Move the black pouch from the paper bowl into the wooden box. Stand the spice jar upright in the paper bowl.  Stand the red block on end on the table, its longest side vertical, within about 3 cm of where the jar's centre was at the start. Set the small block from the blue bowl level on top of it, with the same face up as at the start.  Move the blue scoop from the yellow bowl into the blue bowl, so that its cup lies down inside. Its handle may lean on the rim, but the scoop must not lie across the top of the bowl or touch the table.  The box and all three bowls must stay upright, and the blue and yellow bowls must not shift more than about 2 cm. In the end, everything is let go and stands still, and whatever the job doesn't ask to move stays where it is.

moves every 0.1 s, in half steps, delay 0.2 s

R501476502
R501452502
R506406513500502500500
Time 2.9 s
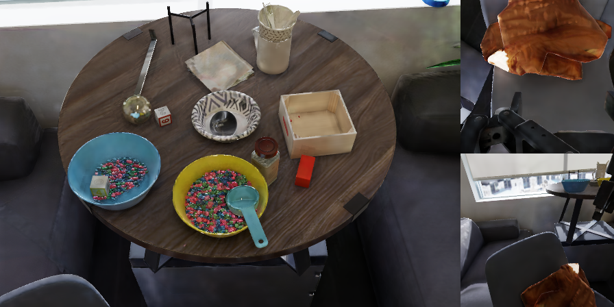C552 R434694279486599510424495436088e533587205

R513366525502506499500
R529344555504510500500
R545340581506516499500
R561370613508522499500
R571400635508524499500
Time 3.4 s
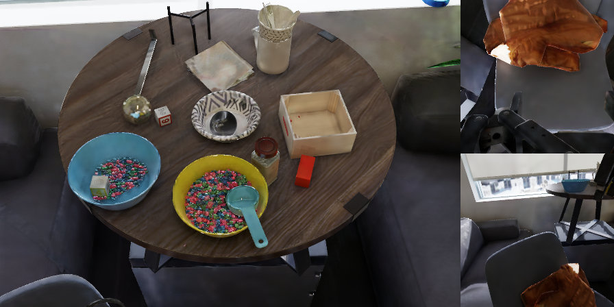C552 R434678283485598510422495437088e535588202

R576440650507526497500
R577468658507526497500
R575486663506526495500
R570496670507526497500
R566500676510526498494
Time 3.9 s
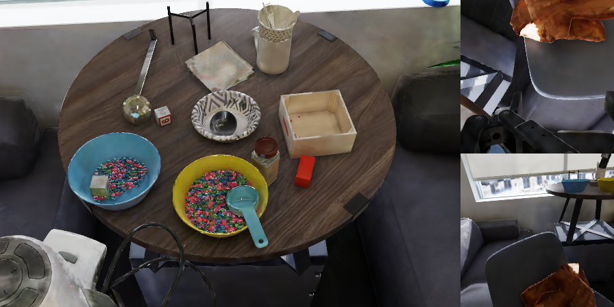C552 R447662307486597519413497451088e534588202

R564500677510528498494
R565500679510528498494
R565498679510530498500
R563498680511532500500
R564498682511534500500
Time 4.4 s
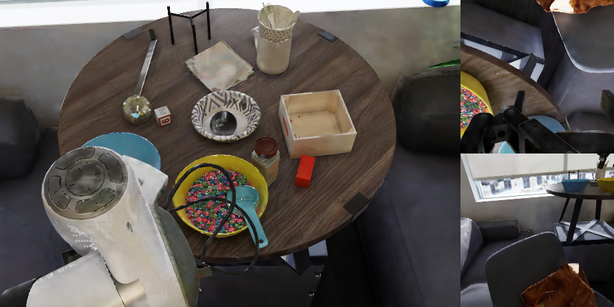C552 R461662336490596526406499467082e526585214

R564498682511534500500
R565498684511534500500
R565500684511532500500
R566500685509532500500
R568500686508530499494
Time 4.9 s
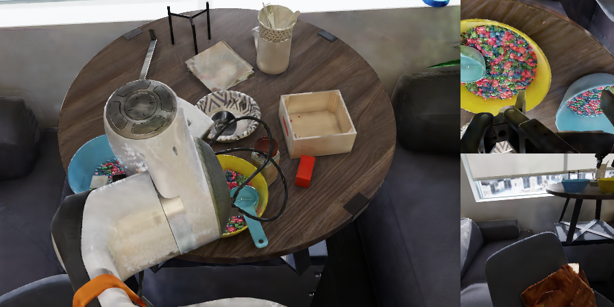C552 R475662366495594534401500486081e519585232

R569500688510530498494
R568502691510528498494
R568504691511528500500
R565508684508524499500
R561512674506522499500
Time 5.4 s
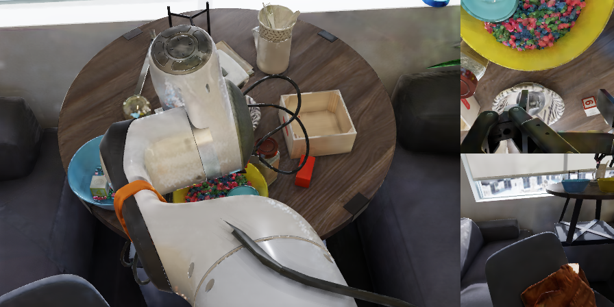C552 R488662395501592539400500503075e515590253

R546520642504516500500
R531526609502512499500
R516518570500508500500
R505508540498506501500
R500498520
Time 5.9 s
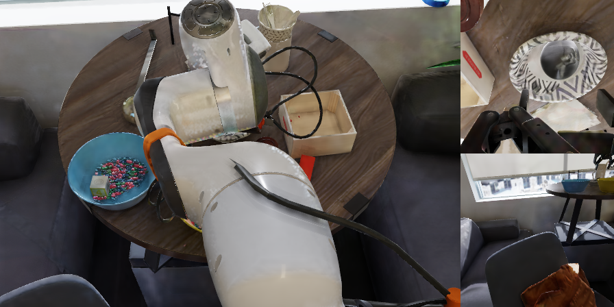C552 R498666420506590543401500513074e512601272

R500494509
R501494506
R502498504
R500500504
R502502504
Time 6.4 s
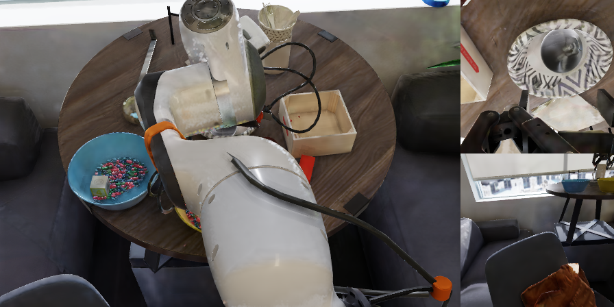C552 R498666423507590543401501515074e512604276

R502504504
hold
hold
hold
hold
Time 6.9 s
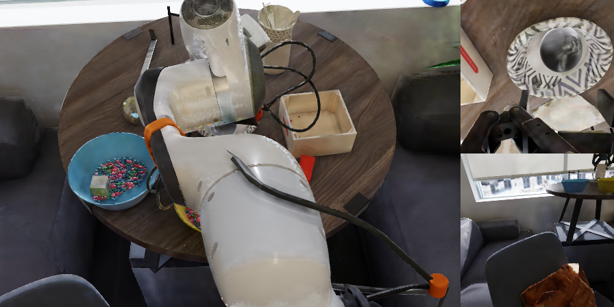C552 R498667424507590542401500516074e512605277

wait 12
R497516499
R494536501
R492554501
R488570503
R488574508
R488574508
R491564509
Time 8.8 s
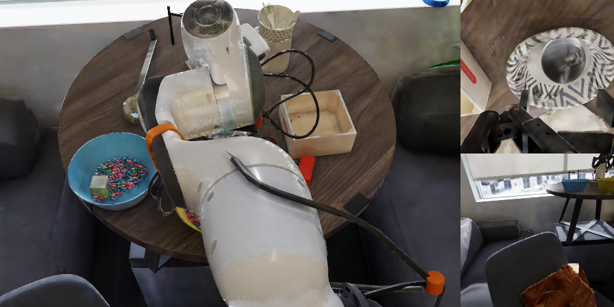C552 R498673423507591541401500516074e511606278

R491554509
R493546508
R494542505
R494530505
R494520505
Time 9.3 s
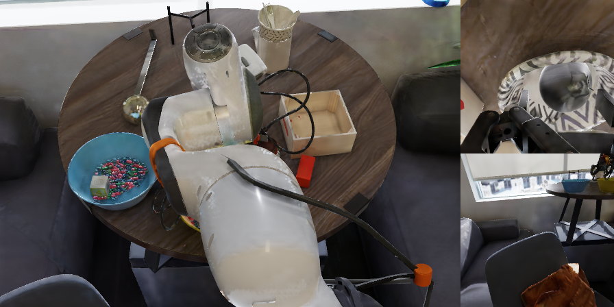C552 R498683424506591541401500516074e511607279

R494512507
R494506507
R494506507
R496506506
R499506503
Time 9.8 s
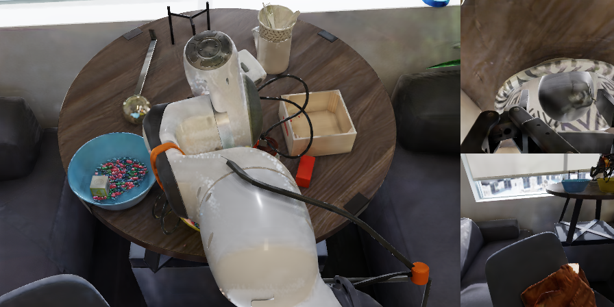C552 R497685424506591541401499516074e511608280

R503504503
R505502502
R504500500
R503498501
R500498500500500500460
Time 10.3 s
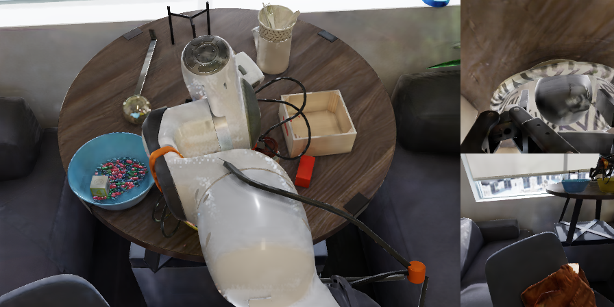C552 R497686424507590542401500516074e510608280

R500498500500500500460
R500498500500500500460
R500498500500500500460
R500500500498500501460
R499500498498500501460
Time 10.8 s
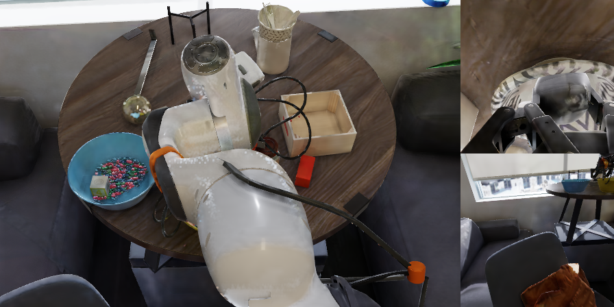C552 R497686424507590543401500516051e510608280

R499500498498500501460
R499500498498500501460
R499500498
R499500498
R499500498
R499500498
R499480498
R499458498
R506416499499506503490
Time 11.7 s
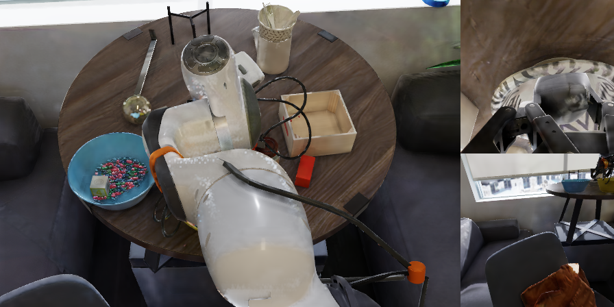C552 R497686424507590543401500516051e510608280

R513380501499512503490
R555374501497522503490
R593382502495530504490
R629422504495536504490
R649458510494540507490
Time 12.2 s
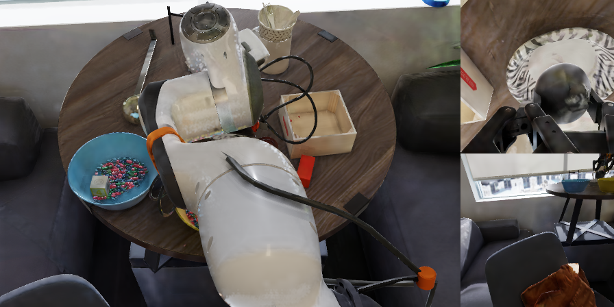C552 R501672424510591540403501522051e511607279

R657484513494542507490
R657496517494544507490
R649514523496542506490
R641528527495540504490
R604554528497532503490
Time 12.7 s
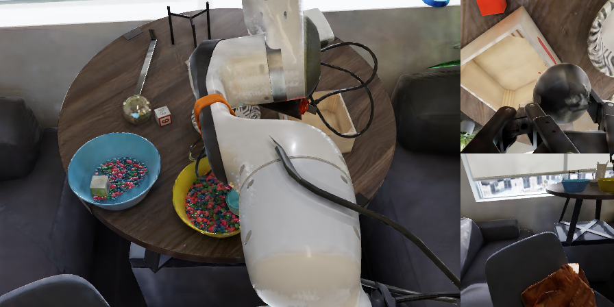C552 R531664423518593532412500547051e517608281

R573574526497526503490
R533574525500518504490
R510566522502512504490
R499548522505506502490
R496536521507502501490
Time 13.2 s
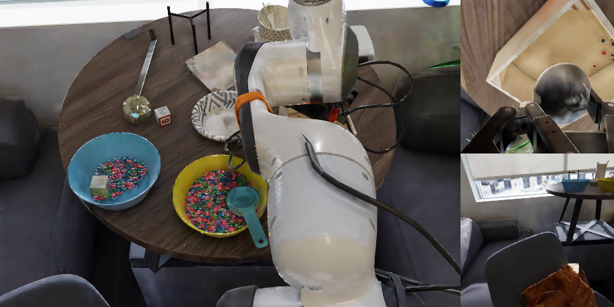C552 R549676424522595524422502563051e521615287

R497520517507500501490
R497510512507500501490
R498502510505500502490
R498498510
R498498510
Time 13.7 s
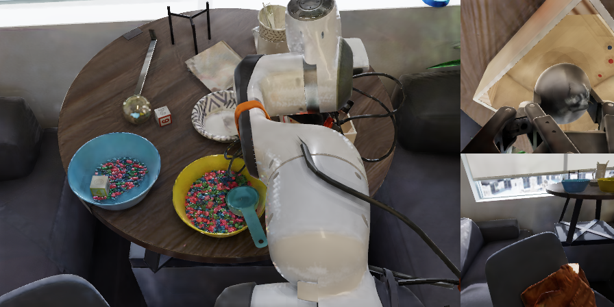C552 R549682425522595523423502564051e521618289

R498498510
R499498507
R500500504
hold
hold
hold
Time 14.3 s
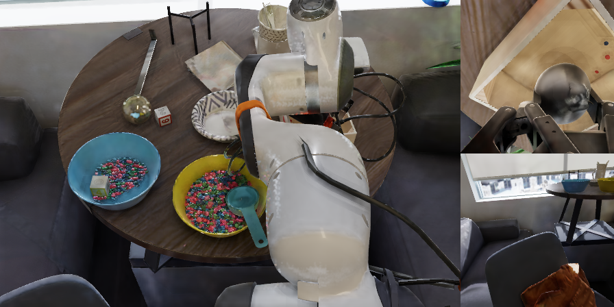C552 R549682426521594525423500564051e521618289

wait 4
R500508500
R501518502
R501516502500500500516
R501514502500500500516
R501508502500500500516
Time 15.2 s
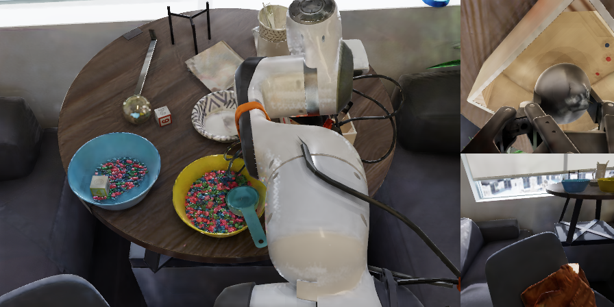C552 R549683426521594525423500564051e521618289

R499504503500500500511
hold
hold
hold
hold
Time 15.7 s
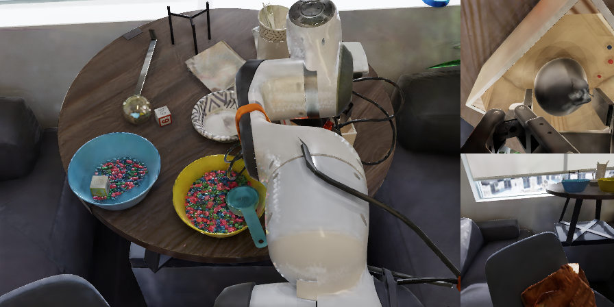C552 R549684426521594525423500564067e521618289

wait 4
R497476497
R492452493
R470422467505502496500
R449398440506506493500
R422390404507510490500
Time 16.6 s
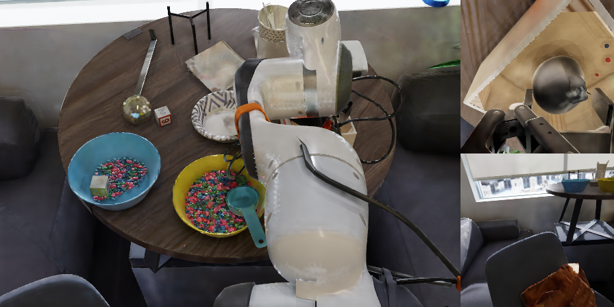C552 R549682427521594527423499564067e520617288

R405396372508512488500
R395414350510512487500
R394432337510512489500
R400456335509510491500
R406474340509508491500
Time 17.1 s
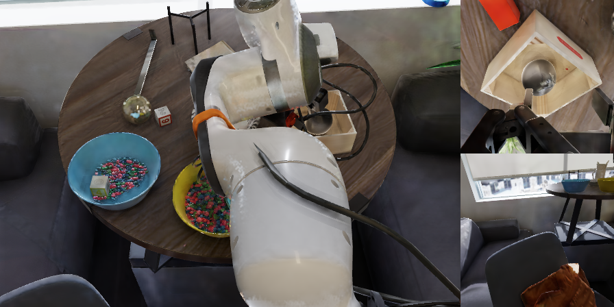C552 R533664416530590532427500569067e514604275

R436502371506504495500
R458524401505502496500
R484526435
R501518458
R506504473
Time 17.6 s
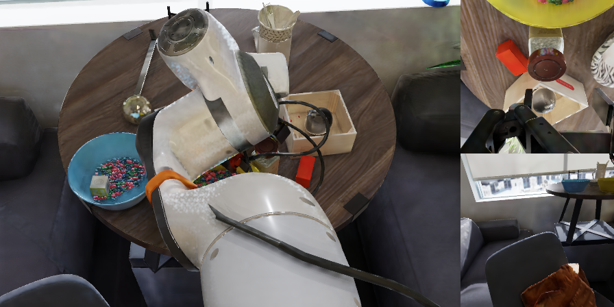C552 R517660396535588533431500572067e513592256

R506494480
R506490484
R504488485
R502492486
R500494489
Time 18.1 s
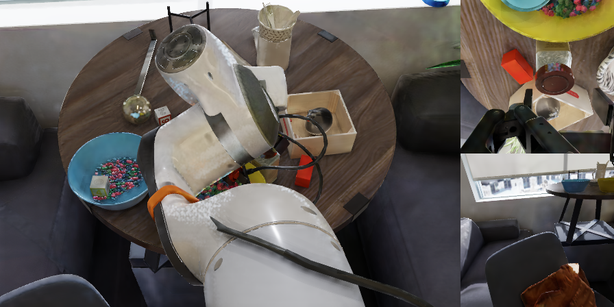C552 R517663394535587534431500572067e514591254

R499498492
hold
hold
R502502504
R502502505
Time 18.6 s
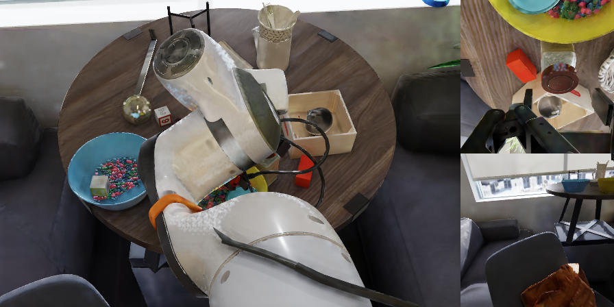C552 R517662391535587535430500572067e515589251

R502500505
R502500505
R501500506
R501500506
R500500504
R500500504
R500500504
R500500504
R500500504
R500500504
R500500504
R500500504
R500500504
hold
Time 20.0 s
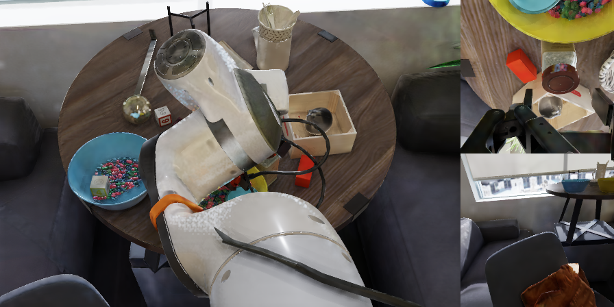C552 R517662392536587535430500572067e515589251

hold
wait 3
R501518497
R501534497
R502550499
R501560497
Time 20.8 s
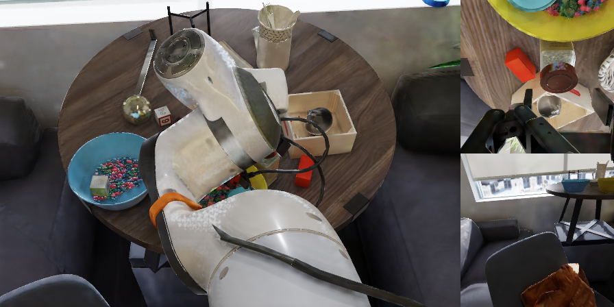C552 R517662392536587535431500572067e515590252

R502558495
R501552493
R503544492
R502538490
R502526490
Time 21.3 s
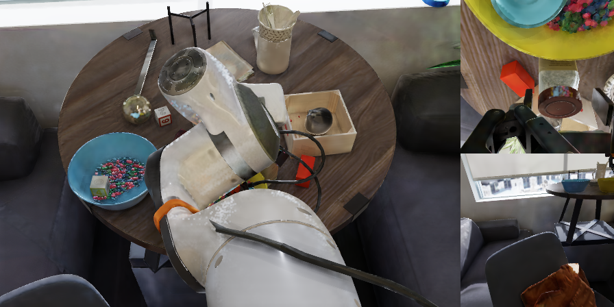C552 R517671393536587534430501572067e514591255

R502516490
R503508492503500501494
R503504492503500501494
R502504490503500501495
R504500489
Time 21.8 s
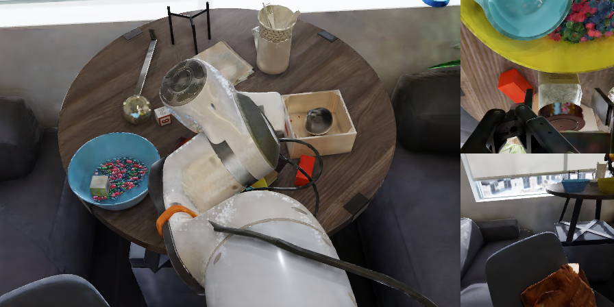C552 R517675393536587534430500572063e514591256

R502498490
R500494491
R499492492
R498494495
R498498496
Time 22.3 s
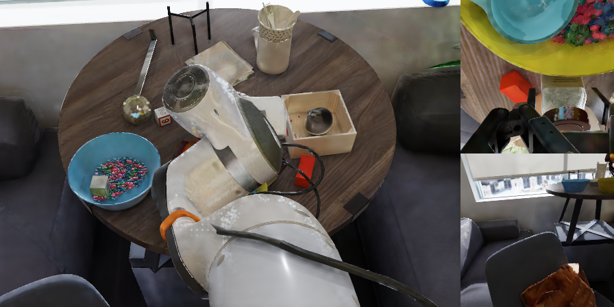C552 R518676393535587535430499572061e514591255

hold
R498502501497500499460
R499502503497500499460
R499502503497500499460
R502502504497500499460
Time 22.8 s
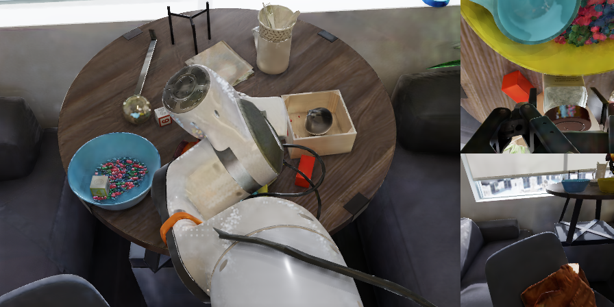C552 R517675392535587535430499572053e515591254

R502502504498502501460
R502502504498502501460
R502502504498500501460
hold
hold
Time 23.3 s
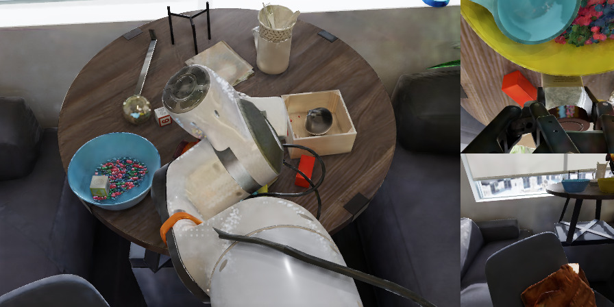C552 R518675392535587535430499572043e514591254

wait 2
R501476508
R503452512
R496412535501494497490
R488376556502490499490
R463380593502482499490
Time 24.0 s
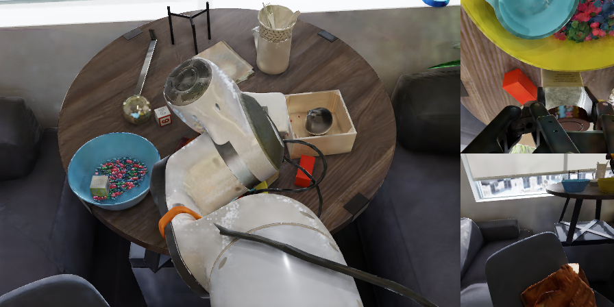C552 R518673392535588534430500572043e514591255

R439398624502474499490
R418448649501470497490
R408494666501470497490
R421544656503474497490
R438574640503478497490
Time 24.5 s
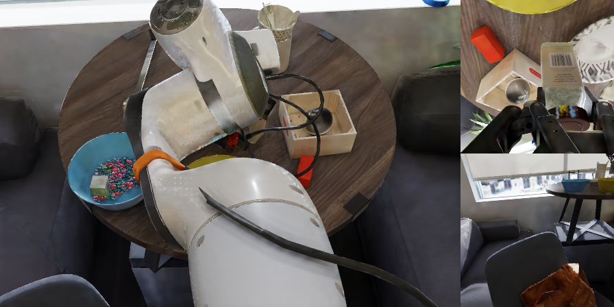C552 R509654407529588538421499561043e510595262

R465578603503484497490
R483564575504490500490
R496542550507494501490
R501526532507496501490
R502506523508498503490
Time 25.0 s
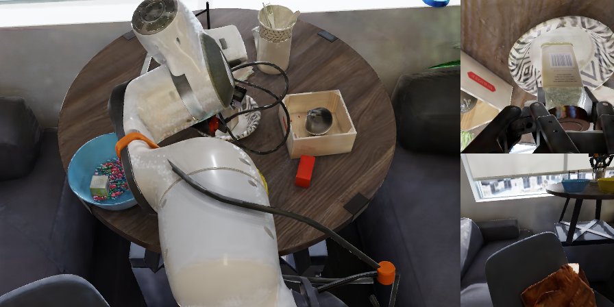C552 R498670424526588539415502552043e504609280

R501494517508498503490
R502486514508498503490
R504484514506498504490
R503486512506498504490
R505486511506498504490
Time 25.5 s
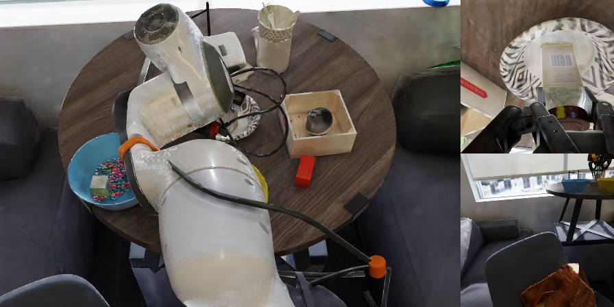C552 R498674426526588540414502551043e503612282

R504486509
R503490503
R502492499
R498494496
R498496495
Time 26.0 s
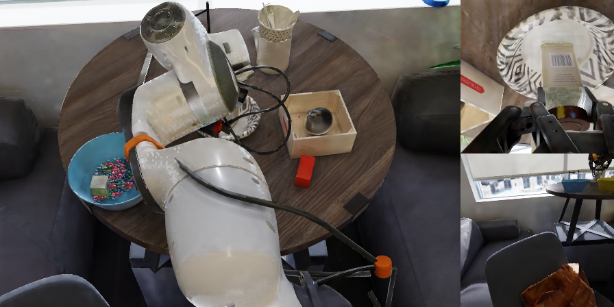C552 R498672428524587543414499551043e504612282

R499498494
R502500495
R504502494
R504502494
R504502494
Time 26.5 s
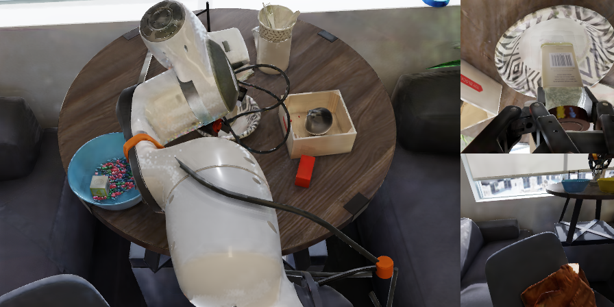C552 R498672429524587543414499550043e504611282

R504502494
R504502494
R503502497
hold
hold
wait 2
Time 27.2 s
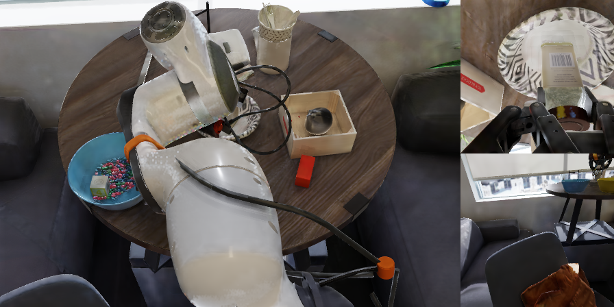C552 R498672428524587543414499550043e504611282

R500510500
R500518500
R498518501
R497512503
R496506506502502499521
R496502506503502501521
R496502506503502501521
R496502506503502501515
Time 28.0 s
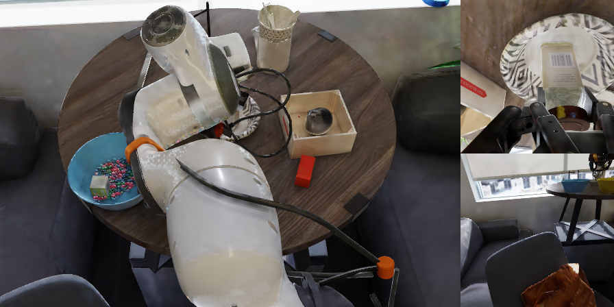C552 R499674427525588542414500550046e504611282

R496504506503502501505
R498504505
R500506504
R502506504
R502506504
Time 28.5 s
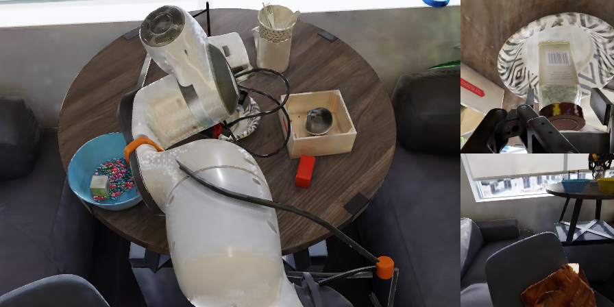C552 R498674427524587542414499551063e504611281

R502504504
R502504504
R500502504
R499480503
R499456503
R501414502499498498500
R501376497497496499500
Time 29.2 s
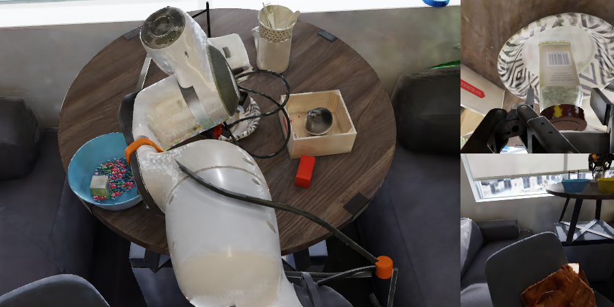C552 R498674428524587543414499551063e504611281

R529376467494490501500
R556390440490486502500
R587452411488482503500
R603510388485480507500
R607556373486478508494
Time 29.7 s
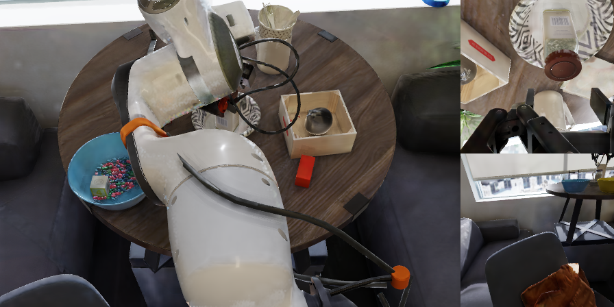C552 R502656427525586545413500549063e506608278

R603578364486476508494
R598582357487474510492
R593578355489474509500
R584570364492476510495
R575564374493480510500
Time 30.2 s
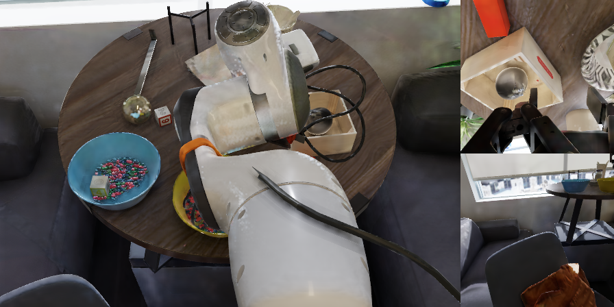C552 R525665411520589541408502540056e516596265

R550554401495484509500
R528546426498486505500
R506524454500490504500
R494508472500492504500
R490494483500494504500
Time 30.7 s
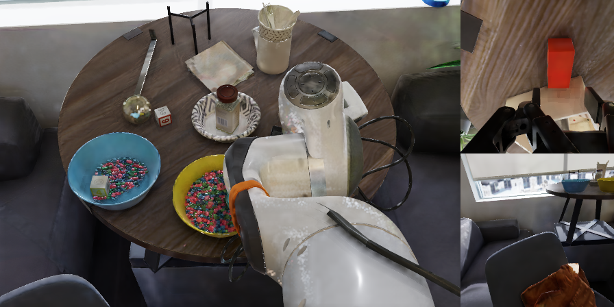C552 R539678395515591539406502533052e521591255

R492486488502494504500
R491484491502494504500
R493484490502494504500
R493486490500496504500
R494490492
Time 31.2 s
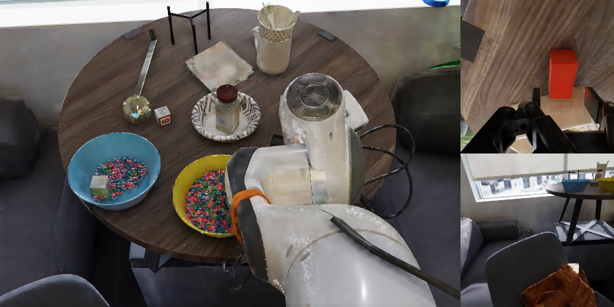C552 R539680393514591539405501531052e522590253

R498496495
R500502496
R501504497
R502504499
hold
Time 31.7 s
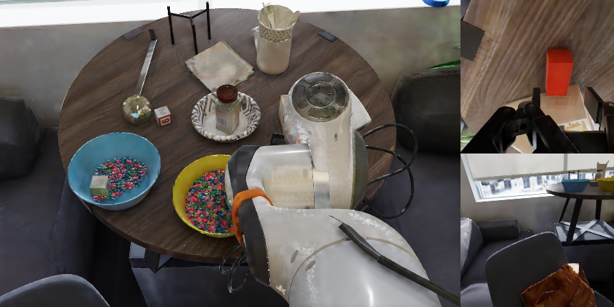C552 R538678392512591540405499530052e522589251

hold
hold
hold
R500500504
R500498504
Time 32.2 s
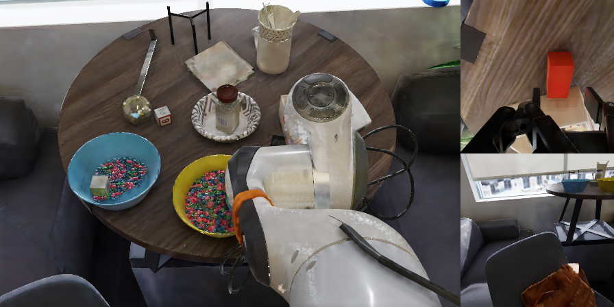C552 R538679391512591540405500530052e522589251

R500514504
R498528505
R498540505
R498550505
R499550507
R500546511
R500542511
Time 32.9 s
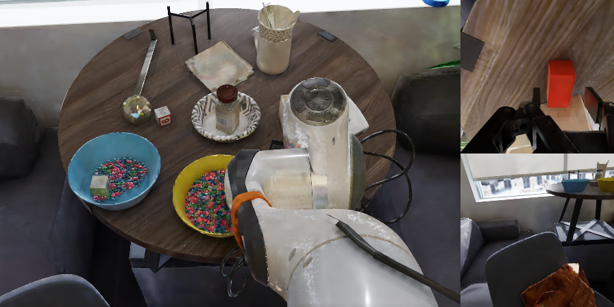C552 R538683391512592538405500530052e522590253

R500538511
R500528511
R500520509
R500512509
R500508509506500499500
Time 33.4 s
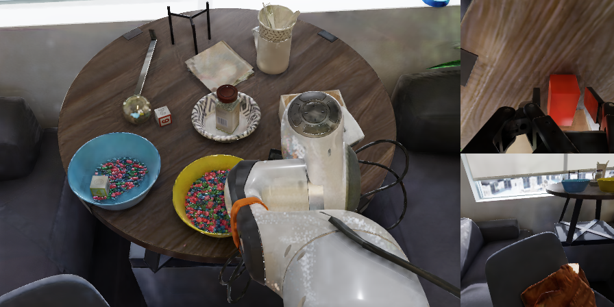C552 R537689391512592537405500530052e522591255

R500506509
R501506508
R501508506
R502506504
R502504504
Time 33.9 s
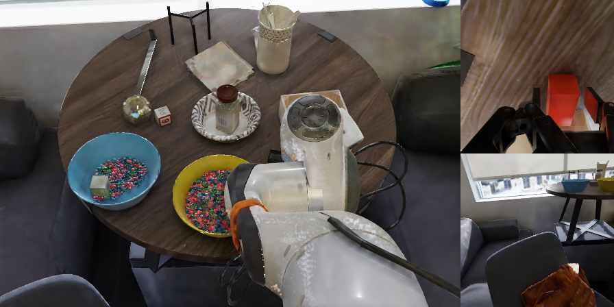C552 R537689392512591539404500529052e521591256

hold
hold
R502498499500500500460
R502498499500500500460
R502498499500500500460
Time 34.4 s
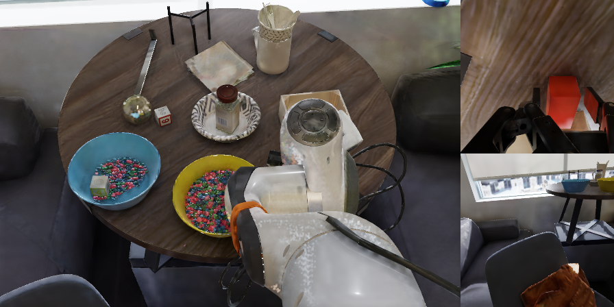C552 R537690392512591540404500529051e521591256

R502498499500500500461
R500498500500500500470
R500498500500500500471
R500498500500500500471
hold
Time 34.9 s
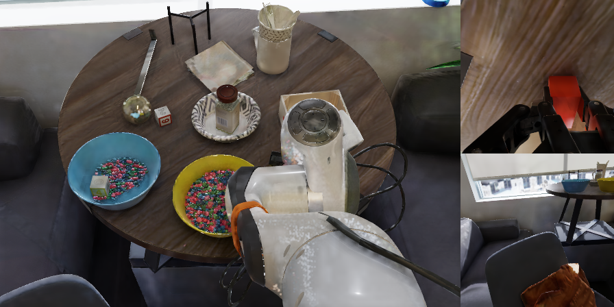C552 R537690392512591540404500530029e522591256

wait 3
R500474500
R500448500
R499416498493508510490
R499394494489516520490
R496396491481530537490
R494406492476538548490
R493426494471544557490
R491438500470546560490
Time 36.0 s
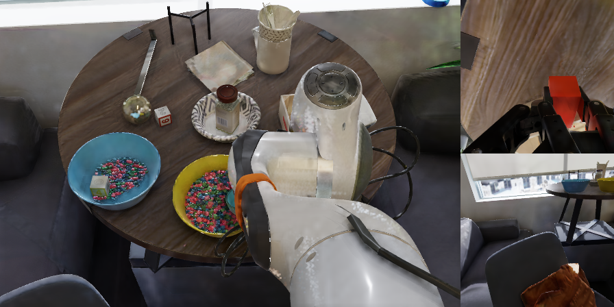C552 R538676392506593535408491539029e522590253

R486450508470548560490
R483458516468548560490
R472468521468550560490
R464474523468548560490
R456488524468548560490
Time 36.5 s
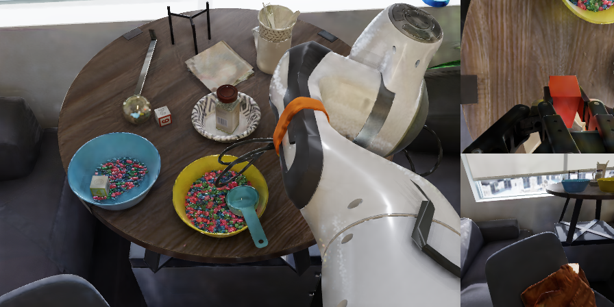C552 R537664389477595522433469567029e525591257

R451500522469548562490
R450512520469548562490
R451520518469548562490
R454524514467548563490
R455526512467550563490
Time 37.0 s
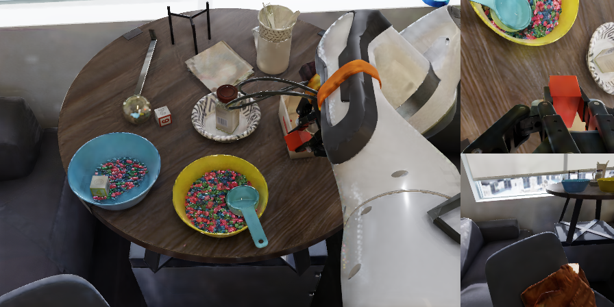C552 R530663391448584518472464589029e528595264

R457532506468550565490
R457536502468550565490
R460542498470548564490
R464546498469548562490
R471546500474542553490
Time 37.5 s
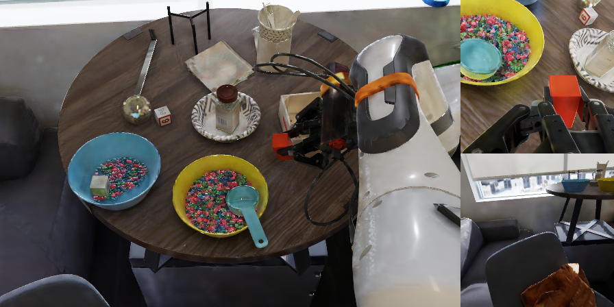C552 R523669393426562524513478597029e530598268

R478546501477538546490
R483544501485526531490
R486542502490516517490
R488526503495510509490
R492512506498506505490
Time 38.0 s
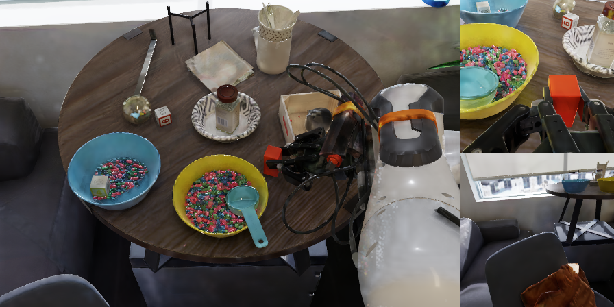C552 R519679392417544534538499593029e532599269

R494502507500504504490
R496498506
R496498506
R496498506
R495500504
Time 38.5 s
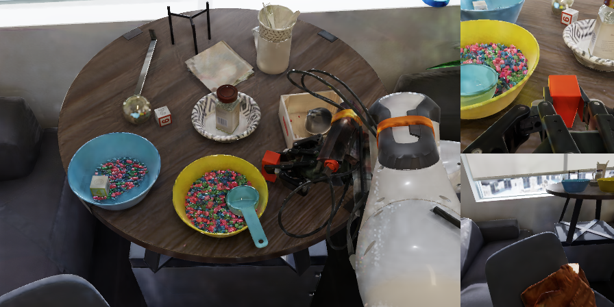C552 R519681392417543535539501592029e532599269

R497502503
hold
hold
hold
hold
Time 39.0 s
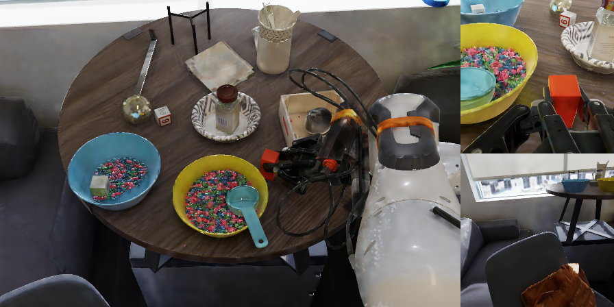C552 R518681393417542536540501591029e532599270

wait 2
R500510500
R500520500
R500520500
R498514501
R500508500502500499516
R500502500502500499516
R500500500504498498516
R500500500502498499509
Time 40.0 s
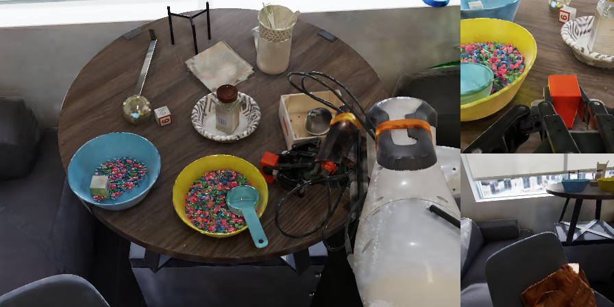C552 R518684393417542536541503591033e532600270

hold
hold
hold
hold
hold
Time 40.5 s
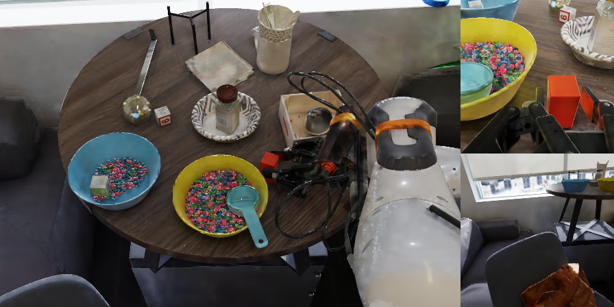C552 R518684393417542536541502591045e532600270

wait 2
R500476500
R500450500
R486406498497494493500
R472368491493490485500
R420380479487484475500
R375404471483480466500
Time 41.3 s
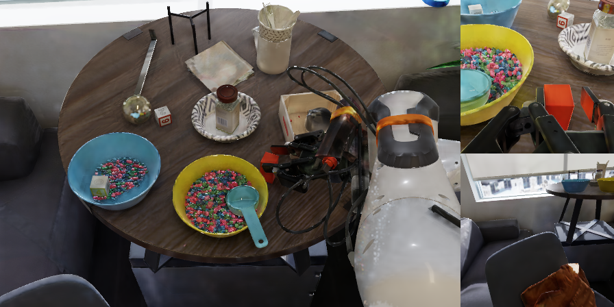C552 R518679394417542536540500592045e531599269

R338454465479476459500
R324492469479474453500
R324516474480474450500
R333522479479474448500
R339522482481476447500
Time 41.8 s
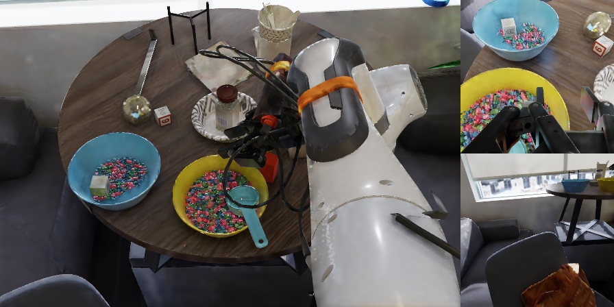C552 R493665389424562518524502597045e524595263

R344522489481476447500
R343522496482476449500
R341526497481476452500
R349528500483480457505
R358532502485482461505
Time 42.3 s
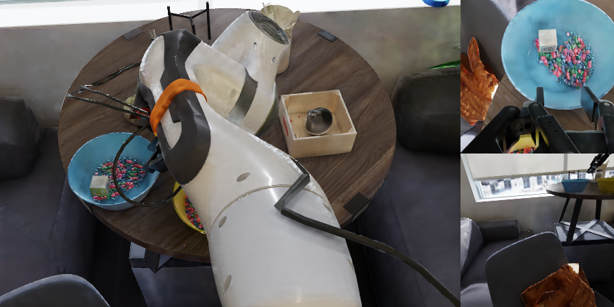C552 R460668383445583497506507600045e513597267

R394538508489488470500
R426542511491492475500
R466532513494498483500
R492516512495500489500
R504502509497502493500
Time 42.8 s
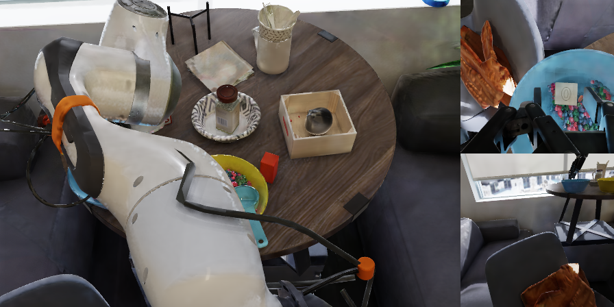C552 R436674381462591486497514599050e501607277

R507494506497502493500
R507492501498502495500
R506496499498502495500
R504498500498502495500
hold
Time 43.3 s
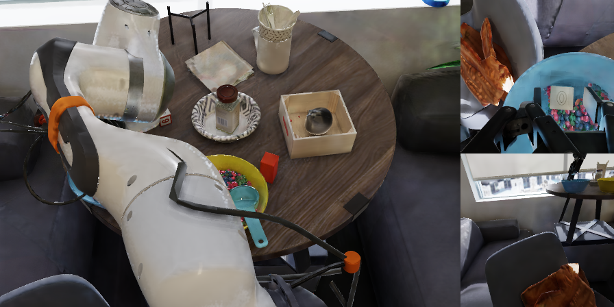C552 R435675382463592485497515599050e499611279

hold
R498504501
hold
hold
hold
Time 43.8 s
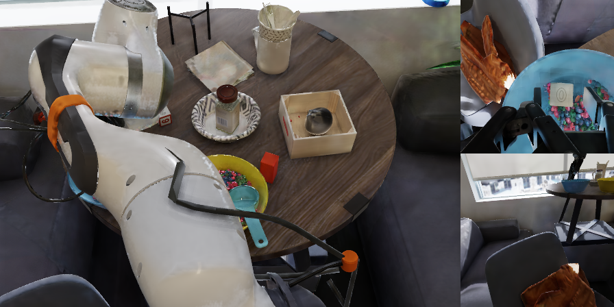C552 R436675382465592484498516599050e499612280

hold
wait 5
R501514497
R499532498
R499546498500498500500
R500556500
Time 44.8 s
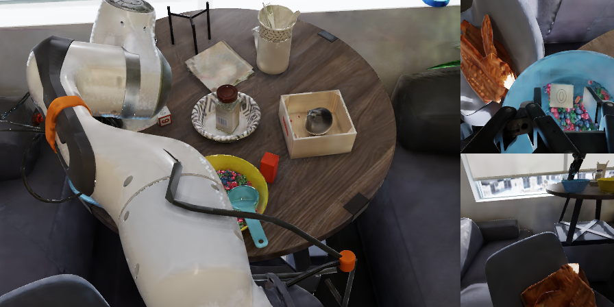C552 R436675382465592484498516599050e499612280

R499556503
R499552503
R498546501505496502500
R498542501505496502500
R497530499505496502500
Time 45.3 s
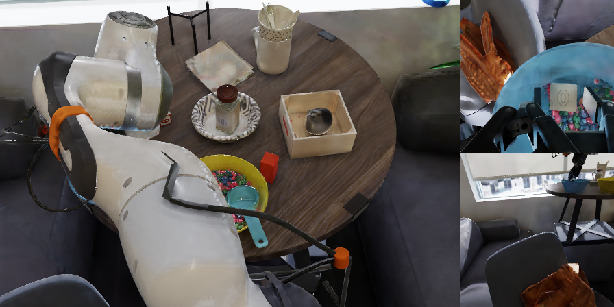C552 R436683382466593483499518598050e498613281

R497520499503496503500
R498512501503496503500
R498508501503496503500
R499508503503498503500
R499508503503498503500
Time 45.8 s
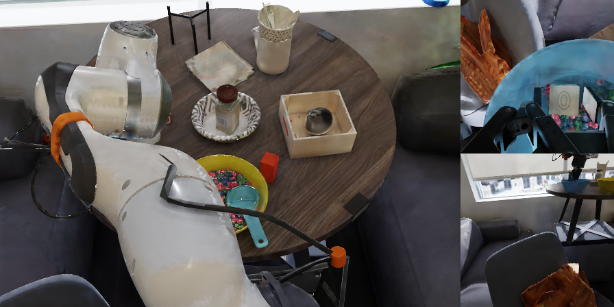C552 R436687382467593483498517598050e498613281

R498508501
R499504498
R498500496
R496496495
R496494495
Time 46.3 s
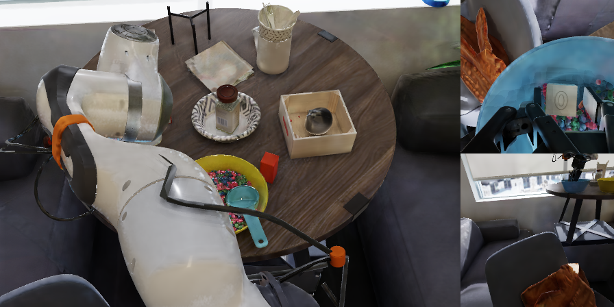C552 R436688383466593484497516599050e498613281

R496494495501500502460
R498494495501500502460
R498494496499500503460
R500496496499500503463
R501500497498500501468
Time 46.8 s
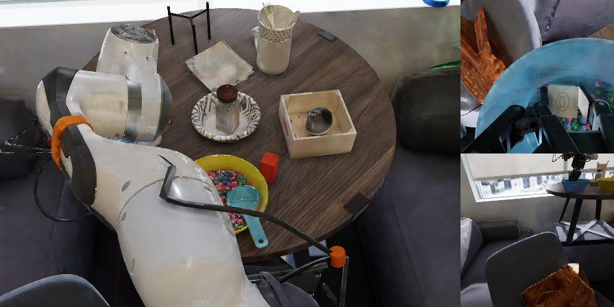C552 R436688383466593485497515599035e498612280

R502502499500500500469
R502502499500500500470
R502502499500500500470
hold
hold
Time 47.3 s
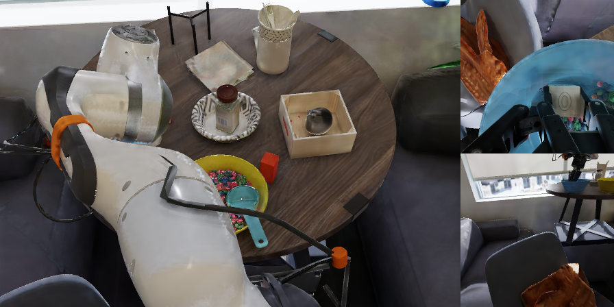C552 R435688382465593485497515599031e498612280

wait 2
R501476502
R501452502
R514406502
R526368504502500499490
R575372510504502498490
R619392517505504498490
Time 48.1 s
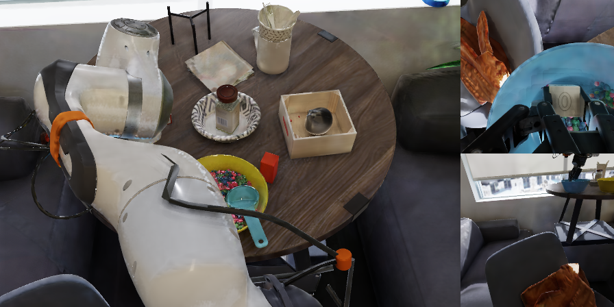C552 R436682382465592485496514599031e499610279

R658436521505504496490
R680472520505502496490
R685496516504502494490
R682504510505502496490
R677502508506502495490
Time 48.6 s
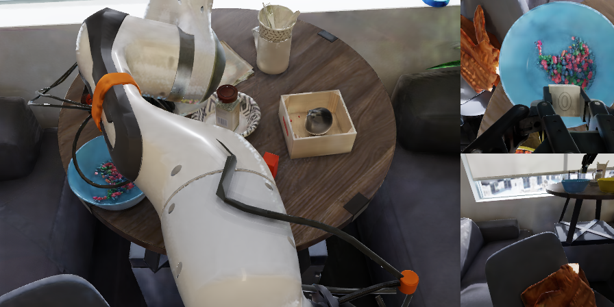C552 R459665387463593491498509600031e507605275

R674496507507502497490
R671492511509502496490
R671492515510502498490
R656498516508500499490
R643504517507500497490
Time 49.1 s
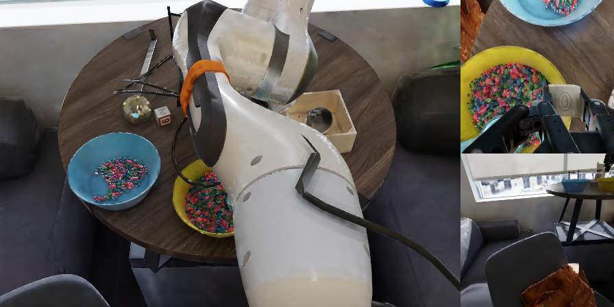C552 R493666389464593495500505600030e517601273

R602516513
R571524512
R536534512
R517540514
R507532516
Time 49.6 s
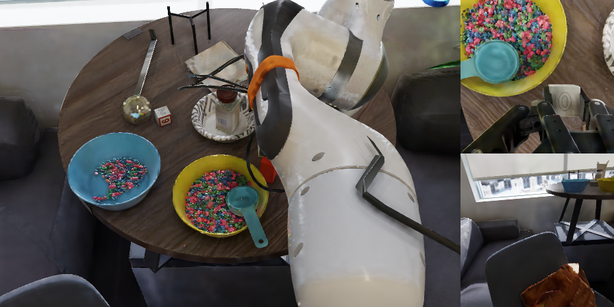C552 R517668390465594499501502600030e523601272

R504522518
R503510516
R501502517
R501500517
R501500517
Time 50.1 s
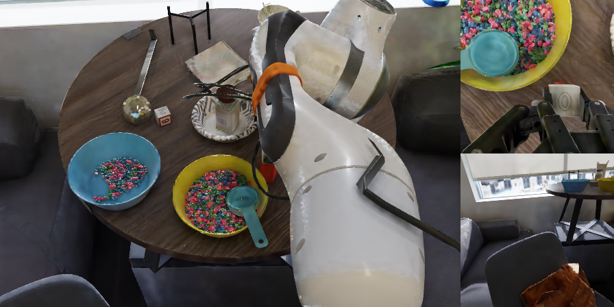C552 R518672390465594498500502600030e523601273

R503500516
R502500514
R501500513
R500500509
R500500504
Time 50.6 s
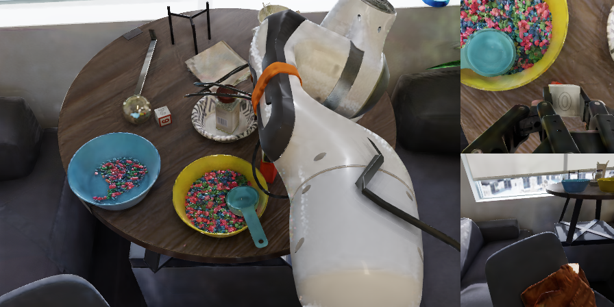C552 R518672391465594499501501600030e523601273

hold
hold
R500498496
R500498496
R499498494
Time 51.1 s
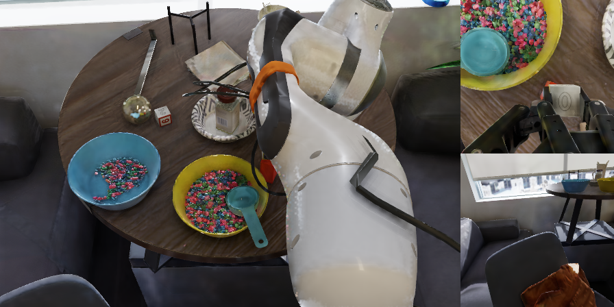C552 R519673393466594500500501600030e523602275

R499498494
R499498494
R500498496
hold
hold
hold
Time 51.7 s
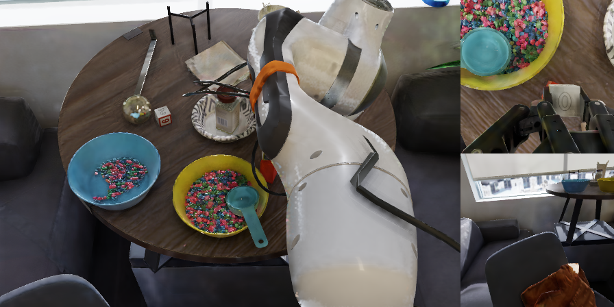C552 R519673393466594499500501600030e523602275

R499506498
R500512500
R500518500
R500526500
R500524500
R500520500
R501514502503502501518
R501512502503500501518
R501510502504500500518
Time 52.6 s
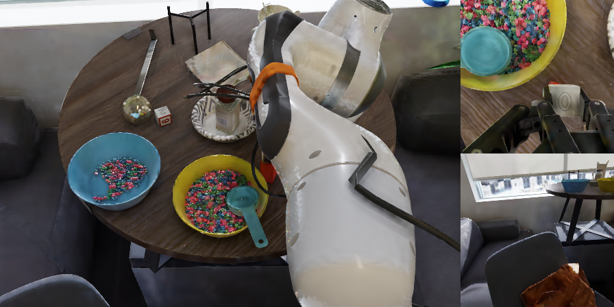C552 R518675392466594498500502600030e523603275

R503506501503500501511
hold
hold
R499496498
R499494498
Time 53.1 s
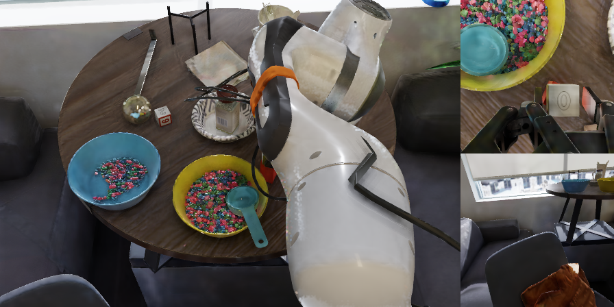C552 R519676393465594499501501600048e523603275

R500496496
R500496496
R500496496
hold
R499476498
R497452499
R498424495503480497500
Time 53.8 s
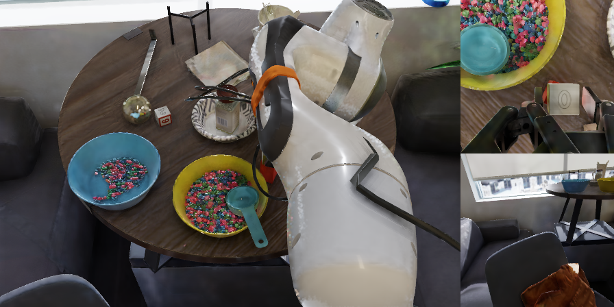C552 R519676392465594499501501600048e523602274

R498402490505462496500
R497404475508442490500
R502416464510430487500
R501446449511424484500
R501470438510420483500
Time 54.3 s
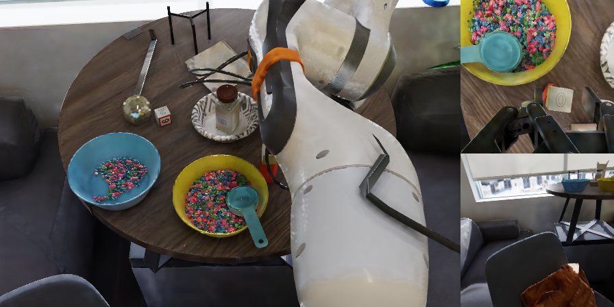C552 R517662390465594498482495598048e523601272

R500490432510420483500
R500504426510420483500
R498512422510420483500
R499516419512420484500
R498516422514420483500
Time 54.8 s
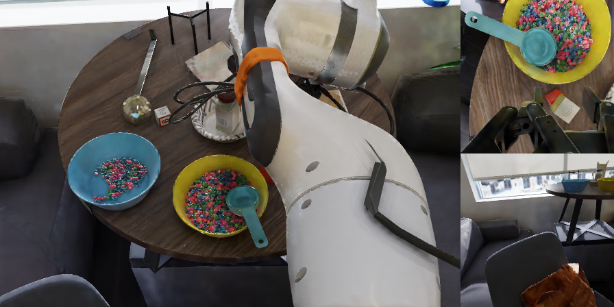C552 R516656381475597492437490577048e522597266

R498516422515420485500
R498514422515418485500
R500514421517418484500
R502514420517420484500
R500516417517420484500
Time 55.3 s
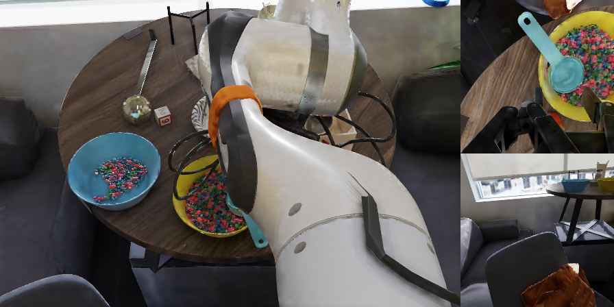C552 R513658368486599490407490535048e521590254

R500518417518424486500
R500522417518428486500
R504526430514444487500
R507530447512458488500
R510522469509474491500
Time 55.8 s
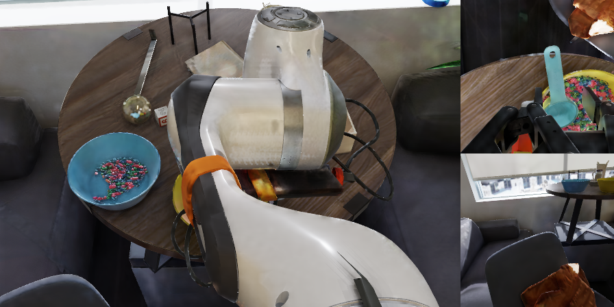C552 R511662355496600495401495487048e522586238

R512512488506486493500
R512502501504494494500
R511494510504496494500
R511492515504498494500
R511490515504498494500
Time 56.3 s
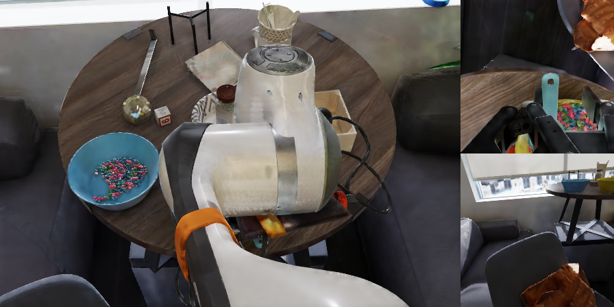C552 R510666348498600497404497473048e523584229

R509492511
R506492508
R503492507
R502494505
R502496505
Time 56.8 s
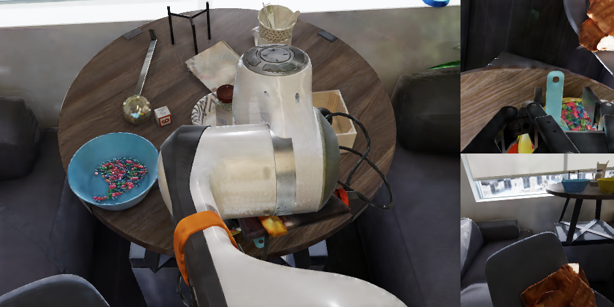C552 R511666349501600499404500471048e523584229

hold
hold
hold
hold
hold
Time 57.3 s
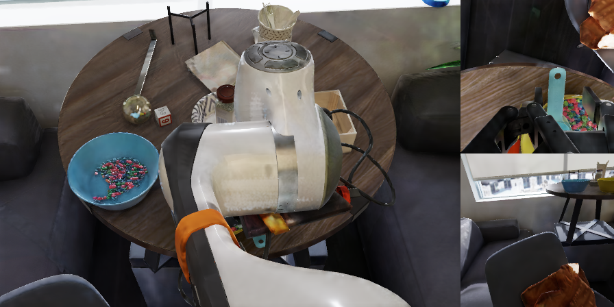C552 R512665349501600500404500472048e523584229

hold
hold
hold
hold
hold
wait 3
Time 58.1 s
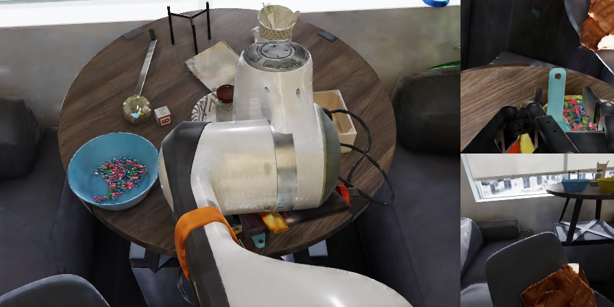C552 R512665349501600499404500472048e523585230

R499512498
R501524497
R502536495500498500500
R502544495
R503546497
R502546499
R502544499505498502500
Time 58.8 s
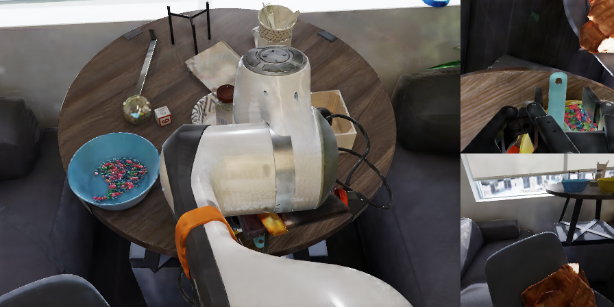C552 R512669349501600497404500472048e522585231

R502542499507498501500
R502530499507496501500
R500520500505496502500
R500512500505496502495
R500508500505496502495
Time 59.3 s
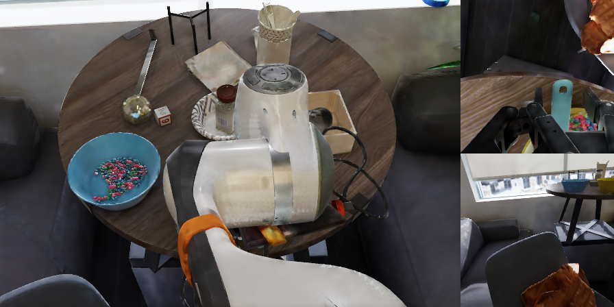C552 R512675349501600497404500472048e522585232

R500508500505496502500
R500508500505496502500
R499508498
R500504496
R500500496
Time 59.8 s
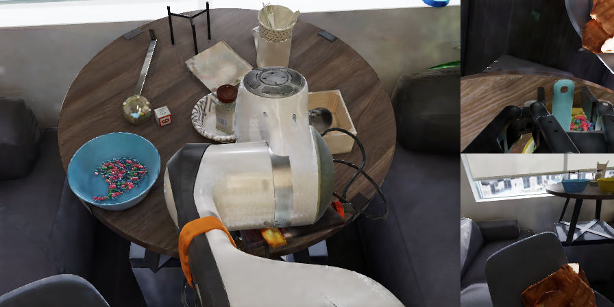C552 R512676349501600498404500472043e522585232

R499496494
R498494495
R498494496
R498496496500502500460
R497500499500502500460
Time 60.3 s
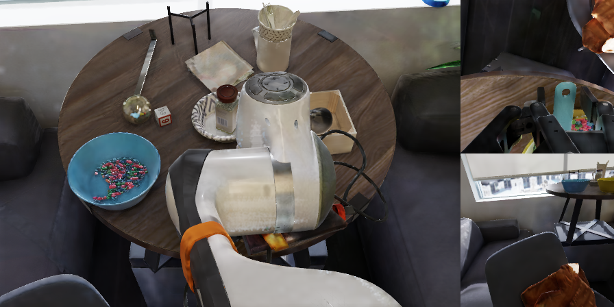C552 R512676349501600499405500470043e523585231

R498502501500502500460
R498502501500502500470
R498502501500502500479
R498502501500502500479
R498502501500502500479
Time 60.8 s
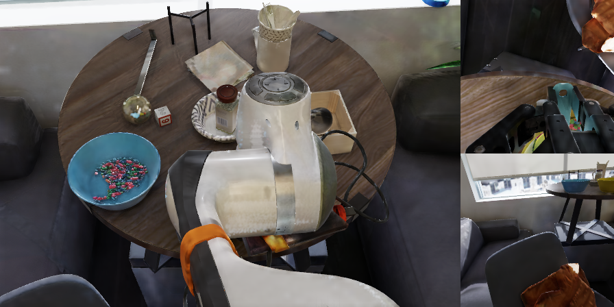C552 R512676349501600499405500470021e523585231

hold
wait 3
R495480502
R493458503
R464426512495496498490
R437400520492492497490
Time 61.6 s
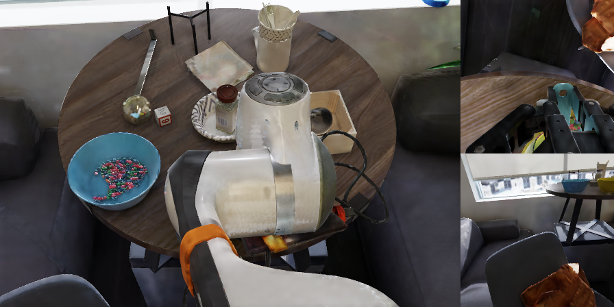C552 R512675349500600500404500471021e523585231

R397398529487488495490
R368412542484486494490
R351436554479484492490
R347452564476484491490
R348460571475484489490
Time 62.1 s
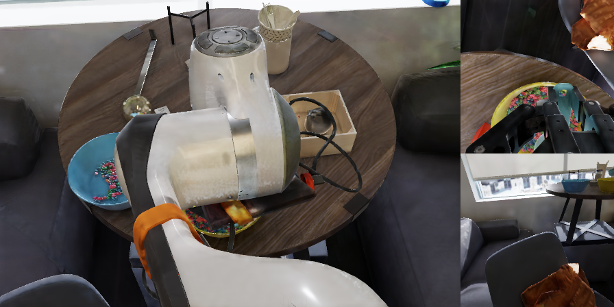C552 R497660350502600498406501466021e520585234

R349460574475484489490
R355484574477484488490
R362510573478486490490
R405552562482488488490
R446584551484490489490
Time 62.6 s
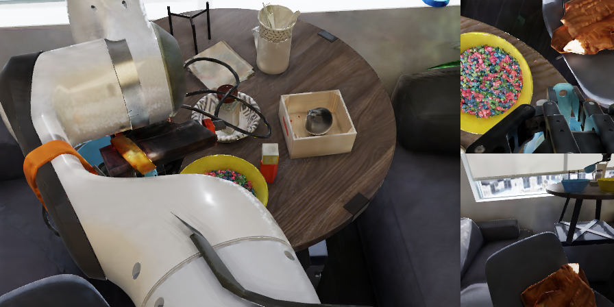C552 R467654357506599487411500455021e510592255

R484586538489494490490
R505570526492498493490
R512548521498498495490
R512536517
R515522513
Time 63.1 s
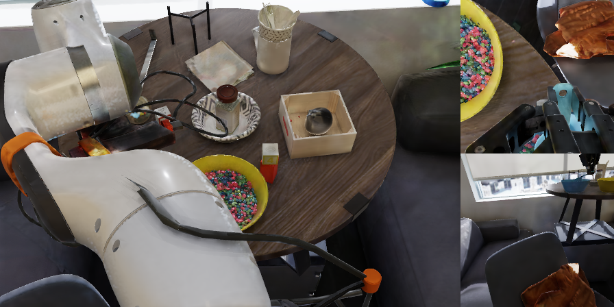C552 R456668363510597479413499451021e502601269

R516514511
R517508510
R517504510
R517504510
R517504510
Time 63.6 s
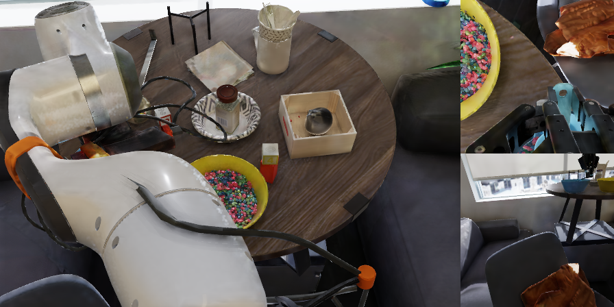C552 R455671363510597479413499451021e501602270

R514504507
R507504506
R502504504
hold
hold
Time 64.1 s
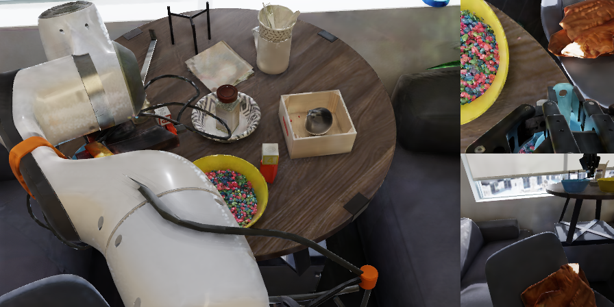C552 R458671364512597480412501452021e502602270

hold
hold
hold
hold
hold
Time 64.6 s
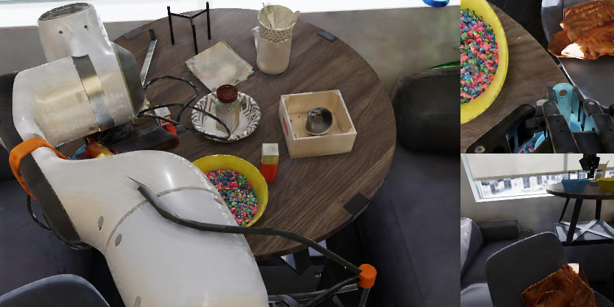C552 R457672364512597479413501451021e502602270

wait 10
R501508497
R499518498
R499518498
R499514498
R500510500500500500519
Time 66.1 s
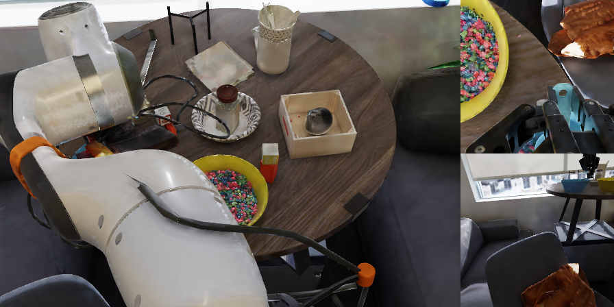C552 R457673365512597479413500451021e502602271

R500506500503500501519
R500504500503500501519
R500502500503500501511
R501504497
R502504495
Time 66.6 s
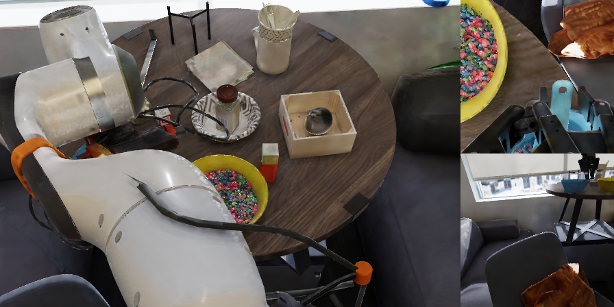C552 R457674365512597479413500451039e501603271

R504502494
R504500494
R504496494
R504494494
R504494494
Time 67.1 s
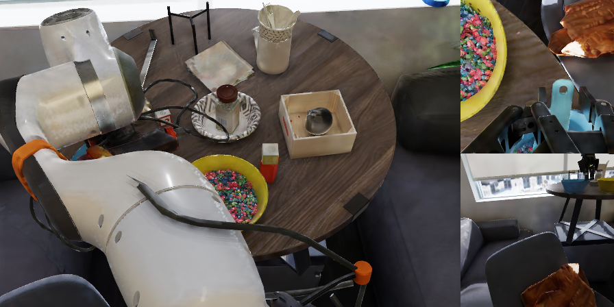C552 R457675365512597480413500451040e501603271

R503496497
R502474499
R500454500
R501414502510500507505
R499380503520500511505
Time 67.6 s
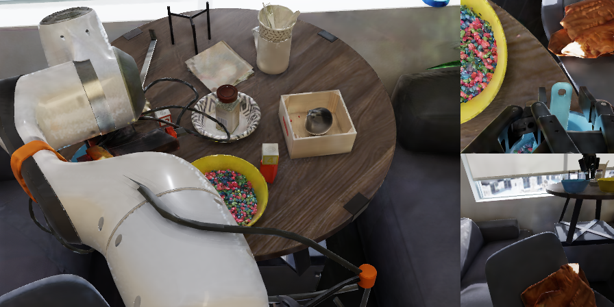C552 R457673365512597480413501450040e502601269

R499364503537500523511
R496362502551500532507
R499378492556500536511
R503394481556500536506
R506420473543500531509
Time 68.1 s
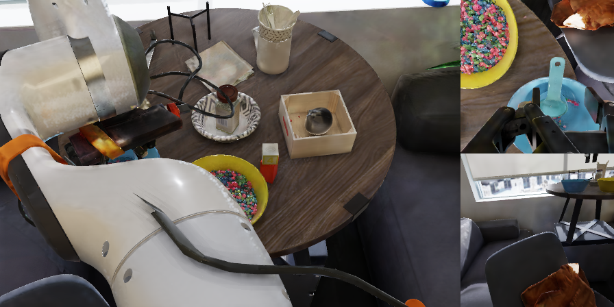C552 R456651368501600502413502451053e507594259

R506438475530500524500
R504468480516498517500
R501490493507498510500
R498504501501498506500
R496506506
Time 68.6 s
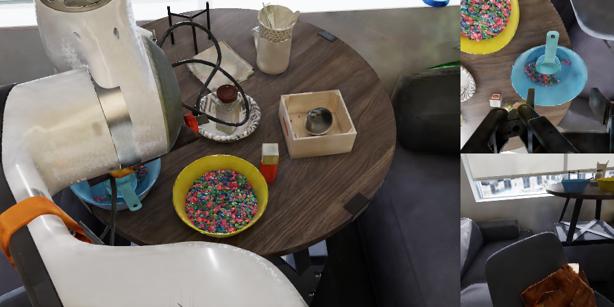C552 R457635365487595527413502451062e515586238

R495504509
R493500510
R495498509
R495498509
R495498509
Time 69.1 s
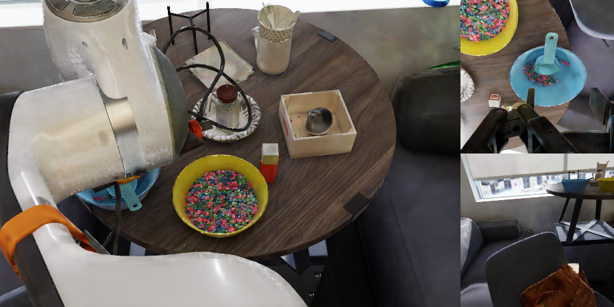C552 R457636364485595527413501451062e516585236

R495498509
R494498507
R494498507
R495498504
hold
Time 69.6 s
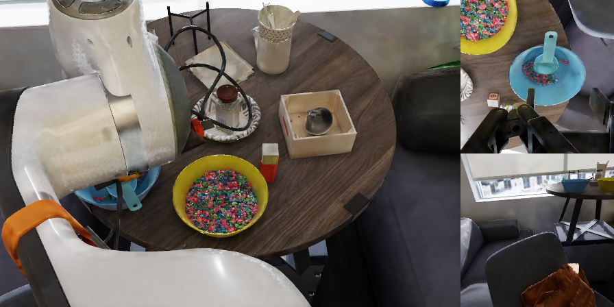C552 R457636365484595527413500450062e516585236

hold
hold
R500500496
R500500496
R500502496
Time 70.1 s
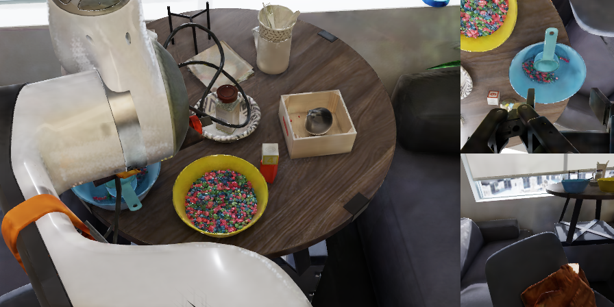C552 R457636366484595527413500450062e516586237

R500502496
R500502496
R500500496
hold
hold
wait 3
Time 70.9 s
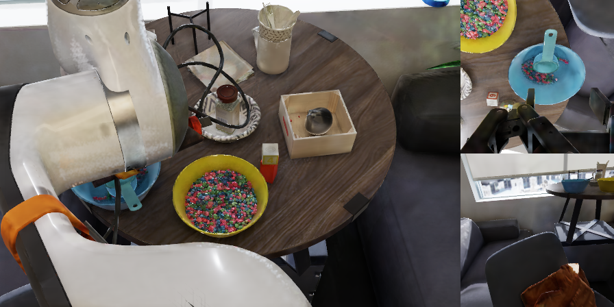C552 R457636366484595527413500450062e516586237

hold
hold
hold
hold
hold
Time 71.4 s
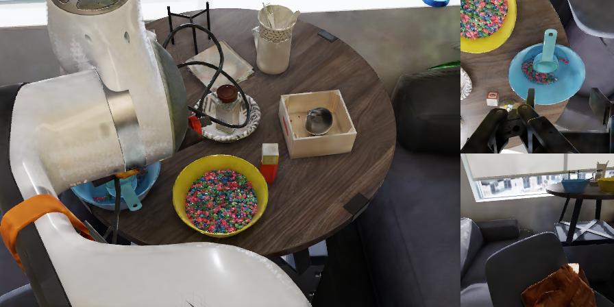C552 R457636366484595527413500450062e516586237

hold
hold
hold
hold
hold
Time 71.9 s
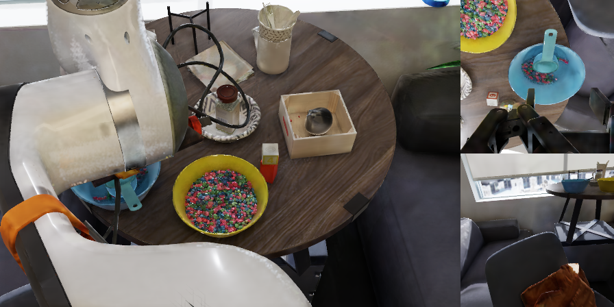C552 R457636366484595527413500450062e516586237

done
